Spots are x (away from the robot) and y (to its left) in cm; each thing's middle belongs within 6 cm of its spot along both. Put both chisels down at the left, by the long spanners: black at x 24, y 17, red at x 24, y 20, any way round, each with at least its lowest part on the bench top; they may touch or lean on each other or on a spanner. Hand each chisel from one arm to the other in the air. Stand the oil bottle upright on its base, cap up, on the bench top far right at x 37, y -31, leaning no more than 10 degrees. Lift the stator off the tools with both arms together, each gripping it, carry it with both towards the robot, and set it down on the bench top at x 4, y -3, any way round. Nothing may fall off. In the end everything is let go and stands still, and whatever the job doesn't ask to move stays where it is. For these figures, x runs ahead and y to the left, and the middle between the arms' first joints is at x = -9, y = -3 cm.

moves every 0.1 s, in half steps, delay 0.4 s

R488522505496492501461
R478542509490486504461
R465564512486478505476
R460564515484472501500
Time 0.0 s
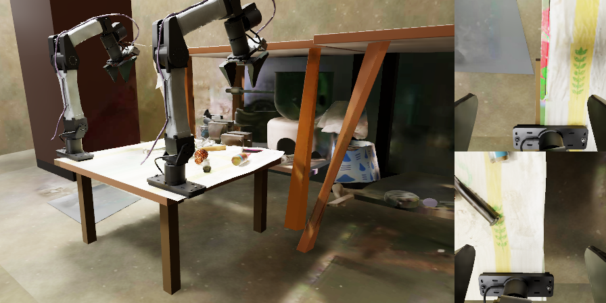C513 R512509543528589535577501437087 L377506657531588537577499437087

R465550512489474497500
R470548511488474495500
R471552513488472495500
R470556511486472496500
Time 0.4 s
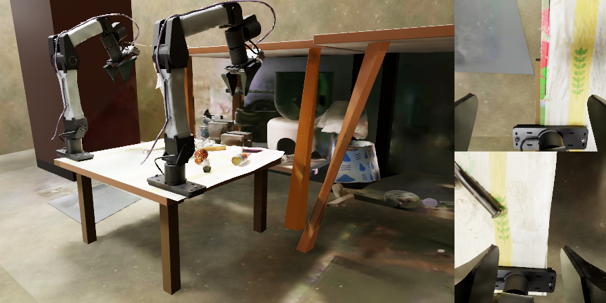C513 R508518545520593530581502442049 L377506657531588537577499437087

R468560510485470498500
R468560510485470498500
R470560511485472498500
R468564512483472499500
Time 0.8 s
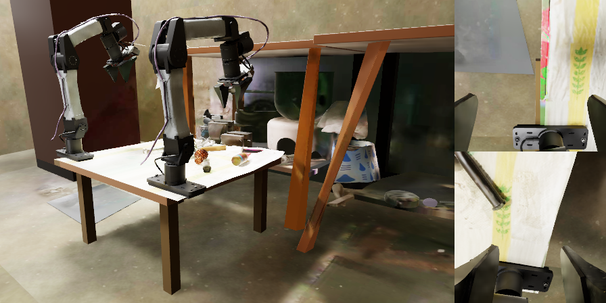C513 R501528547513596525589500454049 L377506657531588537577499437087

R468570512483472499500
R471572513482472500500
R470576511479470500500
R469576514479470500500
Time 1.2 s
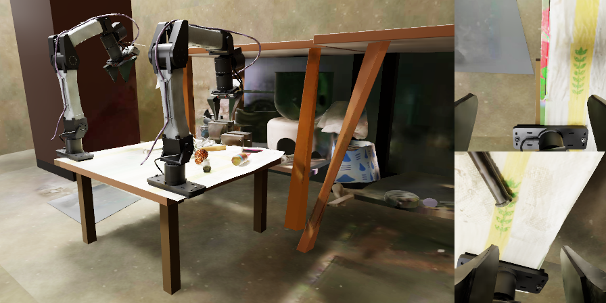C513 R495539549507598519595499468049 L377506657531588537577499437087

R470572511480472502500
R474566507480474502500
R480554505483478502500
R483544502484480501500
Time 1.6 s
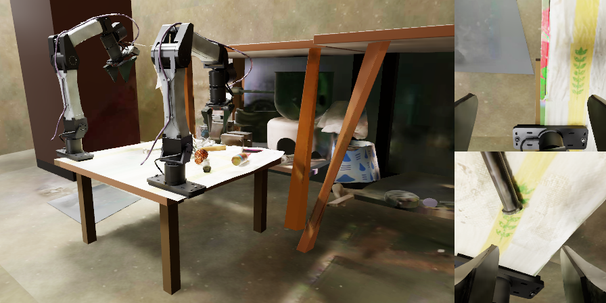C513 R489550552503599511598499482049 L377506657531588537577499437087

R485538498486484499500
R489530494487486501500
R489526491487488501500
R491522490487490501500
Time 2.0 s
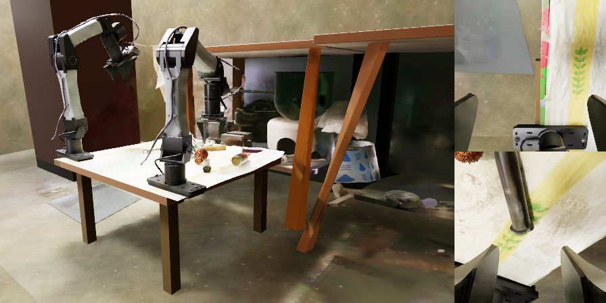C513 R484560555500600504600500494049 L377506657531588537577499437087

R489522488487490501500
R491522487486490499500
R491522487486490499500
R492520485487490501500
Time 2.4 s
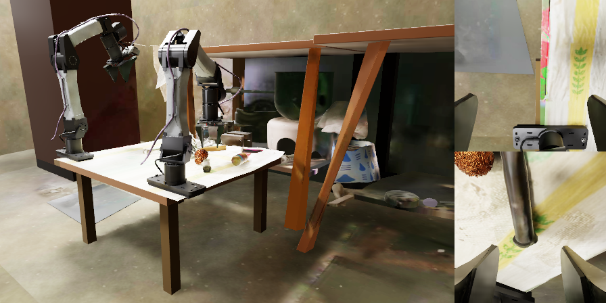C513 R483564556499600502600501500049 L377506657531588537577499437087

R494514484489492499500
R497510481489494499500
R497508481489494499500
R497508481489494499500
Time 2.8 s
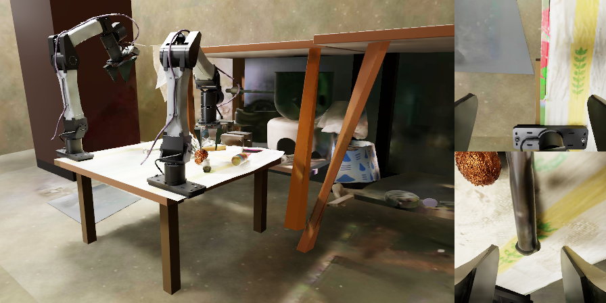C513 R481567557499600500600501503049 L377506657531588537577499437087

R497506481489496499500
R497506481489496499500
R497506481489496499500
R498502483492498500500
R498500483493498501500
R498498486
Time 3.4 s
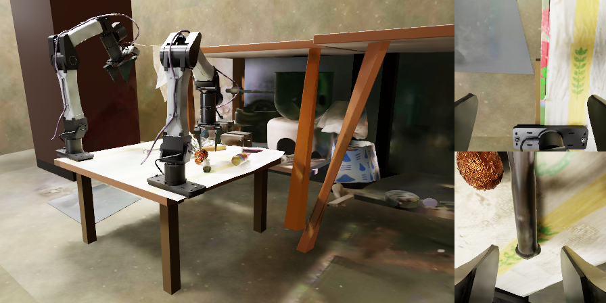C513 R481568557499600499600501504049 L377506657531588537577499437087

R499498490
R499498496
hold
hold
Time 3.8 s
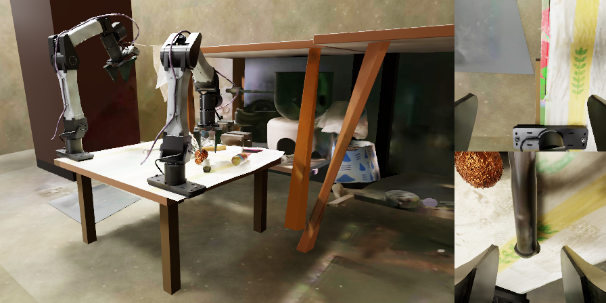C513 R481568556500600496600500506049 L377506657531588537577499437087

hold
hold
R500518503
R499538501
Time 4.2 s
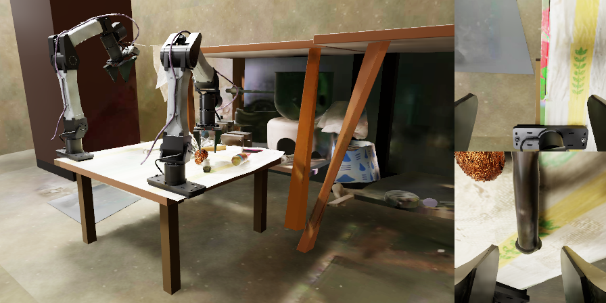C513 R481568555499600495600501506049 L377506657531588537577499437087

R498538504
R499542511504498499500
R503536521509498498500
R502538523511496498500
R500536521509496498500
R500528521509496498500
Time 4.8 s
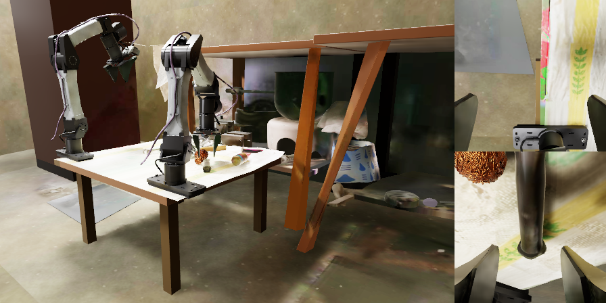C513 R480572553498600491600502506049 L377506657531588537577499437087

R502524523509498498500
R503522521509498498500
R502524517509498498500
R502526517509498498500
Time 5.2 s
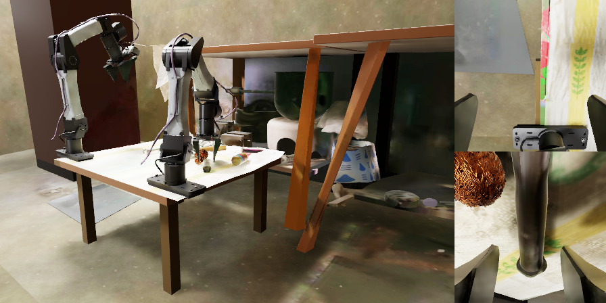C513 R480577553498600491600502507049 L377506657531588537577499437087

R502522517509498498500
R502516517507498499500
R502510517507498499500
R502508517507498499500
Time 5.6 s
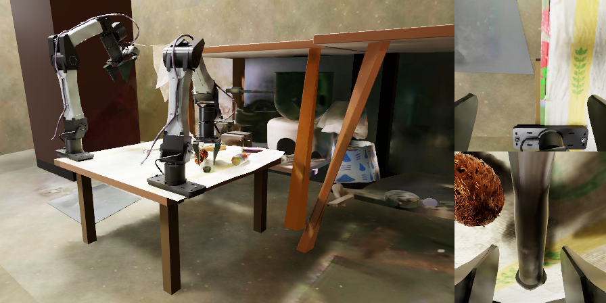C513 R480580553499600492600502508049 L377506657531588537577499437087

R501508516507498499500
R501506516507498499500
R501506513
R500504508
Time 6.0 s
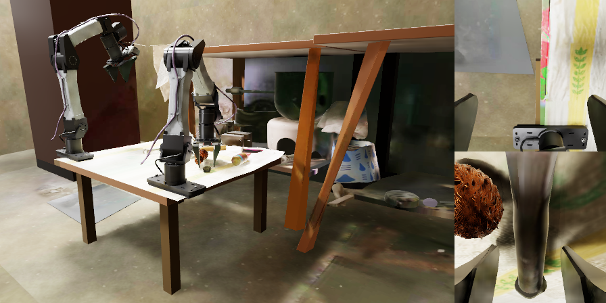C513 R480581553499600492600502508049 L377506657531588537577499437087

R498502504
hold
hold
hold
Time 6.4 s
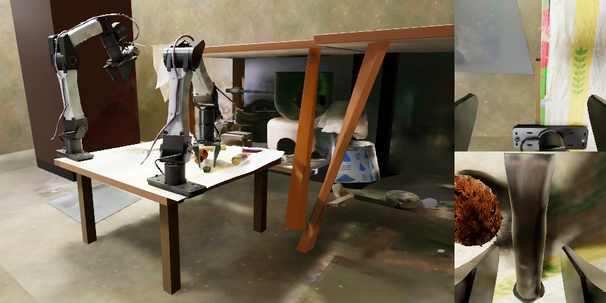C513 R480582555499600494600501509049 L377506657531588537577499437087

hold
R500500492500500500460 L500500500500500500468
R501500483500500500460 L500500500500500500468
R501498486500500500468 L500500500500500500480
R501498489500502500479
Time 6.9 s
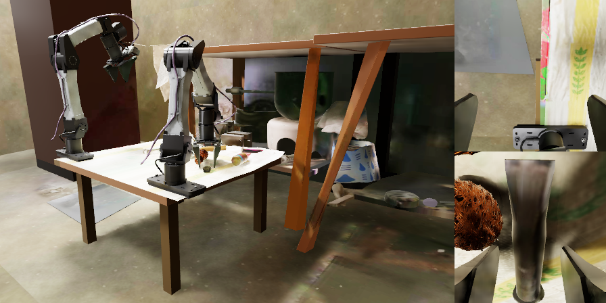C513 R480582555500600495600501509049 L377506657531588537577499437087

R501498489499502501479
R499498490499502501479
R499498490 L515508478503502497500
R499498490 L531514456504504496500
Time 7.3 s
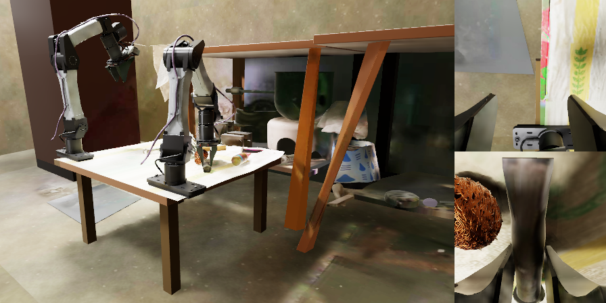C513 R480582554500600495600500509023 L377506657531588537577499437055

R499480490 L543518434508504491500
R496462493 L546508432513502488500
R496446493 L543504437516496485500
R495434497500506500490 L546506443515494484500
R494424508503514500490 L548510446515494484500
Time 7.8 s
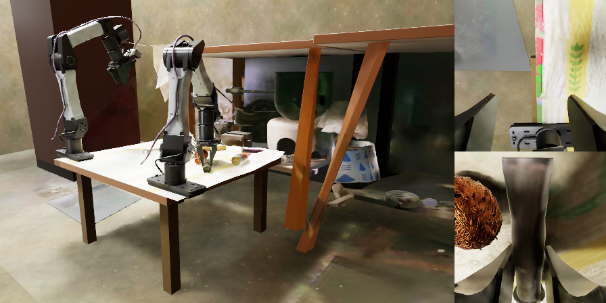C513 R480582554500600495600500509023 L380510652531589534575499434055

R493422517507520499490 L551512446515492484500
R492434515507518499490 L537504467512490487500
R490440509504524499490 L536502468512488484500
R487440509503530500490 L539504465512488484500
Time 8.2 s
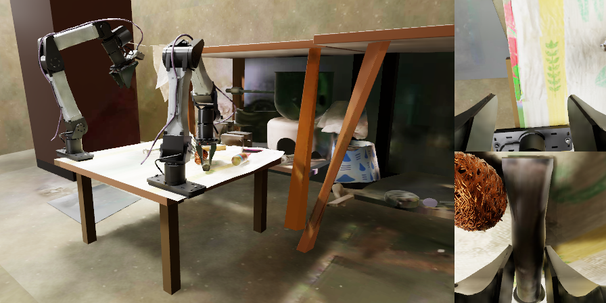C513 R479580552499600492600501509023 L387513639537586535571499429055

R485438516504534499490 L545510446512492484500
R488444516506528497490 L536502462511492485500
R484444515506530497490 L536502468512488484500
R482440513504532499490 L539504462512488481500
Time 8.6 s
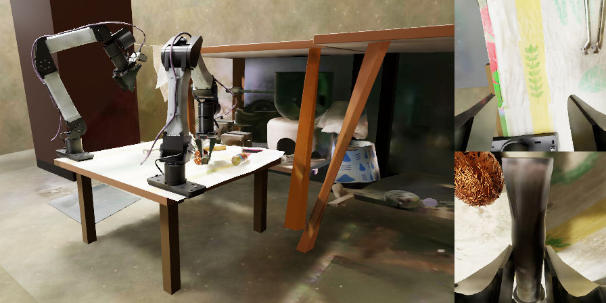C513 R479575554500600494600500501023 L393517630541583538569499428055

R481432517507536499490 L547510447512492481500
R485438519507530499490 L536502465509490484500
R484440515507532499490 L537500469511488482500
R482440513507534499490 L543506464511488482500
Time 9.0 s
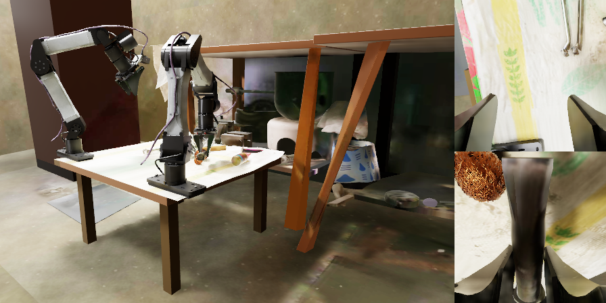C513 R477572555500600494599500488023 L400520621544581540567500426055

R479436516507536499490 L551516446512494484500
R484442515507530499490 L542514463508492488500
R482442516507530499490 L543512467509490486500
R481444515507534499490 L547512463509490484500
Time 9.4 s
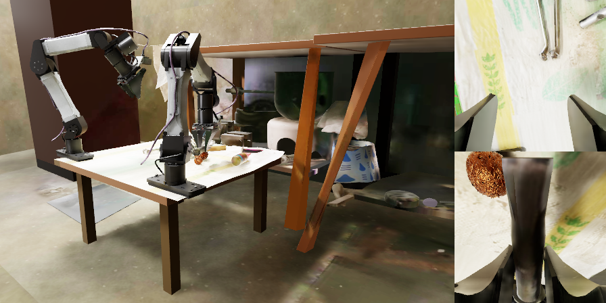C513 R476568558500600495597499475023 L405522611549576542565499424055

R479440516507536499490 L554518446511494485500
R484446515507530499490 L542516460509494486500
R481444517507532499490 L543514464509492486500
R478442520507534499490 L545512460509492484500
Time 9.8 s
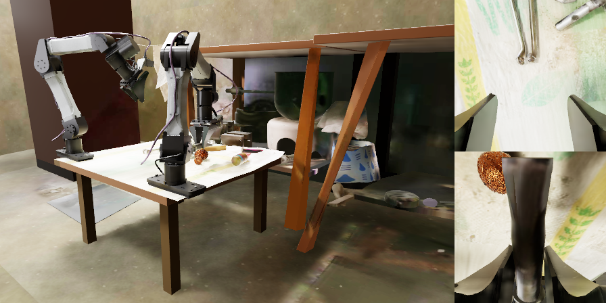C513 R474565559500600495593498462023 L412525602553573543564499423055

R473440524507536499490 L553516445509494484500
R478446520507530499490 L543510458508494485500
R476452519506532500490 L545504460509494484500
R475454517504534499490 L549500456510494481500
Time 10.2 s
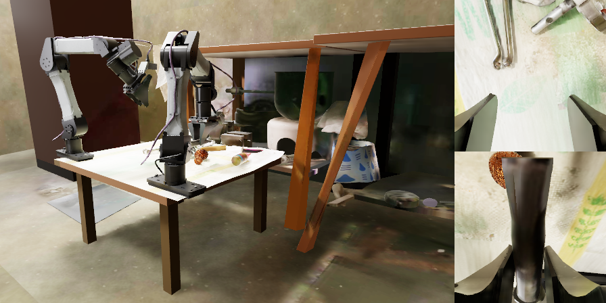C513 R472562561500600496587498450023 L418528593556570544562500422055

R470450524504538499490 L559504439510496481500
R476456521504530499490 L551498455508496482500
R479462519504530499490 L552492456507496481500
R482468516501530499490 L552490453507496478500
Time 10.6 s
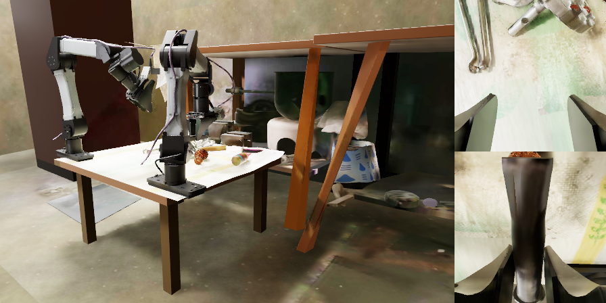C513 R469558564501600498579498439023 L423533585559567546561501421055

R479468519501530499490 L562496437507498478500
R485468519501524499490 L548498452508498482500
R488472516501522499490 L552500456508496482500
R491474514501520499490 L558500456510498481500
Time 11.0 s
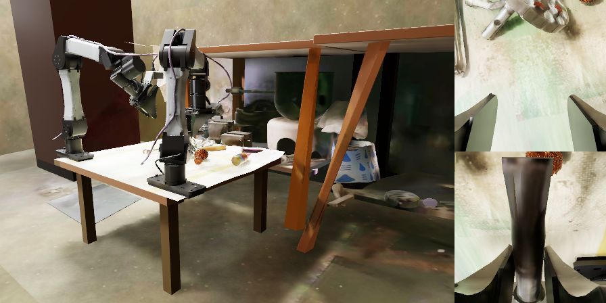C513 R465555567501600500571499430023 L430537576562563547559502419055

R491474514501520499490 L567502446510498478500
R492474512501514499490 L552502459508498482500
R495476512501512499490 L550504484506498486500
R498478510501508499490 L551502508505496488500
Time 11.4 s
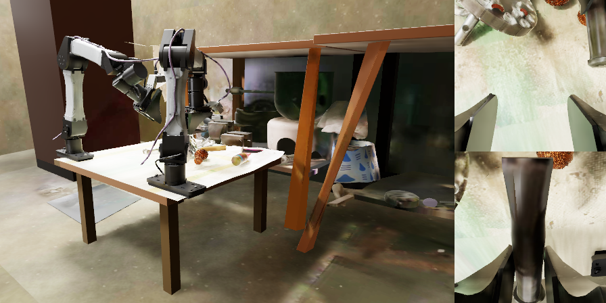C513 R463554569501600500564500423023 L436540567566559547557502418055

R498478507501506499490 L554504516503496489500
R498478507 L550510520505496493500
R498478507 L541510519506496495500
R500482506 L533508516504498496500
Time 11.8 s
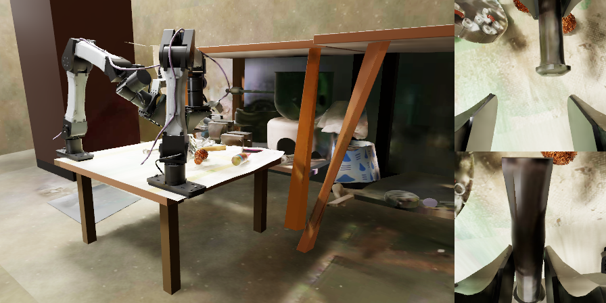C513 R462553570501600500560500420023 L443544560569555547556501417055

R500490503 L528508513
R501496499 L525508516
L523514517
L522518515
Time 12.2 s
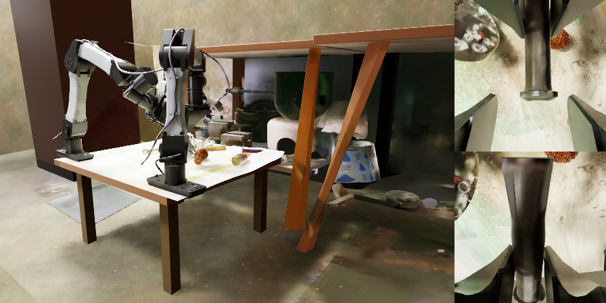C513 R461551570501600501559500419023 L449545562570553548557499418055

L519522515
L515520514
L509518510
L507518507505500503500
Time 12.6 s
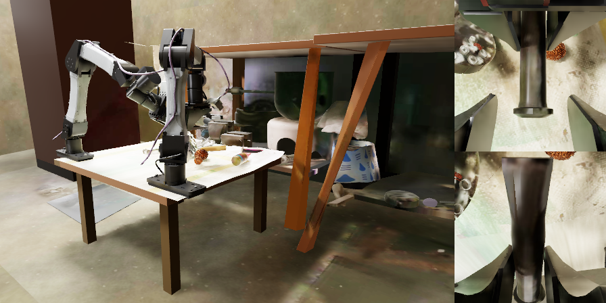C513 R462551570501600501558500418023 L452545563571551548557498418055

L504518507504500504500
L502520509505500506500
L502518509504500504500
L501516507
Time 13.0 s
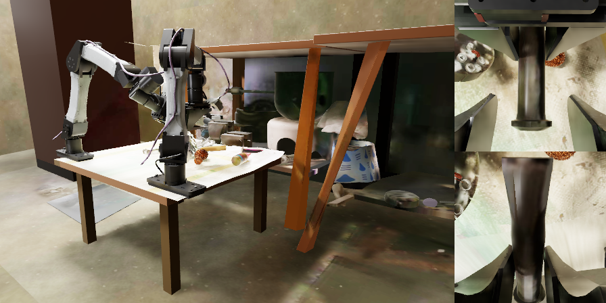C513 R462551570501600501558500418023 L454545564572551548557497418055

L501510504
hold
hold
hold
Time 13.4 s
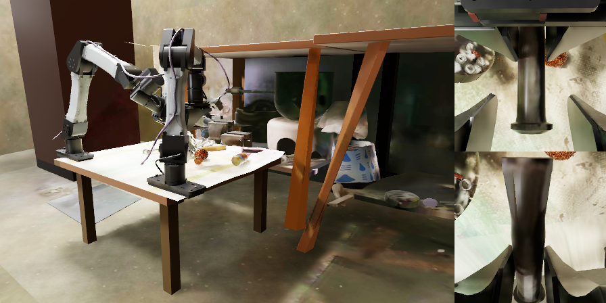C513 R462551570501600501558500418023 L454547564571551549557499418055

hold
L500498500500500500460
L500498500500500500460
L500498500500500500460
L499498501501500501479
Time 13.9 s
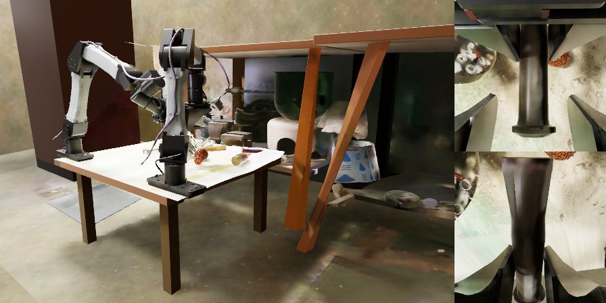C513 R462551570501600501558500418023 L454548565571551549557500418055

L499500501501500501479
L499500501501500501479
hold
hold
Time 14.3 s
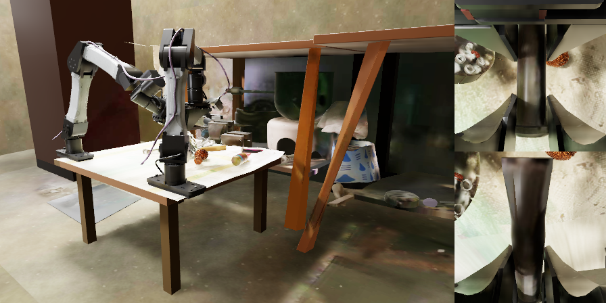C513 R462551570501600501558500418023 L454548565571551549557499418022

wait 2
R500500500500500500527
R500500500500500500527
R500500500500500500523
L503486503
R500504497 L507476502499498490490
R500504497 L507476502499496490490
L507476502499496490490
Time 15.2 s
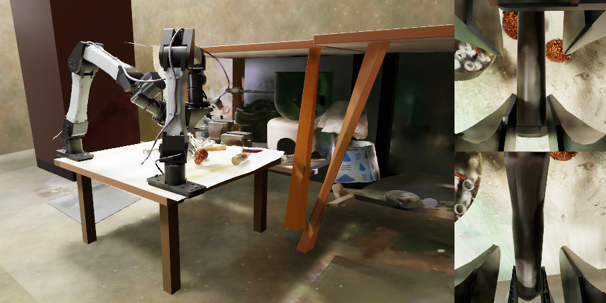C513 R462550571501600501558500418047 L453550565569553549556502417022

L507476502499496490490
R500504497 L507478502499496490490
R510478505 L507478502498498491490
R521456511 L507480499498498491490
R529456517500486500500 L481476490496498493490
R533472513497474500500 L456472483495496494490
R532496503494464500500 L427468490495496497490
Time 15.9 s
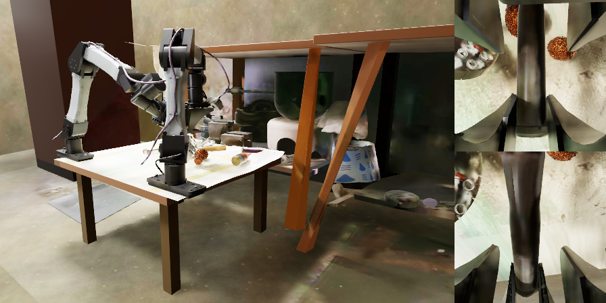C513 R462550571501600501558500418048 L453550565569553549556504417022

R531508502492460500500 L402474499
R527508503494462500500 L399488510501496507490
R528506507497462500500 L413496541504494513490
R535508509499462499500 L423500567506492516490
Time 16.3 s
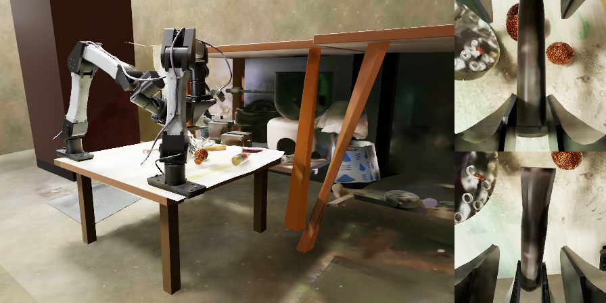C513 R465544575502600505564503423048 L452547565570551550558499419022

R545512511499462496500 L421500589509492519490
R559518512498462489500 L422498610512490519490
R575522506495462483500 L421496627516488521490
R584522498493462477500 L422500637521488524490
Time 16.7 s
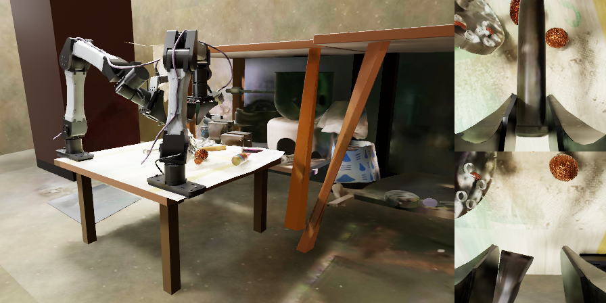C513 R466545577498600504577504437049 L443540563573551546557491419022

R597528486489462472500 L417506650528486526490
R599528470482472468500 L423512633534484526490
R605530462479472468500 L419518640537482526477
R603528453475480466500 L427522622538480528476
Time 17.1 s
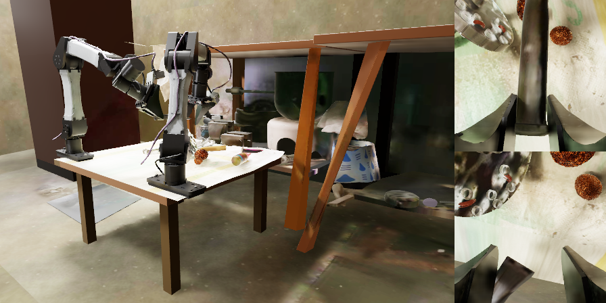C513 R463545583488599512586516452050 L438536569574554539556482419023

R606528453473478467500 L419524640538478528475
R602526446472484466500 L423522630538476528475
R605528446471478467500 L416534645538474528490
R595524442470484470500 L422536626537474529472
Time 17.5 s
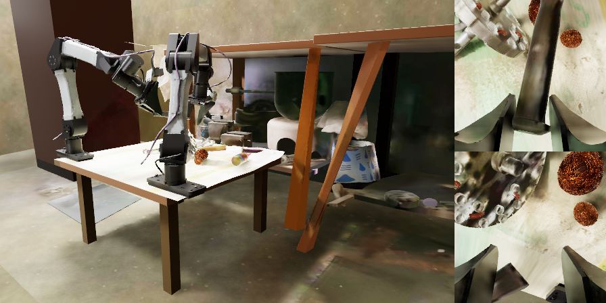C513 R464546588486597517592519467050 L436535576576555535553479418026

R582524448472478477500 L423546633532474527472
R548516481485470489500 L440552594519490524478
R535514501493464493500 L448570574507500523479
R533512510499462496500 L461570564501504516479
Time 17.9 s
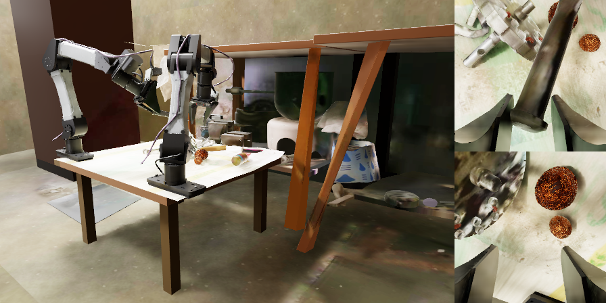C513 R473549588493599515596511475049 L431534588573555541557484420026

R535510515500462497500 L477568550494508508479
R536510519500462497500 L488568540493512504490
R538512522501462499500 L494568538491514502490
R536514519500462500500 L498568537492514500490
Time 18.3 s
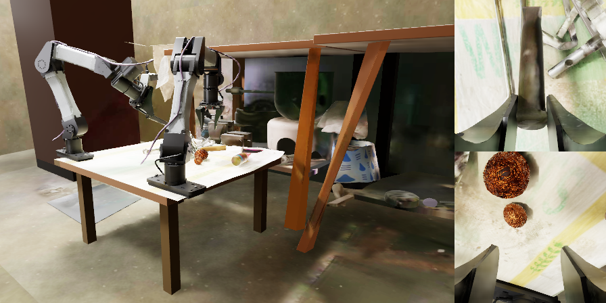C513 R480552584498600506599503488049 L420540608560556558570500428022

R537514518500460500500 L501566537490514498490
R537514520503460500500 L501564537492516497490
R532512517501462501500 L507554529490518495490
R536514522501458501500 L512552522492518494490
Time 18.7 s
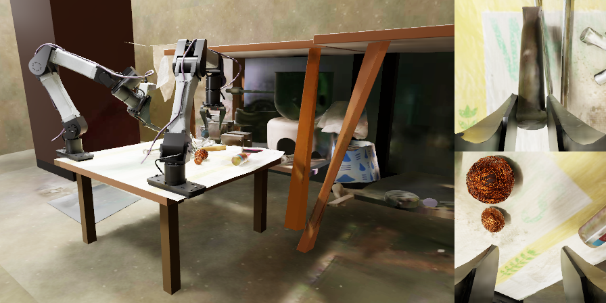C513 R485553587498600506600501507049 L414550620554559560573503431022

R541516528503452500500 L518552517491518492490
R545522529499448499500 L521558508492518491490
R547524528495446497500 L518566502492518494490
R548524530492446494500 L522570491493520495490
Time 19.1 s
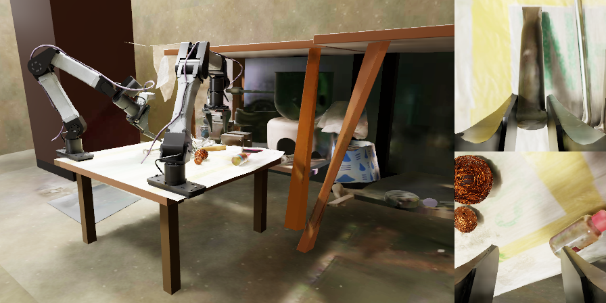C513 R490555589498600505597500526049 L409560630550561561575504434022

R548524524491444492500 L515580484492520500490
R551522518489444491500 L511588477490520504490
R554522516488444489500 L504592472487518506490
R559522517488446489500 L502576469487518506490
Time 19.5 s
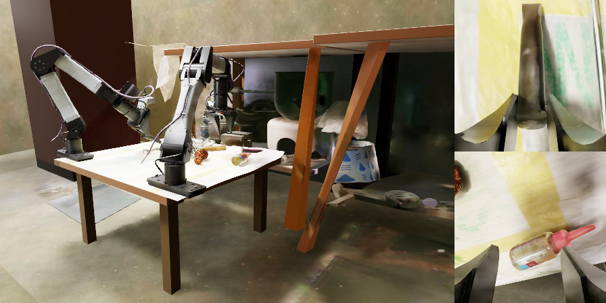C513 R496558595499600506587498549049 L409565635553559562575502434022

R559524517487446488500 L499558469487518506490
R559524517487444488500 L499546469487518506490
R557524516487444488500 L499544469485518508490
R557524516487444488500 L499544469485518508490
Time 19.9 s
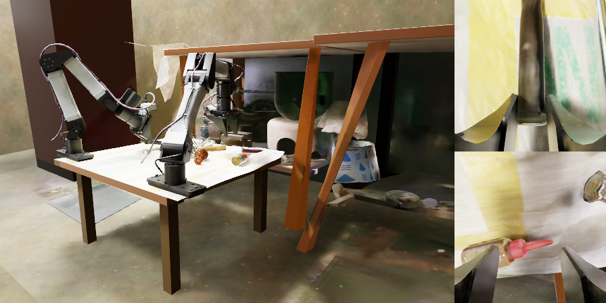C513 R502561600502600504570496571049 L411572636554556562575501434022

R559524517487444488500 L496544469485518508490
R557524516485446489500 L496540469487516509490
R552524513486452491500 L496532471488514508490
R544520507488460492500 L500524476490512507490
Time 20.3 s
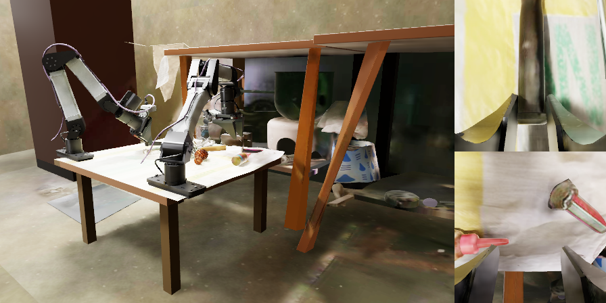C513 R510564605507600502548495587049 L411573636555556562575501434022

R537518502488466492500 L498518480491510505490
R532514503491472492500 L497518481491508505490
R530516503492478494500 L492516485494506505490
R530516503492480494500 L491516487494504505490
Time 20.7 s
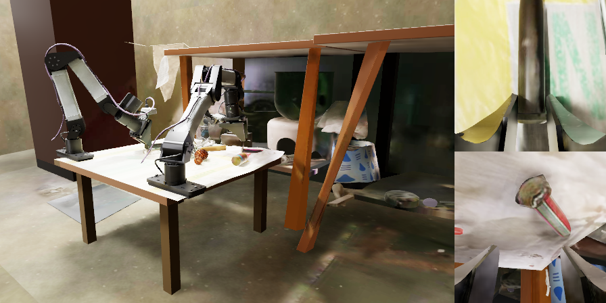C513 R517567610512599501524496597049 L411576635556558559573501431022

R527516500493486495500 L489516491495502507490
R527514500493488495500 L488516492495500507490
R527514500495488497500 L486516494495500507490
R525514501495488497500 L486516494495500507490
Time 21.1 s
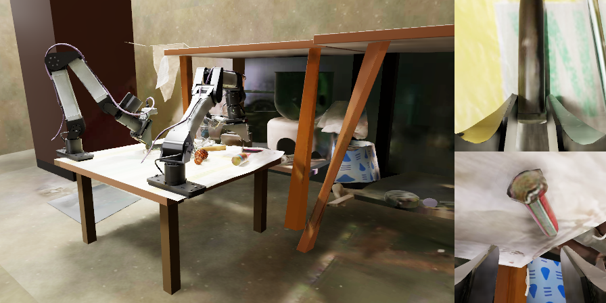C513 R519568611515599500510499600049 L412576634558558557570499429022

R522516494493492498500 L486516494495500507490
R517514492495496497500 L488516492495500507490
R515512489 L488516492495500507490
R512512489 L488516492495500507490
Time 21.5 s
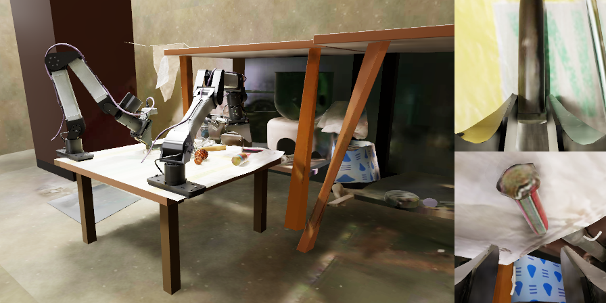C513 R521569613516599501502499600049 L412576634558558556570499429022

R512512489 L488516492495500507490
R512512489 L486516494495500507490
R512508492 L486516494495500507490
R510504496 L486516494495500507490
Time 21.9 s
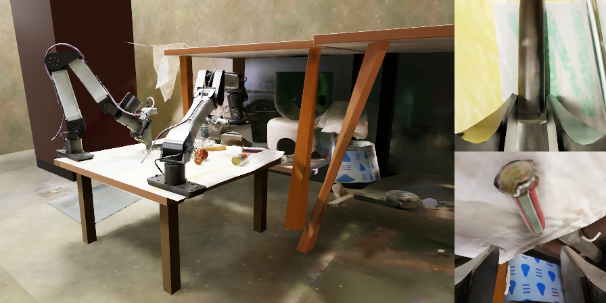C513 R522569613517599500499500600049 L412576634558558556570499429022

R507500502 L488516492495500507490
L488516492495500507490
R498500504 L488516492495500507490
R498500504 L488516492495500507490
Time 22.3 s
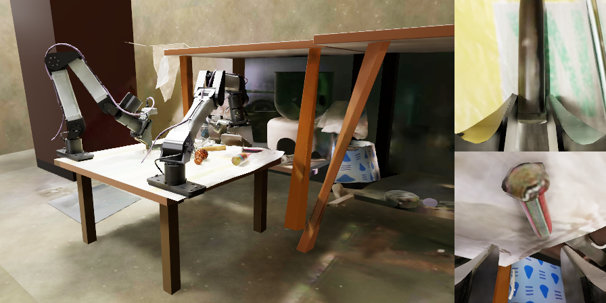C513 R523571612517599498499502600049 L412576634558558556570499429022

L486516494495500507490
L486516494495500507490
L486516494495500507490
R500530503 L488516492495500507522
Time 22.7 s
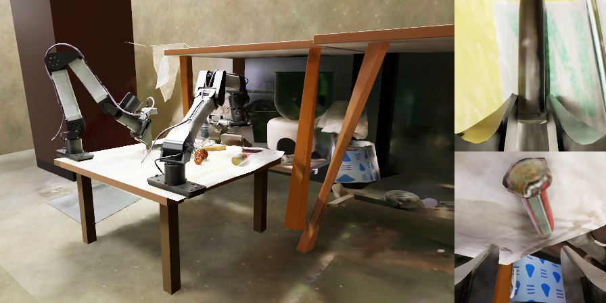C513 R524570612518598498500502600049 L412576634558558556570499429022

R503558506 L488516492495502507522
R503576506 L488514492495500507520
R504570510503498500500 L502490509
R506546513 L502470509504496499500
R504528510 L501450507504496499500
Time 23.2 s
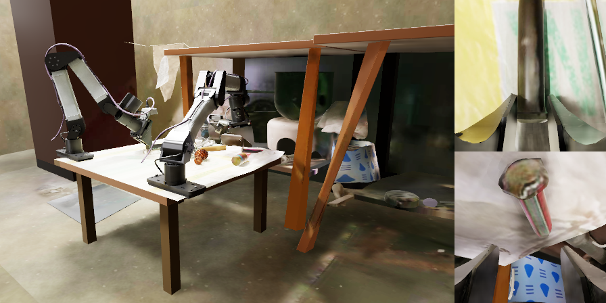C513 R524573612518598498500502600049 L411578633558561554569499428032

R504514507 L502448509504496499500
R500512500 L508434515506494495500
R499512496 L519422521509492489500
R497512494 L527412524512492484500
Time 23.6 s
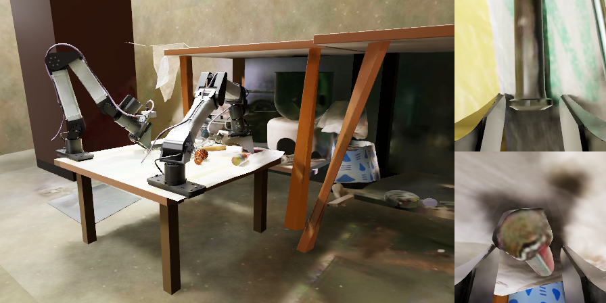C513 R524581612518598498499502600049 L410580631557564552568499427043

R499510496 L530412524514492482500
R499506496 L528422526512492484500
R499506499 L526426525512490484500
R499506499 L527424527514492482500
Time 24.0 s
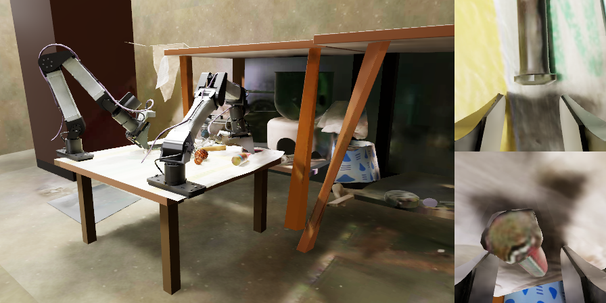C513 R525582613518598500499501600049 L406578629554569549567500426043

L530420527514492480500
L530418527514492480500
L532418527514492480500
L531424526514492480500
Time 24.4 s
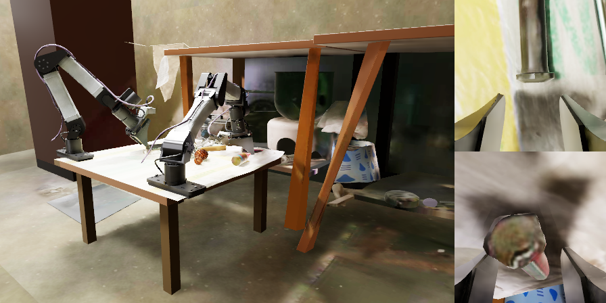C513 R525583613518598499499501600049 L406575629553570549567501426043

L531430526514492480500
L530436527514492480500
L531436529514490480500
L532434527515490478500
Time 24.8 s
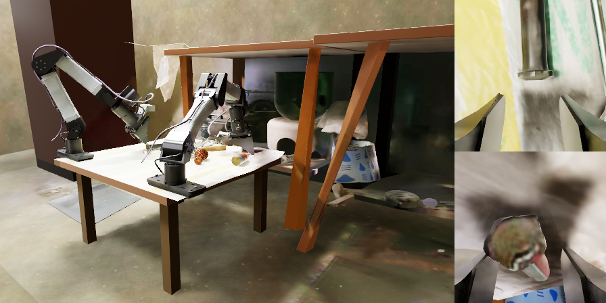C513 R525583613518598499499501600049 L406572629553570549567501426043

L528440526514492480500
L519460521512492487500
L511478515506494492500
L508488509504496496500
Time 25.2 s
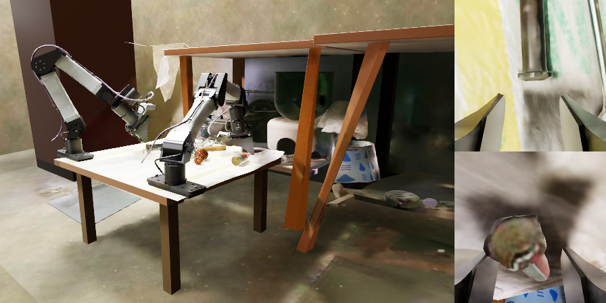C513 R525583613518598499499501600049 L407570629554568549567500426043

L508492506
L505496503
L504500499
L501502499
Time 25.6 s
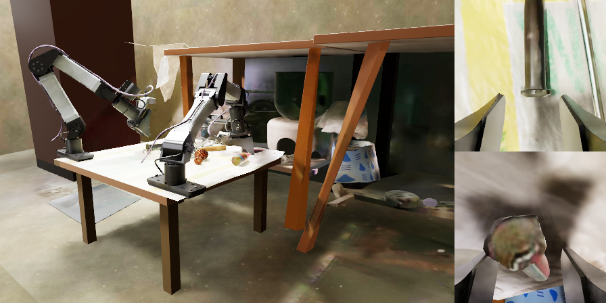C513 R525583613518598499499501600049 L409564632556563554569500428043

L501504499
L501504499
L501504499
L500504497
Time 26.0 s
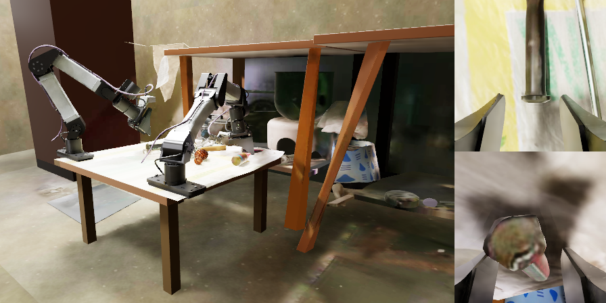C513 R525583613518598499499501600049 L410563633557561555570500429043

hold
hold
hold
R501498499500500500460 L499502499500500500513
R501496499499500501460 L499502499500500500512
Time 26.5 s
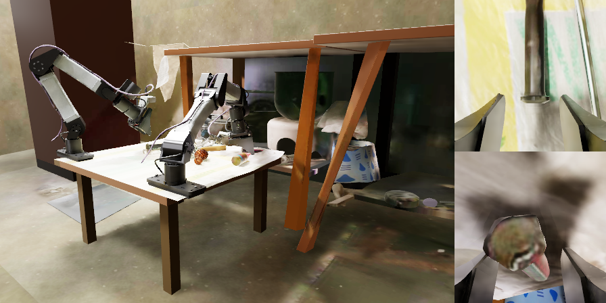C513 R525583613518598499499501600049 L410563633556562555570500429043

R499496496499500501468 L499502499500500500508
R496496496499500501476
R495496494497500500476
R495496494497500500476
R495498494
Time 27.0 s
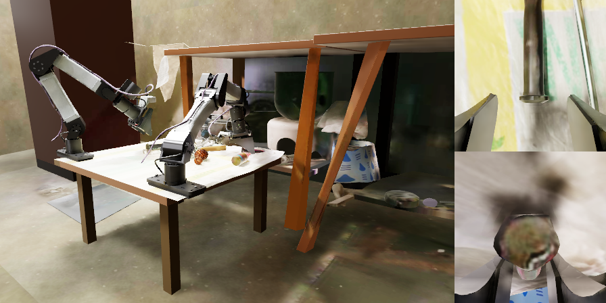C513 R525583613518598500499501600026 L410563632557562555570500428055

R493498495
R491470492
R486444491
R478432485499510501490
R472424487504522499490 L497504500
R469428490510538496490 L497502500
R465430488513548496490 L497504500
R457424491516554494490 L497504500
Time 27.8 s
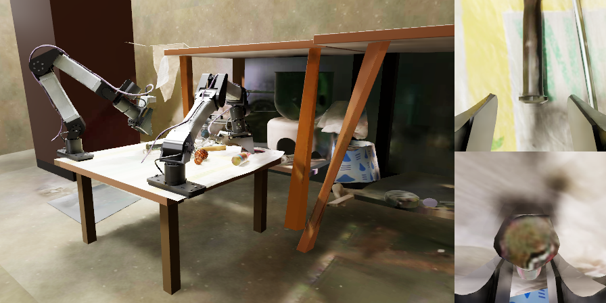C513 R524582612516599497499504600026 L410563632557561555570500428055

R451420490519556494490 L497504500
R448414487520558493490 L497504500
R449410482520558493490 L497504500
R449404482522560491490 L497504500
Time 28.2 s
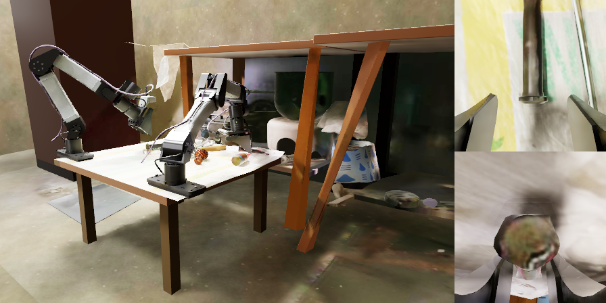C513 R521581607513599491516507598026 L410563632557561555570499428055

R450404483523560490490 L497502500
R449408482522560491490
R447412480522560491490
R447416480520560493490
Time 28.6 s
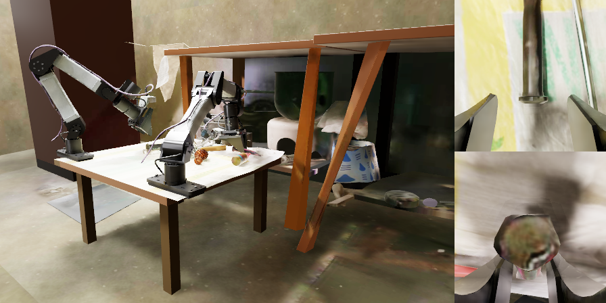C513 R514579603511599488541506591026 L410563632557561555570499428055

R447418477520560493490
R446418479520560493490
R445418477520560493490
R446420479520560493490
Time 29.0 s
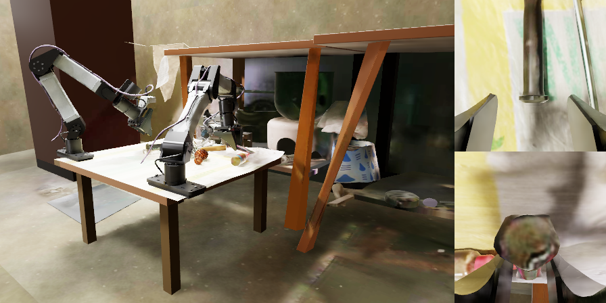C513 R507575598510599488565503576026 L410564632557561555570500428055

R445422477520560495490
R443424476520560495490
R443426476520560495490
R442426477519560494490
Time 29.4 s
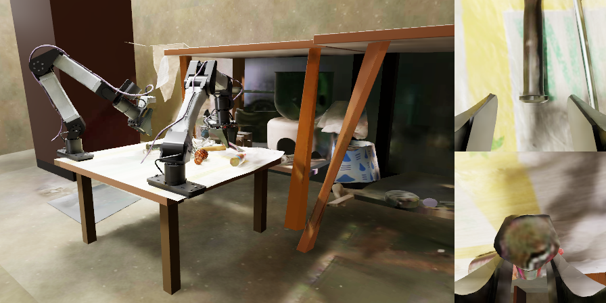C513 R501572594508599487584500555026 L410564632557561555570500428055

R442428480522560494490
R443430478522560494490 L510494478
R443432478520560495490 L519488456501502499500
R447434486522556494490 L529480434500504497500
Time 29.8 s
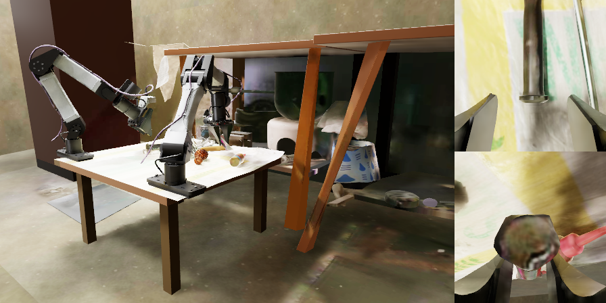C513 R494568589506599487596498529026 L410564632557561555570500428055

R451440487523552496490 L531472429500502497500
R455444489520544495490 L530468441
R459446494521542497490 L532468439503494497500
R459446496523540496490 L529474439503494500500
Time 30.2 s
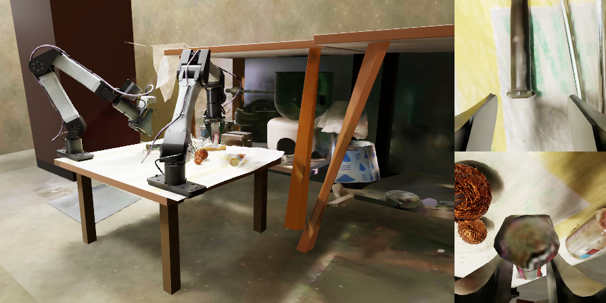C513 R486564584504599487600496501026 L412563627559561553567500426055

R459446494521540497490 L528476435504494502500
R458446492521540497490 L527472438503494500500
R458446495523540496490 L529472436503494500500
R458448492521540497490 L526474436504494502500
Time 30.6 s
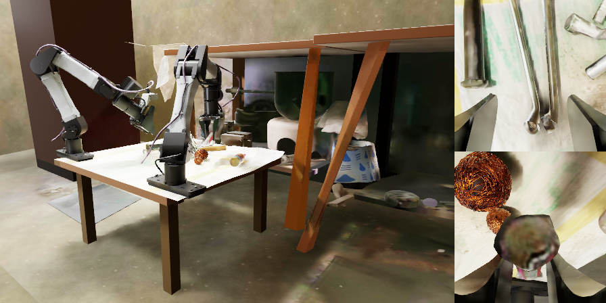C513 R481562580503599487598494479026 L418559615563558551564498423055

R456448493521540497490 L526476436504494502500
R458450495521540497490 L526478436507494502500
R458452492521540497490 L525478438507494502500
R458452492521540497490 L525478438507496502500
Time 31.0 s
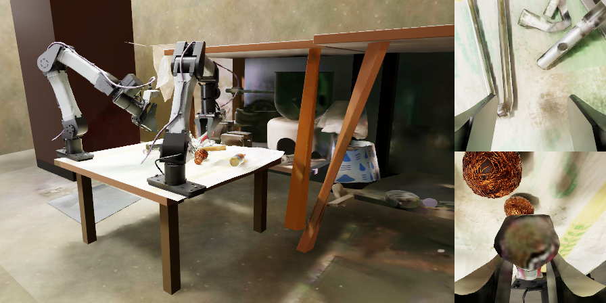C513 R477560577503599489592493461026 L424555602566557550562497421055

R458452492523540498490 L525476438507496502500
R458452495523540498490 L525478438508496503500
R461454495523536498490 L526478436508498503500
R462456496521534500490 L525480438510498505500
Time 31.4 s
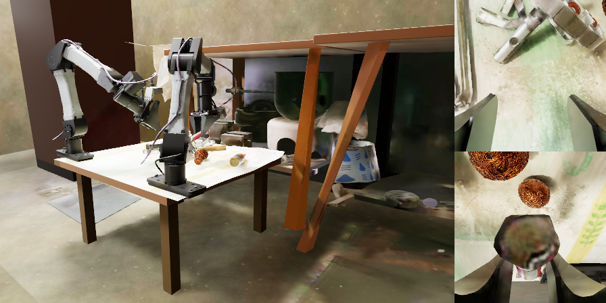C513 R472558574502599490583492444026 L430551589568555549560497420055

R465460497520532498490 L523482439510498505500
R467462500520528498490 L527486441511498503500
R470462500520524498490 L532490442511500503500
R474462501520520498490 L533492447512500505500
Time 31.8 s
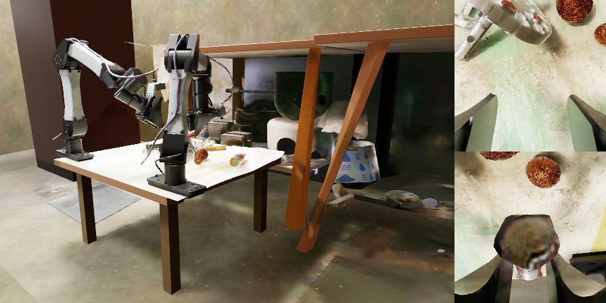C513 R467555572502600492571492430026 L436547575570553548558495419055

R481464506518514500490 L537508478512498505500
R485466508518508500490 L535518506511496506500
R488468508518504500490 L530528524512496508500
R488468508518502500490 L534524523510498505500
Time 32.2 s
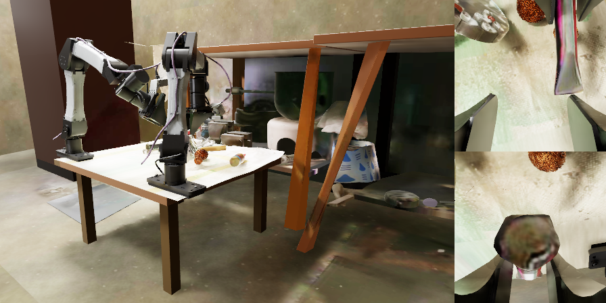C513 R464554570502600492562493422026 L443543563572552546557495418055

R487468506518500500490 L534518520507498505500
R490470507517500501490 L530514516505500503500
R493480507511500501490 L528516513505500503500
R497492505 L526514511
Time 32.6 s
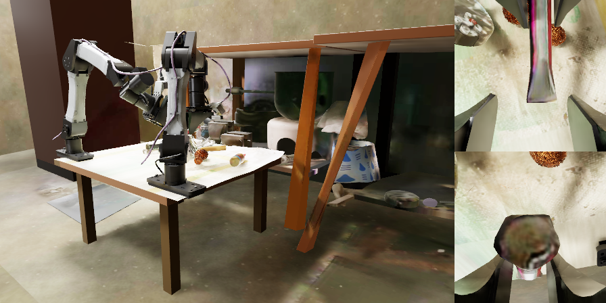C513 R463554570502600493558493419026 L447545561571551548557497418055

R498502504 L525518513
R500502503 L523520514504502504500
L522522513503502506500
L516522509504502507500
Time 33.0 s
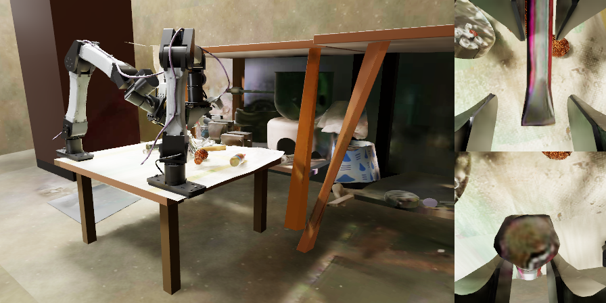C513 R462550570502600500558499418026 L450546563571550549558498418055

L510526505504504510500
L507524502504504510500
L507522502502502509500
L507522505504502507500
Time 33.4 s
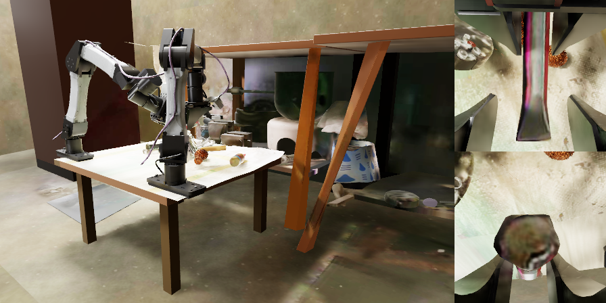C513 R462550571502600501558499418026 L453546565572549549558496419055

L507520505504502507500
L505516503503502506500
L504508502
hold
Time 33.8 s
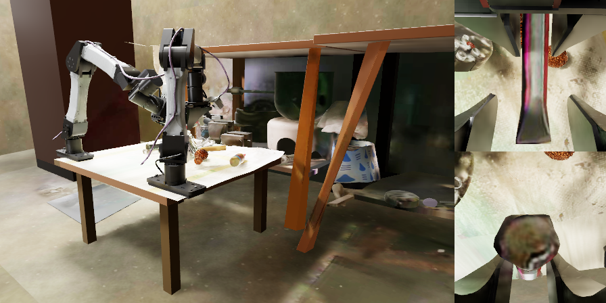C513 R462550571502600501558499418026 L453547565572550549558497418055

L503496497
L501496499
L501496499
L501496499
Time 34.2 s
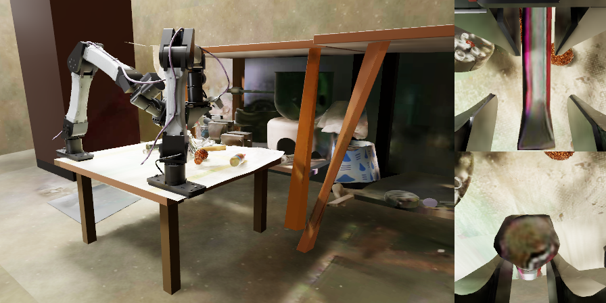C513 R462550571502600501558499418026 L454550565570551549557500418055

L501496499
hold
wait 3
L500500500500500500460
L500500500500500500460
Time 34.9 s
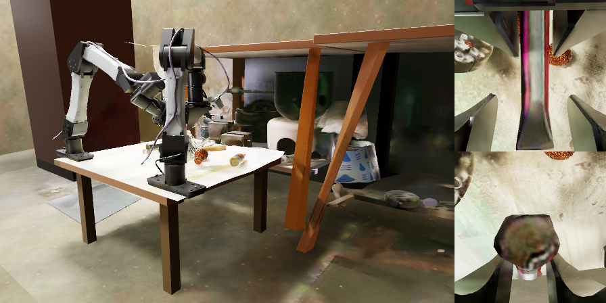C513 R462550571502600501558499418026 L454549565571551549557500418055

L500500500500500500460
L499500501501500501473
L499500501500500500473
L500500503500500500473
hold
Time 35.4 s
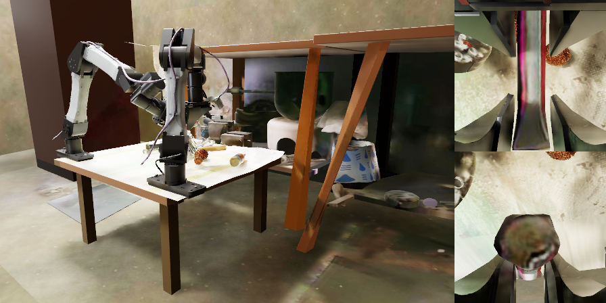C513 R462550571502600501557500418026 L454549565571551549557500418028

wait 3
R500502500500500500540
R500500500500500500540
R500500500500500500539
R500500500500500500508 L500498503
L500496503
L500496503
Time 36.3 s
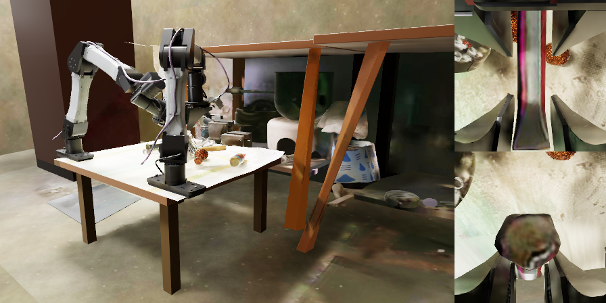C513 R462550571502600501557500418046 L454550565571552548556499417028

L500496503
L498498504
L500498503
L500498503
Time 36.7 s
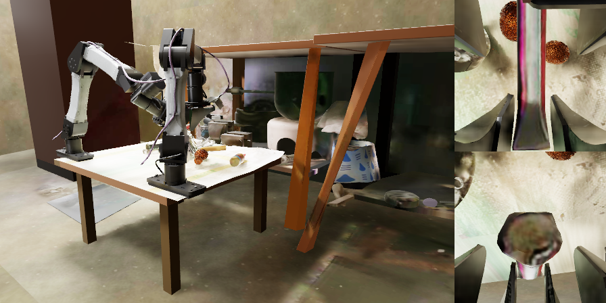C513 R462550571502600501557500418070 L454550565571552548556500417028

R508478503 L500498503
R515454508 L500498503
R542464505497488503500 L472494496501496499490
R568488495493480504500 L445494487501496501490
R583522479485472508500 L418492493498494504490
R583540479485468508500 L401480497494496503490
R575540484488464508500 L398466509493494498490
R579538486493464504500 L404464540493492498490
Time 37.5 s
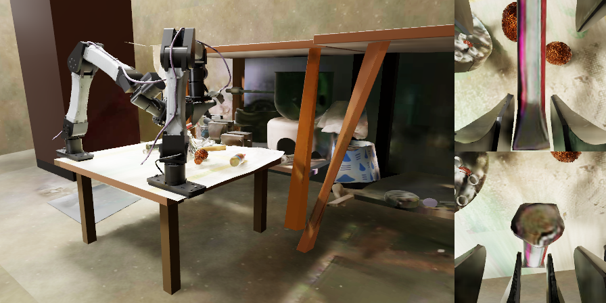C513 R465545574501600503560502420070 L453550565570552549557501418028

R576538491494464505500 L419468556493490498490
R577538496497464505500 L425478570494492500490
R559528503500472503500 L443480551494494500490
R561528505501472501500 L449484557493494501490
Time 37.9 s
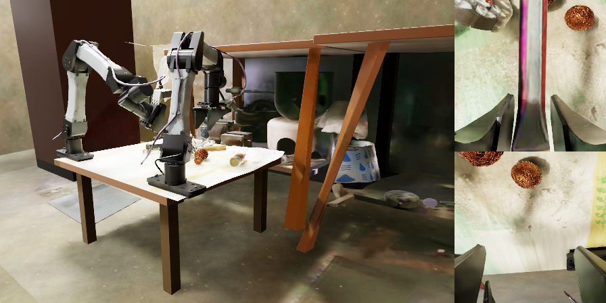C513 R477551570497600494569498427070 L440552565568554550558503418028

R563528505501472501500 L450486558491496502490
R576536504500470503500 L440492567491496502490
R564530502501476501500 L455490549491500502490
R558528502500478500500 L459490545491502502490
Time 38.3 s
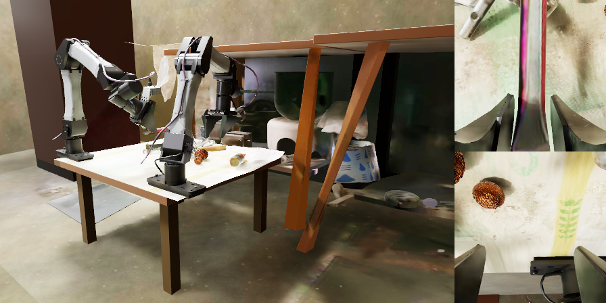C513 R487557568493599488578498438070 L430550574566555551560502420028

R555524502500476500500 L459496547491504502490
R564528502500476500500 L451500560490502504490
R555524499499482499500 L465496542490504501490
R548520497497486497500 L474496540490504501490
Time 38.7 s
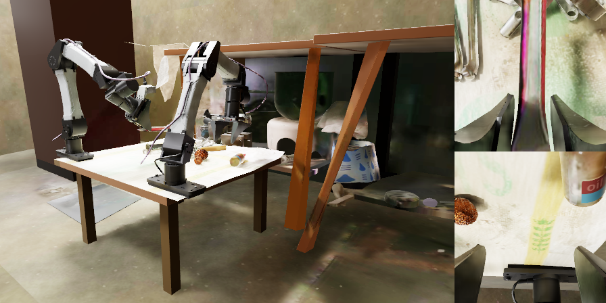C513 R496562567491599486585500447070 L422550585563556554564502423028

R543514500499486496500 L476504543490506501490
R543514500499486496500 L470510559489504502490
R537512496497490497500 L479502540489506499490
R530510495496494496500 L490502536489510497490
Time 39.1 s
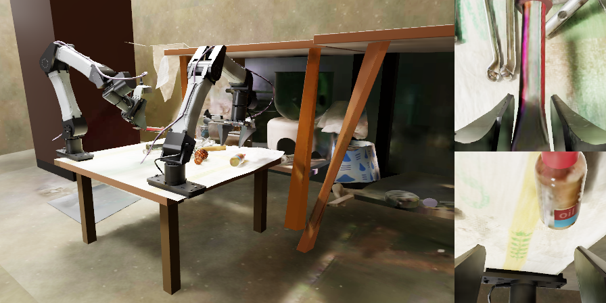C513 R503566567489598484589503455070 L415551595560558555566503425028

R521504497497496494500 L496506538488512495490
R516502497497498494500 L493512555488510495490
R514500495497498494500 L501504537490512495490
R514500495497498494500 L514502533491516492490
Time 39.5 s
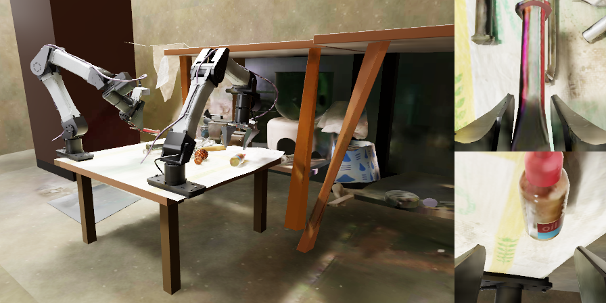C513 R506568568489598484592504460070 L409553607555561557569505428028

R513500496 L522504537489516491490
R509502498 L521510554489514488490
R507502499 L524502535492516488490
L532504533492520485490
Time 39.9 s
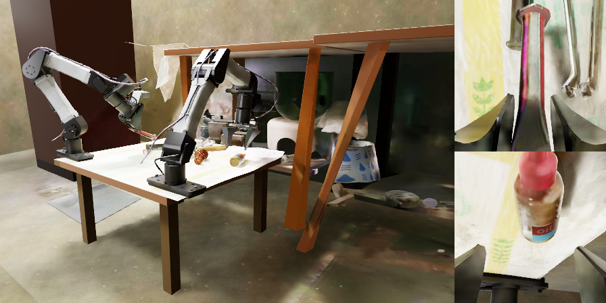C513 R507568567490598483592503462070 L404557618550565557572506431028

L539506540492520485490
L538514557491516487490
L539504538494516487490
L543504536494520484490
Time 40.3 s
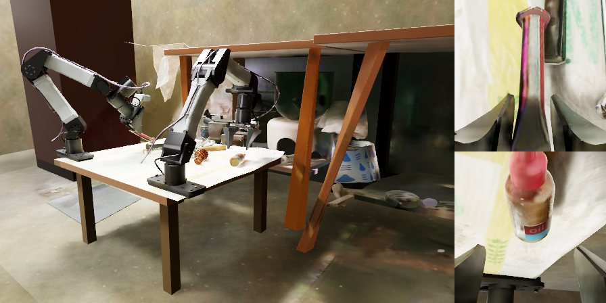C513 R509568567492598482593501462070 L401561628547568557574506433028

L543506542495520483490
L541504533494516484490
L536514522496516487490
L536520510495520488490
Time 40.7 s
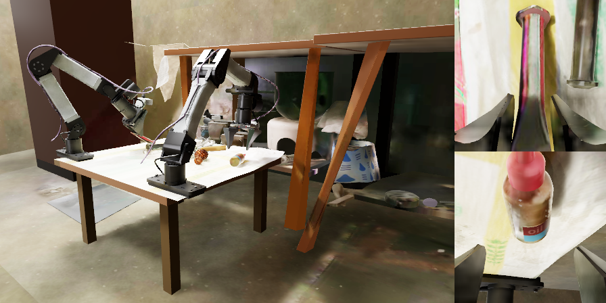C513 R509568567492598482593501462070 L400566638544570556575506434028

L531518505495518488490
L527528497493516490490
L523532487493516490490
L522538486492516491490
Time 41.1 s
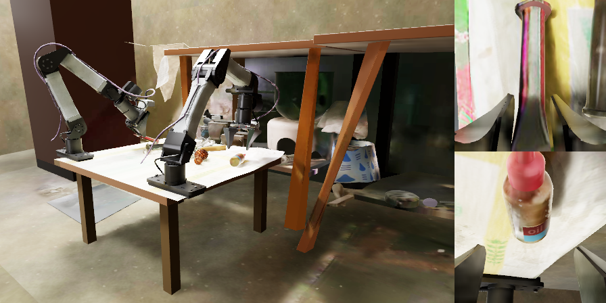C513 R509568567492598482593501462070 L402568646545569556575504434028

L519530483492516491490
L521526481492516491490
L521522481492514491490
L520524480491514492490
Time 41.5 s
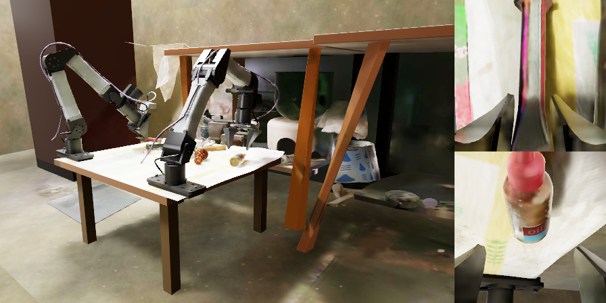C513 R509568567492598482593501462070 L403572649547568556574504433028

L520524480491514492490
L518524478492514494490
L518524478492514494490
L518518478491514492490
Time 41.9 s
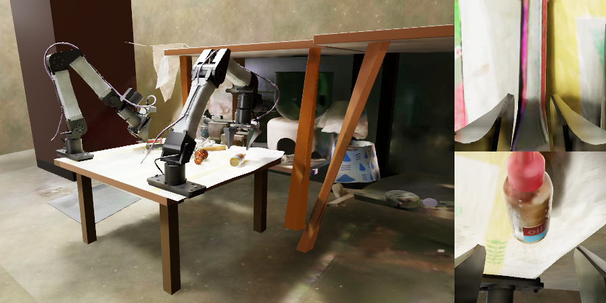C513 R509568567492598482593501462070 L403576649547568556574504433028

L518512478491514492490
L518508478492514494490
L517506477492514494490
L518506478491514492490
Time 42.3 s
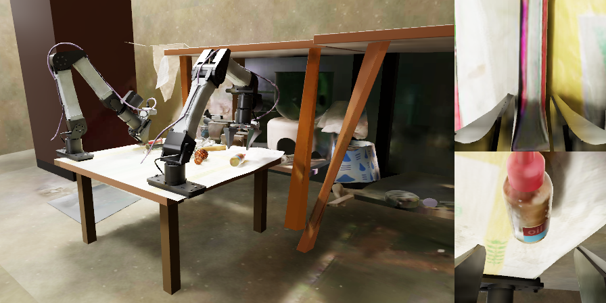C513 R509568567492598482593501462070 L403578649547568556574504433028

L518506478491514492490
L517506480492514494490
L515504481492512494490
L511502485493510495490
L508502491497506497490
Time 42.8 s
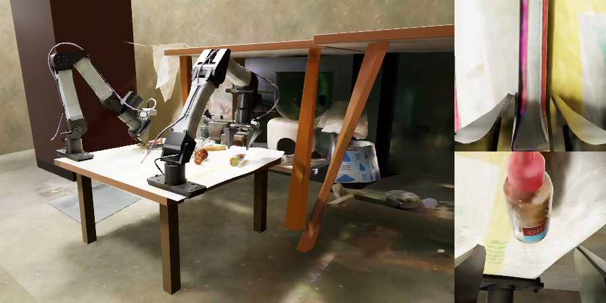C513 R509568567492598482593501462070 L403579649548568556574503433028

L504500496
hold
hold
hold
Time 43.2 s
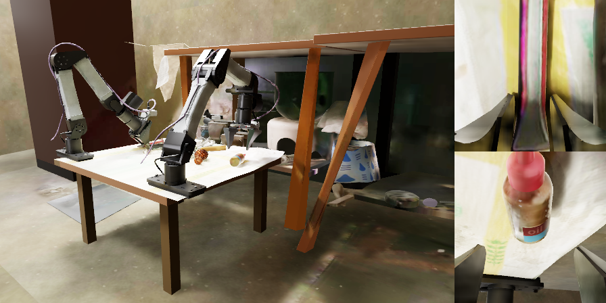C513 R509568567492598482593501462070 L405580647552569551570500429028

R497528500 L501498501500500500516
R497558500500496500500 L501498501500500500516
R496576496499494501500 L501498501500500500515
R493586493497492503500
R495562497499494501500 L499478501
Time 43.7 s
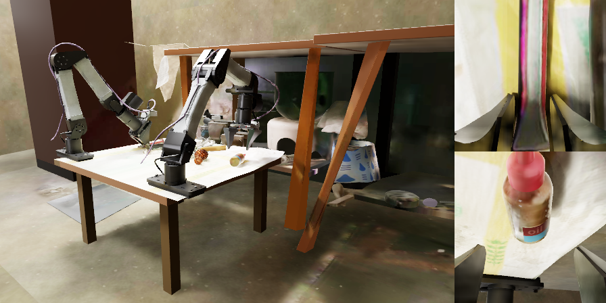C513 R509568567492598483593501462070 L405580646553568550570499428028

R496536498 L499458501
R496516498 L499458501
R493510493 L500446503
R491510490 L496452498
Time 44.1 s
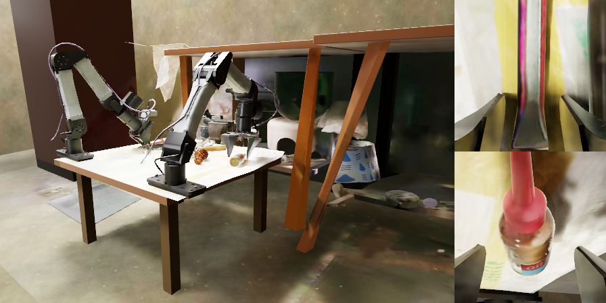C513 R509577567492598482593501464070 L405580646553568550569499428043

R489508488496496501500 L490456495
R491506490 L490458495
R495502494 L493468495
L493472495
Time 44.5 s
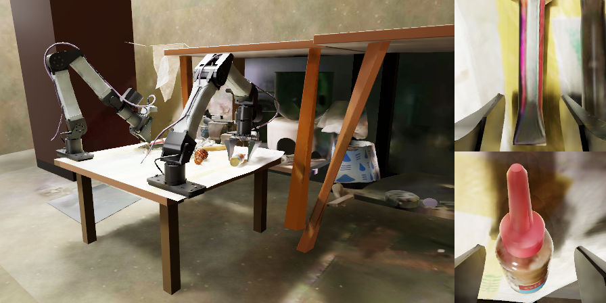C513 R510580568493599484593501464070 L406575647554567551569499428043

L493472495
R500496500 L493468498
R500496500 L494462500
R500496500 L496464498
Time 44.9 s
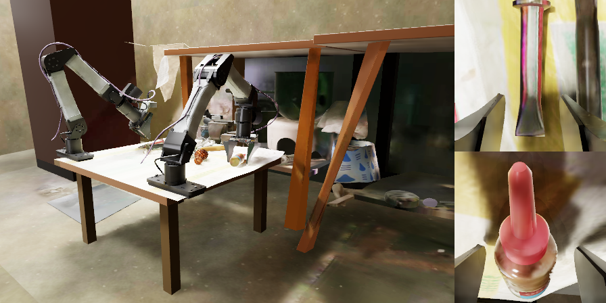C513 R509581566492598482594501465070 L406570647554567551569499428043

R500496500 L495472497
R501496501 L495478497
R503494500 L495482497
R503496500 L496482498
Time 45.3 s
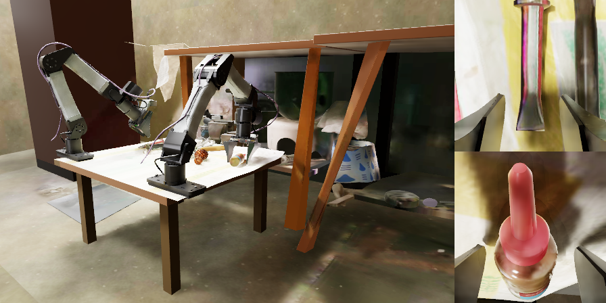C513 R509581566492598482594501465070 L405568646553568550569499428043

R503496500 L497480500
R501496501 L497480500
R501496501 L499482501
R501496501 L499490501
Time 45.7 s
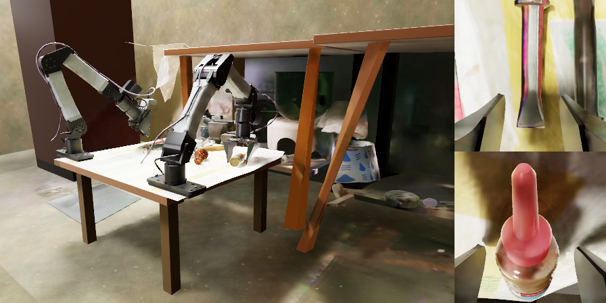C513 R508581566492598482594501465070 L405567646553569550569499428043

R501496501
R501496501
R501496501
R501496501
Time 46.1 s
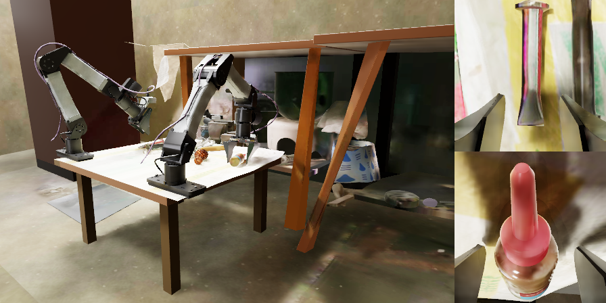C513 R509581566493598482594501465070 L405565646553568550569499428043

R501496501
R501496501
R501496501
hold
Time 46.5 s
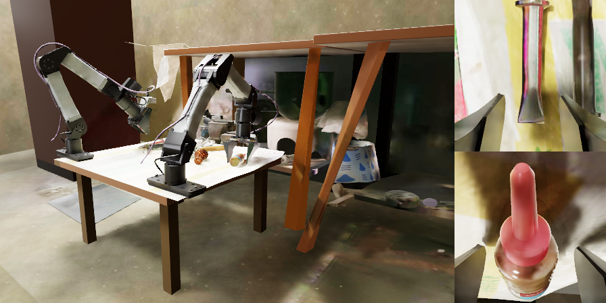C513 R509581566493598482594500465070 L405565646553569550569499428043

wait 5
R500500500501500501460 L509496495496498498509
R500498500501500501460 L513494491492498500510
R500500500501500501460 L519492483484496501506
R500500500500500500466 L521498473476494503500
R499500501500500500466 L522508462468494507500
R499500501500502500466 L521514454463492509500
L521514449458492510500
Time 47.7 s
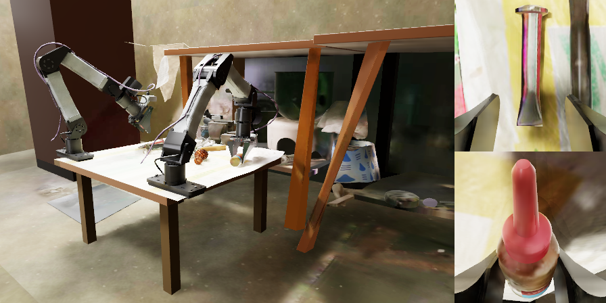C513 R509581566493598482594500465035 L406562647554568550570498429052

L521514446457492509500
R500472500506502500490 L520514444454492509500
R501444501511502498490 L519516443454492509500
R507422510523500493490 L520514442453492510500
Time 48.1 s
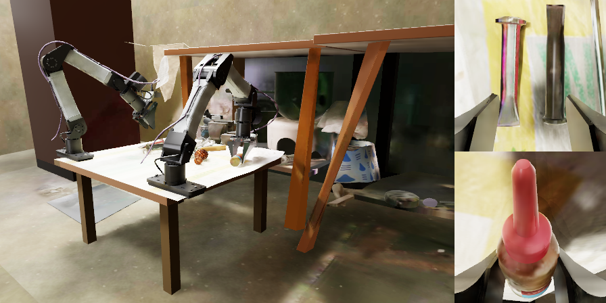C513 R509581566493598482594500466035 L412559644553572545572490431052

R510412518530500492490 L520514439454494512500
R513436518536500489490 L520512439454494512500
R515466516542500490490 L519512437454494512500
R516494521544498490490 L518512439453492513500
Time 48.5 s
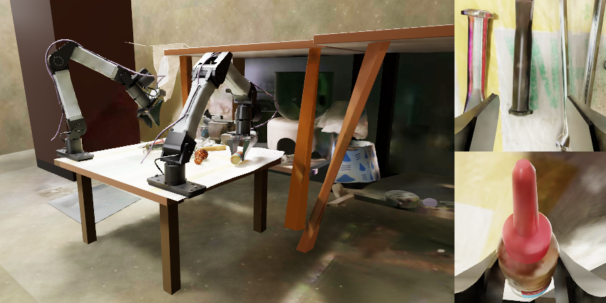C513 R509577567495599486594500466035 L418556640552578535574479436052

R522506531549498489490 L519512437453492513500
R533506549555498483490 L519512437453492513500
R538502557559498482490 L518512436453494513500
R540496563562496479490 L518512436453494513500
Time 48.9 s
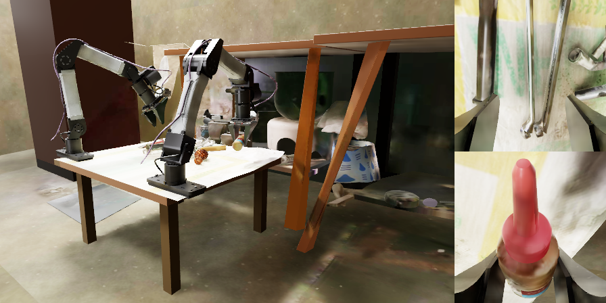C513 R511564569503600504594498465035 L424553635551583523575470442052

R544490568564496478490 L519510437453494513500
R546488569565496477490 L519508437453494513500
R546484572567496475490 L519508437451494514500
R546480572567496475490 L518508436451494514500
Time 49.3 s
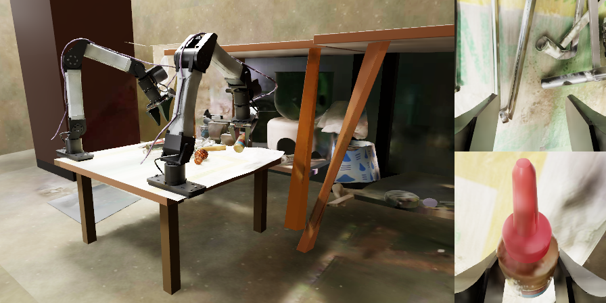C513 R513565569509597524593500464035 L430551629550586510577461450052

R547474573568496474490 L518508436451494514500
R550468576569496473490 L518506436451494514500
R551462575571496471490 L518504436451494514500
R551456575574496471490 L518506439452494516500
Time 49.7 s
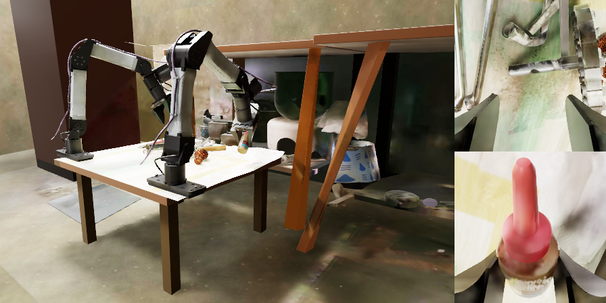C513 R516566573517587546593501464035 L436548625550586497578453459052

R550448574575496470490 L513508440454494514500
R548442572577496469490 L510510445458496516500
R546440569577496469490 L507510448461496516500
R540450563571496471490 L505510455465498515500
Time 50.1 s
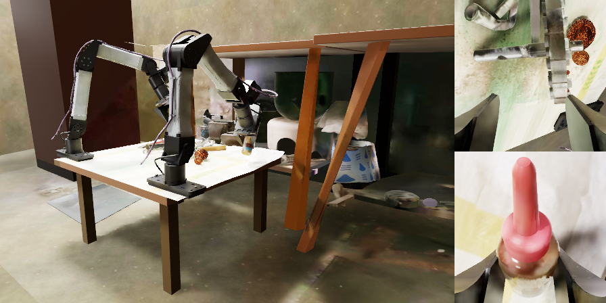C513 R520567578524572565594501465035 L441546619550585484579447470052

R534462553565496474490 L501512456469498514500
R527474545554496479490 L494516463475500514500
R525480540546496480490 L490520468478500514500
R521492532536496484490 L490522474481500515500
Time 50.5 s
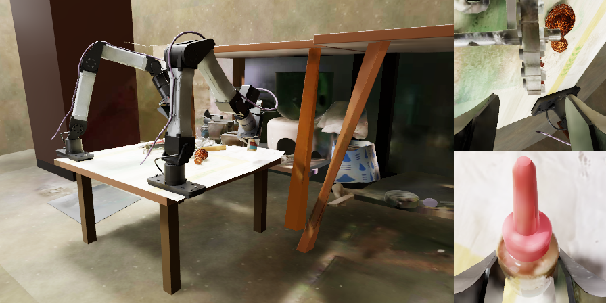C513 R525565585531548582593501465035 L445544615551582475580444479052

R513504521528496486490 L489524475484500515500
R508508512522496488490 L488524478484500515500
R505508509518496490490 L488522478485502513500
R504508507516496491490 L490520480488502513500
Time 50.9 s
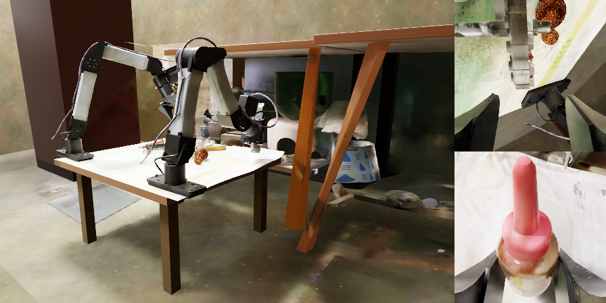C513 R528567590533532589594502465035 L446543613551581471580443483052

R503508506515496492490 L491512484492502509500
R501510504513496494490 L495502491
R500512503513496494490
R500512503513498494490
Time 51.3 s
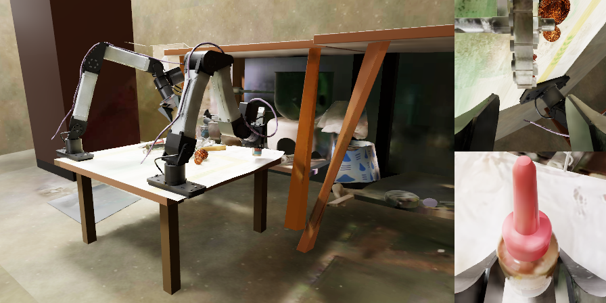C513 R529570591533527590594501465035 L446545612548581467582445485052

R499514501512498495490
R499510501512498495490
R499508499510498496490
R497508497509498498490
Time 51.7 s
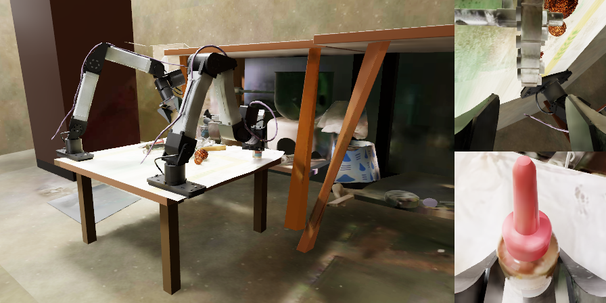C513 R530573592533526591594501465035 L445546610545582465584447486052

R495508497507498499490
R495508497507498499490
R495510497507498499490
R496508498507498499490
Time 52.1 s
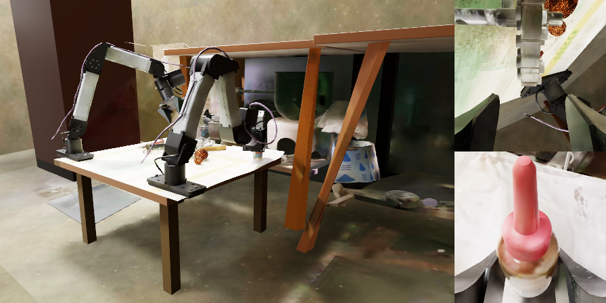C513 R530573592534523591594500466035 L445546610545582465584447486052

R496508498
R496506498
R497506497
R496508498
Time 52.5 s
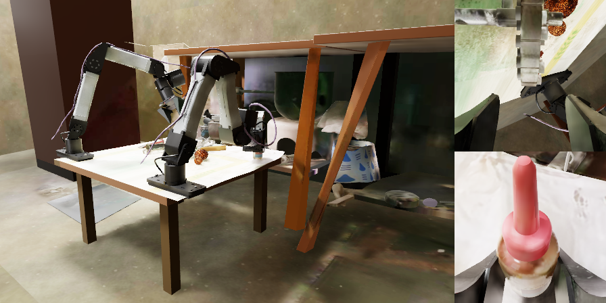C513 R530573592534521592594499466036 L445546610545582465584447486052

R496508498
R496508498
R497506500
R497506500
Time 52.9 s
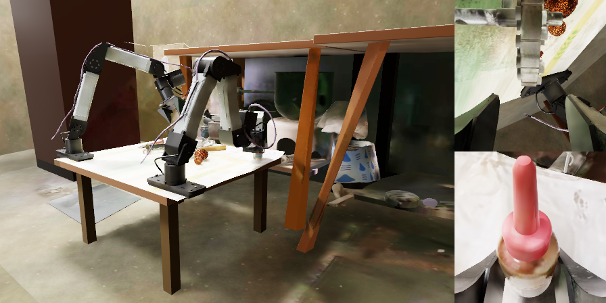C513 R530573592534518592594499466036 L445546610545582465584447486052

R499506499
R497506500
R499506499
R497506500
R497506500
R499506499
R499506499
R499506499
R499506499
R499506499
R499506499
R499506499497500503524
R499506499497500503524
R499504499499500501522
R507482505505500493500
R512466511511500488500
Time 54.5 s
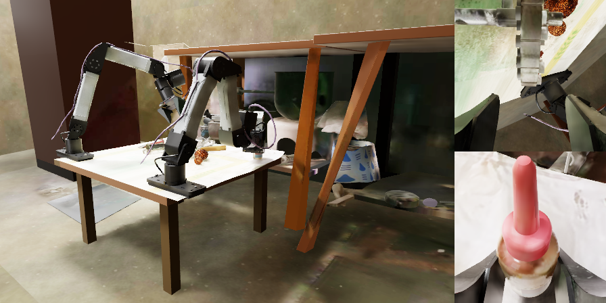C513 R530573592533518592594500466036 L445546610545582465584447486052

R514464509511502488500
R514464509511502488500
R514466509509502489500
R512470508508502491500
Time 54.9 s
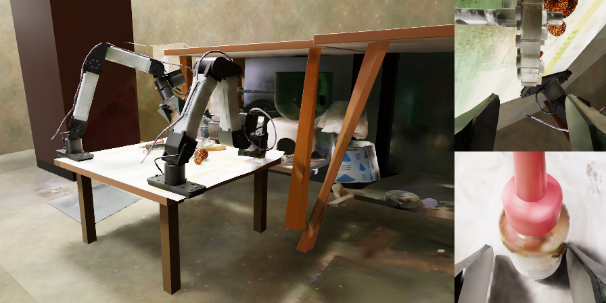C513 R528579591531526591594504467058 L445546610545582465584447486052

R508476506506502492500
R508480506505502493500
R500476482496500498500
R488474457489500502500
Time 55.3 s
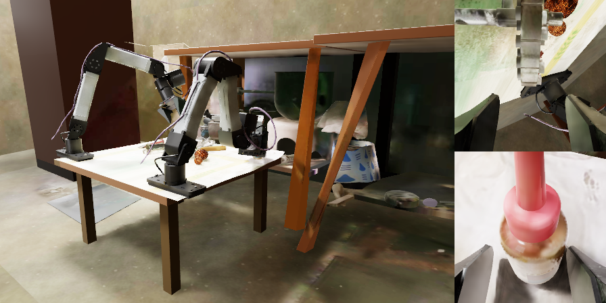C513 R529577591532523592594503467058 L445546610545582465584447486052

R470468436480500505500
R452480422473498506500
R442504429470496511500
R428522435468496507500
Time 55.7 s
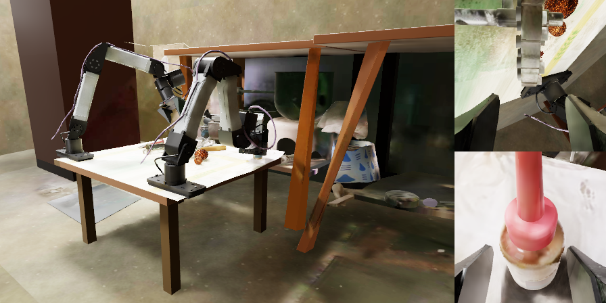C513 R529574591533521592594501467058 L445546610545582465584447486052

R415532442470494503500
R407532444472494498500
R405520451475496493500
R410512454478498490500
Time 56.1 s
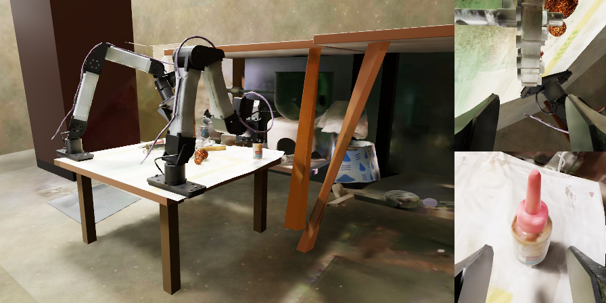C513 R525562583534523591594496466058 L445546610545582465584447486052

R415514453477500489500
R418520453475502490500
R416528454472502490500
R419534454471504488500
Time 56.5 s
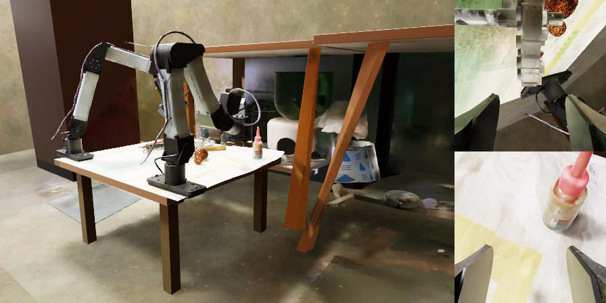C513 R512560576532528591595490470058 L445546610545582465584447486052

R420542459468506488500
R424548460467508487500
R428550462467510487500
R435552467468514483500
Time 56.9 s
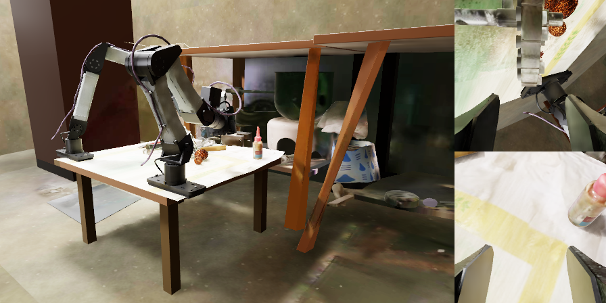C513 R497554573530526592595480474058 L445546610545582465584447486052

R441550473470516481500
R447544477471518480500
R453536486476520479500
R452522500481520479500
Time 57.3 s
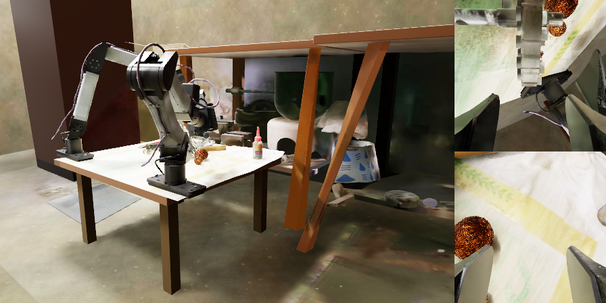C513 R480553573527529592594471481058 L445546610545582465584447486052

R453508510488518478500
R477500504494518484500
R484496503496516487500
R484498503498514489500
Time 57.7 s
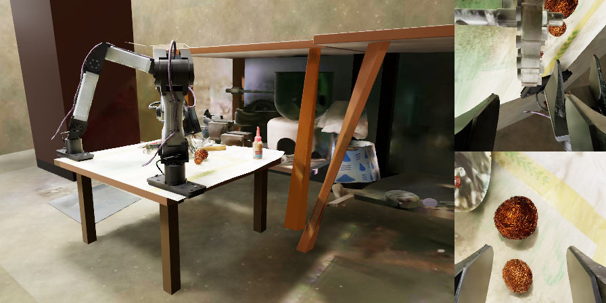C513 R466559572528536589591461488058 L445546610545582465584447486052

R474502504494510487500
R473506503494508487500
R484504501495510488500
R492506497493510490500
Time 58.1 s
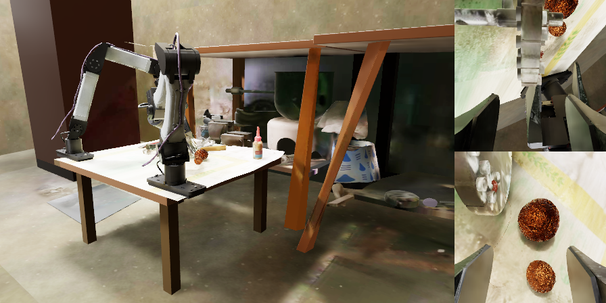C513 R458560575533537587588454487058 L445546610545582465584447486052

R496506496493508490500
R495506494492508488500
R495510494492506488500
R495512494491506487500
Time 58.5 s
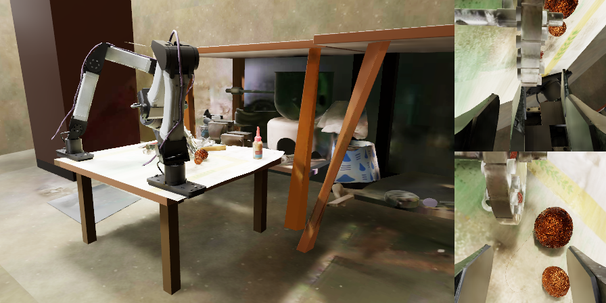C513 R452560577534537587586451487058 L445546610545582465584447486052

R496512493489506488500
R500510492491506490500
R505508490492506491500
R511510488491506490500
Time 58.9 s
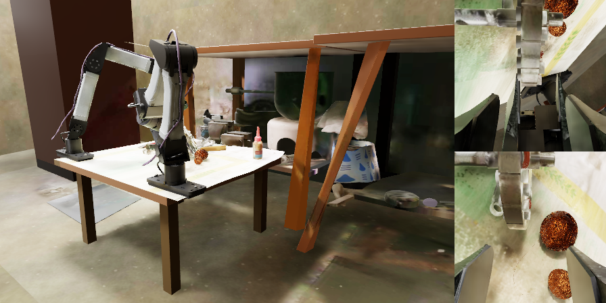C513 R450560578535536587586450487058 L445546610545582465584447486052

R511512488491506490500
R511510488491506490500
R509510489492506491500
R509510489492504491500
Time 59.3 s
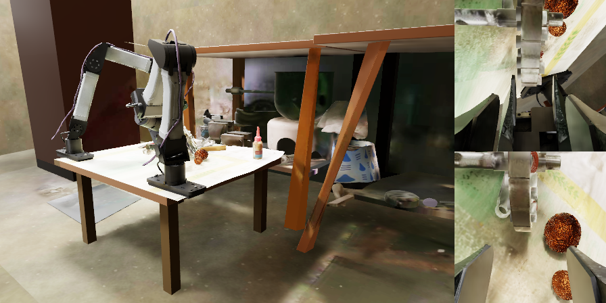C513 R448560579535536586585449487058 L445546610545582465584447486052

R508508491495504494500
R505506493496502496500
R502502496
hold
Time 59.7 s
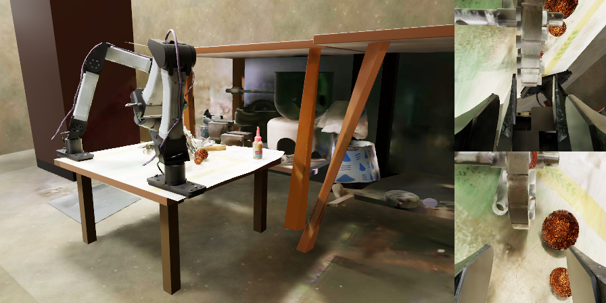C513 R449560578537537585584448486058 L445546610545582465584447486052

hold
hold
hold
hold
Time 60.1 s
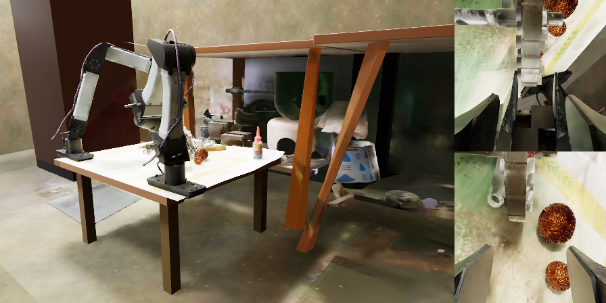C513 R450561577539538584582445487058 L445546610545582465584447486052

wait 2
R496506522501506501494 L509516498500506500500
R495514542501510501494 L517532498500512500500
R498514540501510501500 L517534498500512500500
R508514539504508502500 L516542491499512501500
R518508538505508503500 L516540485499510499500
R516508542505508503500 L521536484499508496500
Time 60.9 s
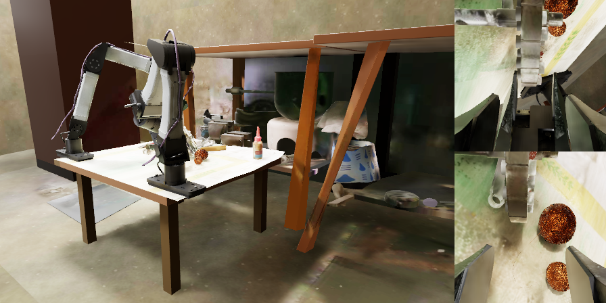C513 R449562578540538583582445487055 L446546610545582465584447486052

R512506540505504503500 L522536486499508496500
R507504532 L518536487499506496500
R507504526 L513536488
R507504526 L512536487
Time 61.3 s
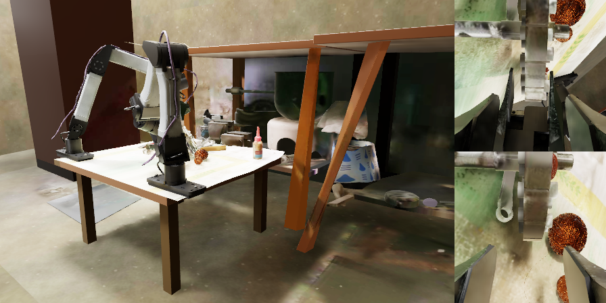C513 R449565583543539581581444484053 L447550610543583463584449483052

R507506526 L512538487
R507506529 L511540485
R506508527 L509542486
R504506523 L508538488
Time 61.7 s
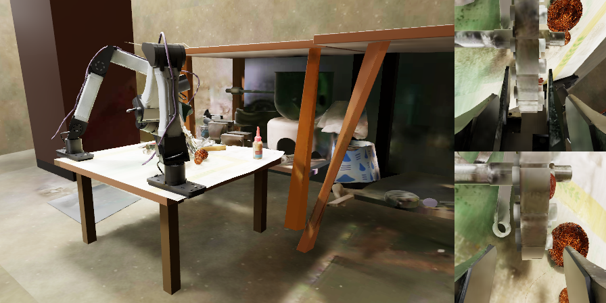C513 R451566587546538581581445480053 L449552609544582463583447482052

R502504517 L505532490
R501502513 L503528492
R499502511 L503528492
R501504510 L502528490
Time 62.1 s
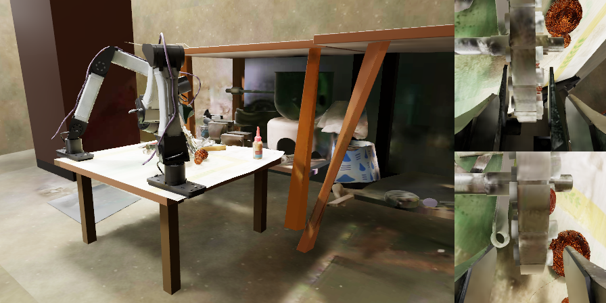C513 R452567589546538580581445480053 L451554608544582463582447480052

R500504508 L500528492
R500502506 L500524492
L502514496
L503502497
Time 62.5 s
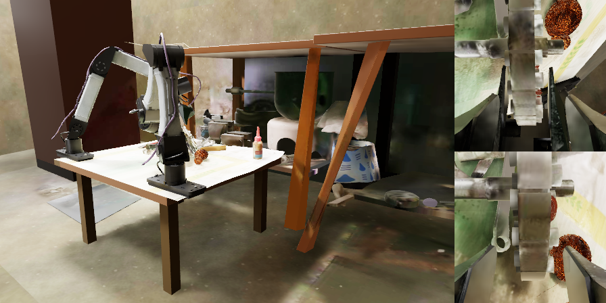C513 R452567590545538581581445480053 L451554608545582463582446480052

L501498499
hold
L499498496
L499498496
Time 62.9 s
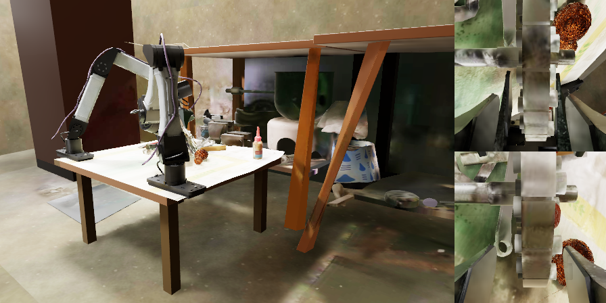C513 R452567591543538582582445482053 L451558607543582462583448481052

L499498499
hold
hold
hold
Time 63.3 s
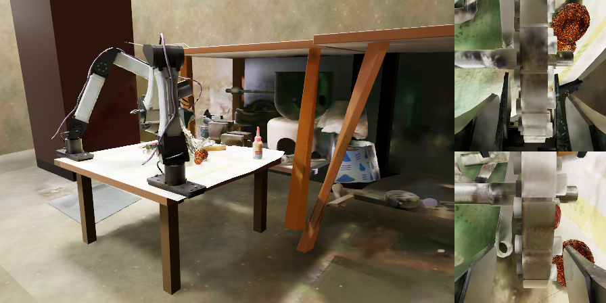C513 R452567591543538582582446482053 L451558607544582462583447481052

R500502497500502500460 L499498501501500501460
R501502499500502500460 L499498501501500501460
R501502499499502499463 L500498500501500501463
R494504500499498501485 L499500501501500501485
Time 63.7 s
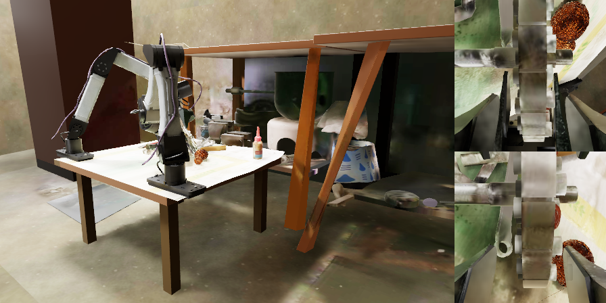C513 R452567591543538582582446482053 L451558607544582462583447481052

R494504500499498501485 L496500501501500501486
R494504500499498501485 L496500501501502501486
R494504500
R494504500
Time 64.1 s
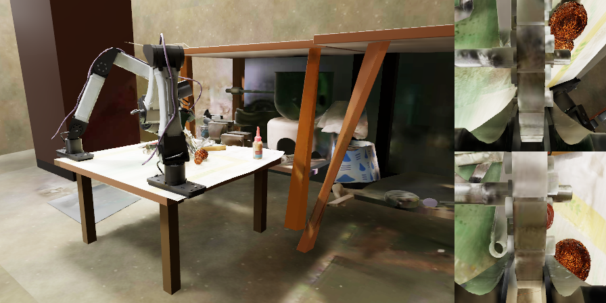C513 R453566591545537581581445480016 L452558607544581462583447482015

R494504500
R494504500
R494504500
R494504500
R494504500
R494504500
R494486500 L499482501
R494470500 L499466501
R493450495 L496446498
R492428491 L495424494
R484420476499500493490 L484414479
R478414463501502486490 L475410466499500490490
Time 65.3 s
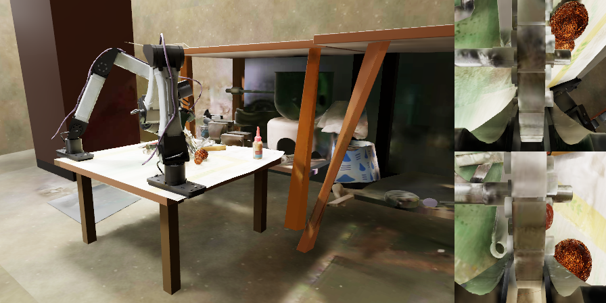C513 R452567591545538581582446480016 L451557607543582462583447481015

R463426447502502485490 L459418448501500486490
R454428439505504482490 L447422440504498480490
R467434454508504482490 L461426454505496479490
R473438452508506482490 L467430451506496476490
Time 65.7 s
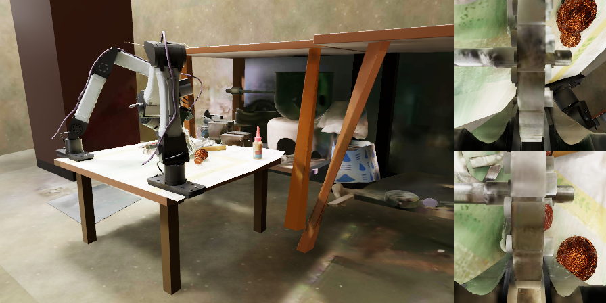C513 R449564590541543581586451483016 L449555606537584460586453481016

R478444445507508481490 L472436445503498473490
R487446450507510481490 L479438449501498475490
R482444447508508479490 L475438448503498473490
R482446444507510478490 L476438443502498472490
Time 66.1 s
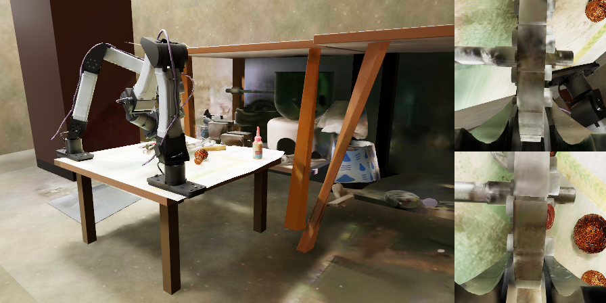C513 R439562583538544582587452485016 L438553598533586461588457481016

R491448454508510476490 L483442451502498472490
R487450453510510475490 L479444449502498472490
R487454447509510474490 L478446445502498469490
R495452456510508472490 L487446453500498470490
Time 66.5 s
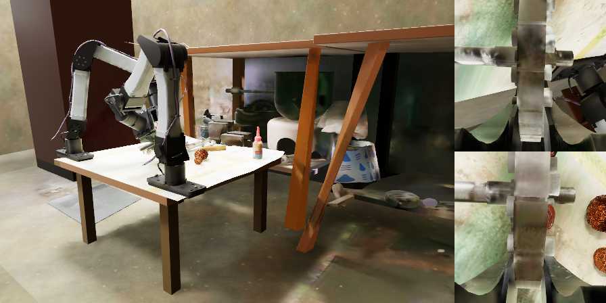C513 R431561575537545581587454486016 L430552591532586461589458481016

R501454459512506471490 L491448454499498472490
R511456461509506468490 L500450457496498469490
R519470467509504465490 L505464463496498469490
R523482474509500465490 L509476471496496469490
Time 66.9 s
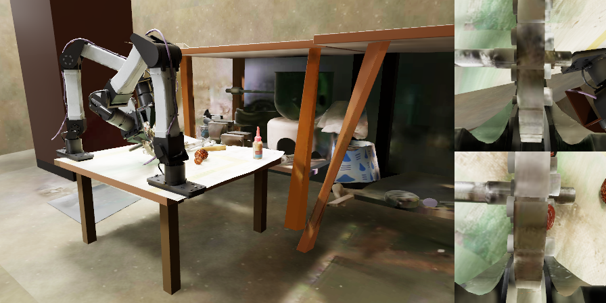C513 R421561568537546580589456484016 L421552584531587463589459480016

R538488485510500464490 L525482480495496467490
R547488493509500462490 L533482489495496467490
R550482496510498464490 L536476492495496467490
R550486496508498464490 L536480492495498470490
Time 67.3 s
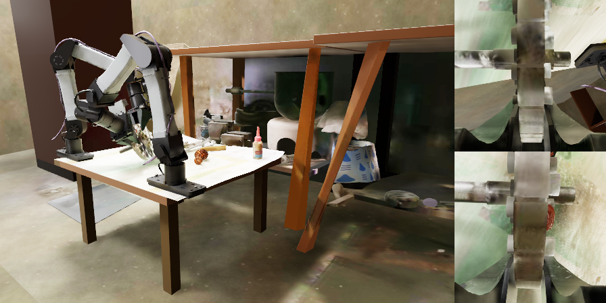C513 R415562562538547579589459482016 L415554578530588463589460478015

R550492496508498464490 L536486492496498471490
R547492496509498465490 L534486493494498473490
R545496497508498466490 L534492493496498474490
R544502495506498468490 L534496493494498476490
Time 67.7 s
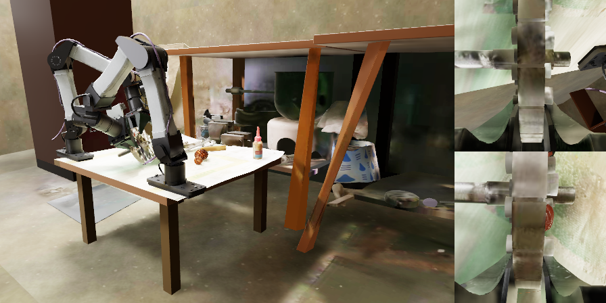C513 R414565561539547580589458481016 L414556577532587463589458479015

R543506497505498469490 L534502493496498477490
R541510495503498470490 L532506493496498477490
R539510495503498473490 L532506493495498480490
R537508496501500475490 L530504495497496481490
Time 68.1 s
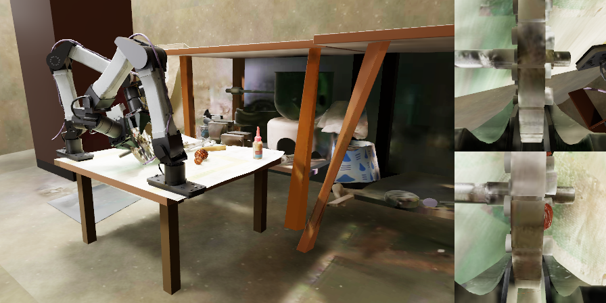C513 R415565561540544580588456481016 L415556577534586463587456479015

R534508496501500477490 L529504496497496484490
R534508496501500477490 L529504496497496484490
R534506496501500477490 L527504494497496484490
R534506496500500479490 L527504494497496484490
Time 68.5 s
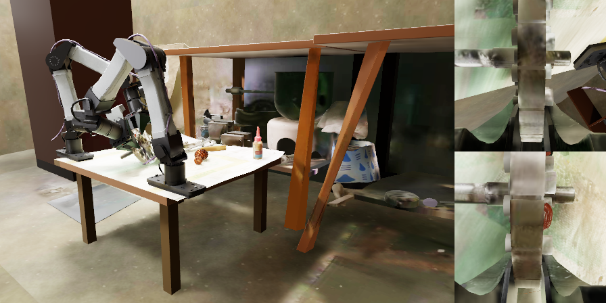C513 R415566561541542581587454480016 L415557577537585463586454479015

R534506496500500479490 L527504494497496484490
R534506496500500479490 L527504494497496484490
R533506495500500479490 L527504494497496484490
R534506496500500479490 L527504494497496484490
R534506496500500479490 L527504494497496484490
R517504498501500489538 L514502498499498493538
R501500501500500500538 L500500500500500500538
R501500501500500500530 L501498501500500500531
R506498500 L503494500
R511494501500500494500 L507494502
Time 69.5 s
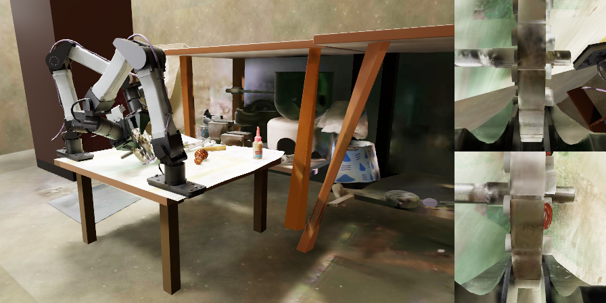C513 R416566561541541582586453480019 L416557577537585462586453479018

R513492499500500492500 L510494502499496496500
R504480475499500490500 L504474510497494494500
R493468450499500490500 L495454518497494494500
R507452427499502490500 L481428530497496494500
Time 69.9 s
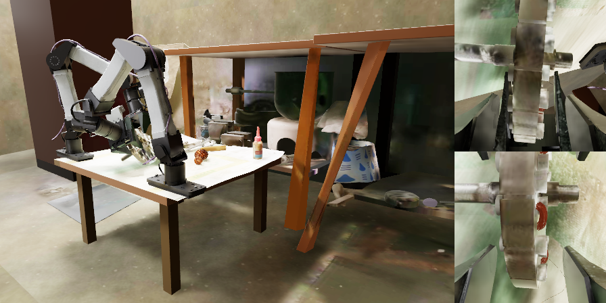C513 R414567562539542582588457480052 L414558577535586462586455476052

R529446410499500487500 L469408541497496494500
R562454426497504484500 L464414538496498493500
R571456450498506486500 L460436528496500496500
R567458470501506489500 L461460516494502500500
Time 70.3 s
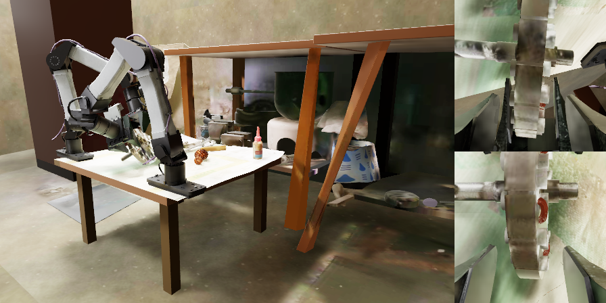C513 R411564559538543582589459480052 L414556578534586463586456476052

R562466477499502487500 L468468512494502500500
R555474480498502486500 L478470509495502497500
R545480484498500486500 L484468506495500494500
R537482488499500487500 L488470505493500493500
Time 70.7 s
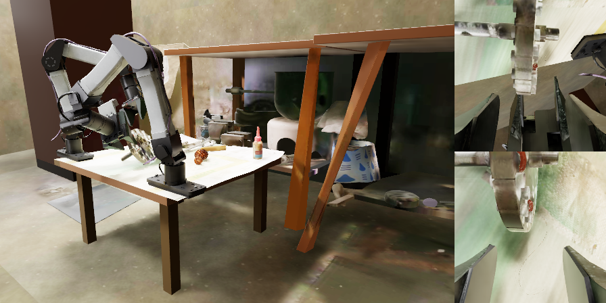C513 R413560550538543582589458480052 L410545586537586465586454477052

R536484489499500487500 L488470505495498491500
R535484488499500487500 L490470507495498491500
R535484488499500487500 L490468507496498493500
R533484489499498487500 L496470504496498493500
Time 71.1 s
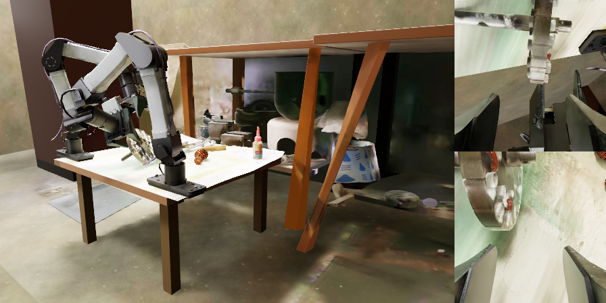C513 R416558549539543581588458479052 L407543588534587464587456476052

R529486490499498487500 L497476500496498493500
R519488494499498490500 L497482497496498493500
R510492496500498492500 L499484496495496494500
R506496500 L500484497495496491500
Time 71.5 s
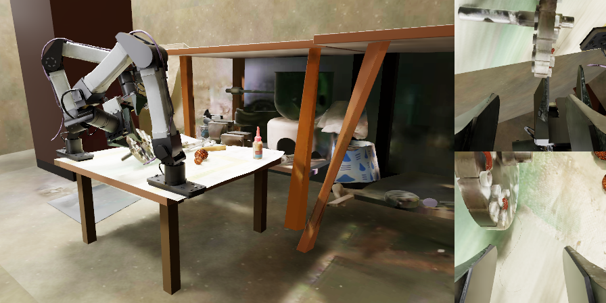C513 R417558548540543581588458479052 L405541590534587463586456476052

L502484496495496491500
L500486497496496493500
L502492496
hold
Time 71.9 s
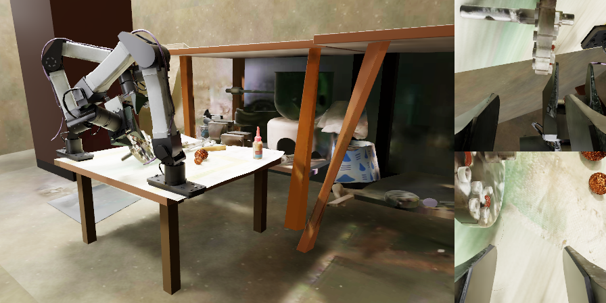C513 R420556547542542581586454479052 L405540590534586463586456475052

hold
hold
L500504500
L499504501
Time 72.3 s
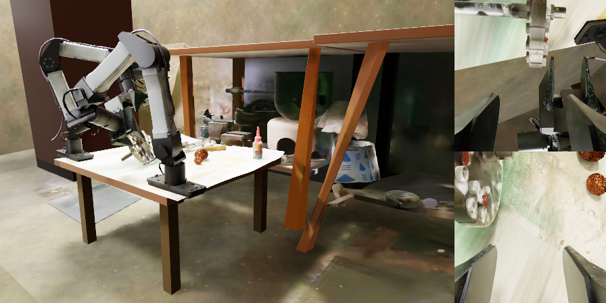C513 R420556547542541581586453480052 L405538590537585462585452476052

L499504501
L499504501
hold
hold
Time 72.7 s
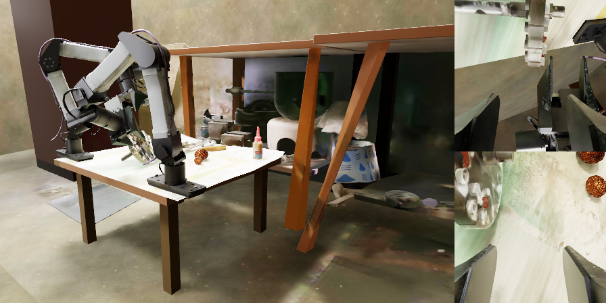C513 R420556547542541581586453479052 L405538589537584462585452478052

hold
hold
hold
hold
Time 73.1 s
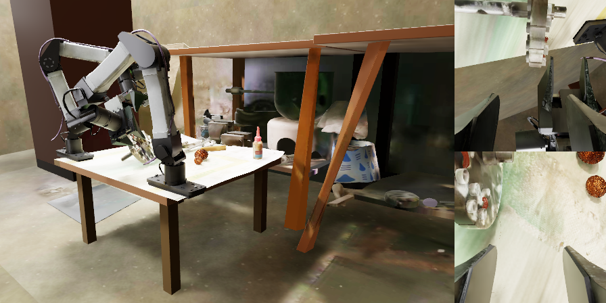C513 R420556547542541581586453479052 L405538589537585462585453478052

hold
hold
hold
hold
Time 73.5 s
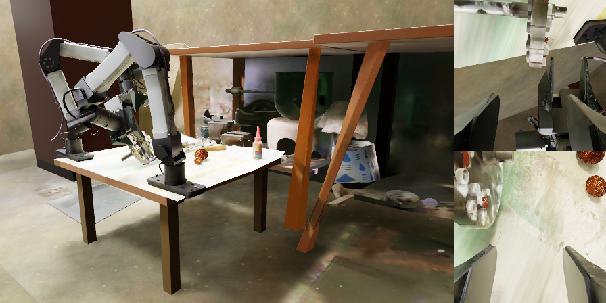C513 R420556547542541581586453479052 L405538590537585462585453478052

hold
hold
hold
hold
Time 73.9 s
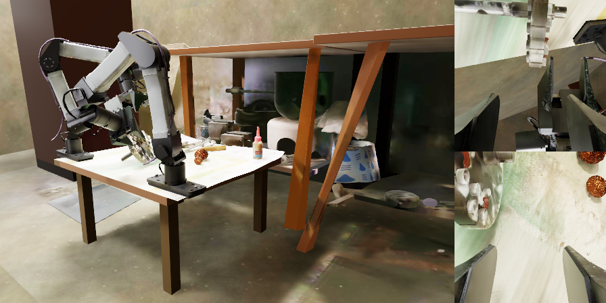C513 R420556547542541581586453479052 L405538590537585462585453478052

done
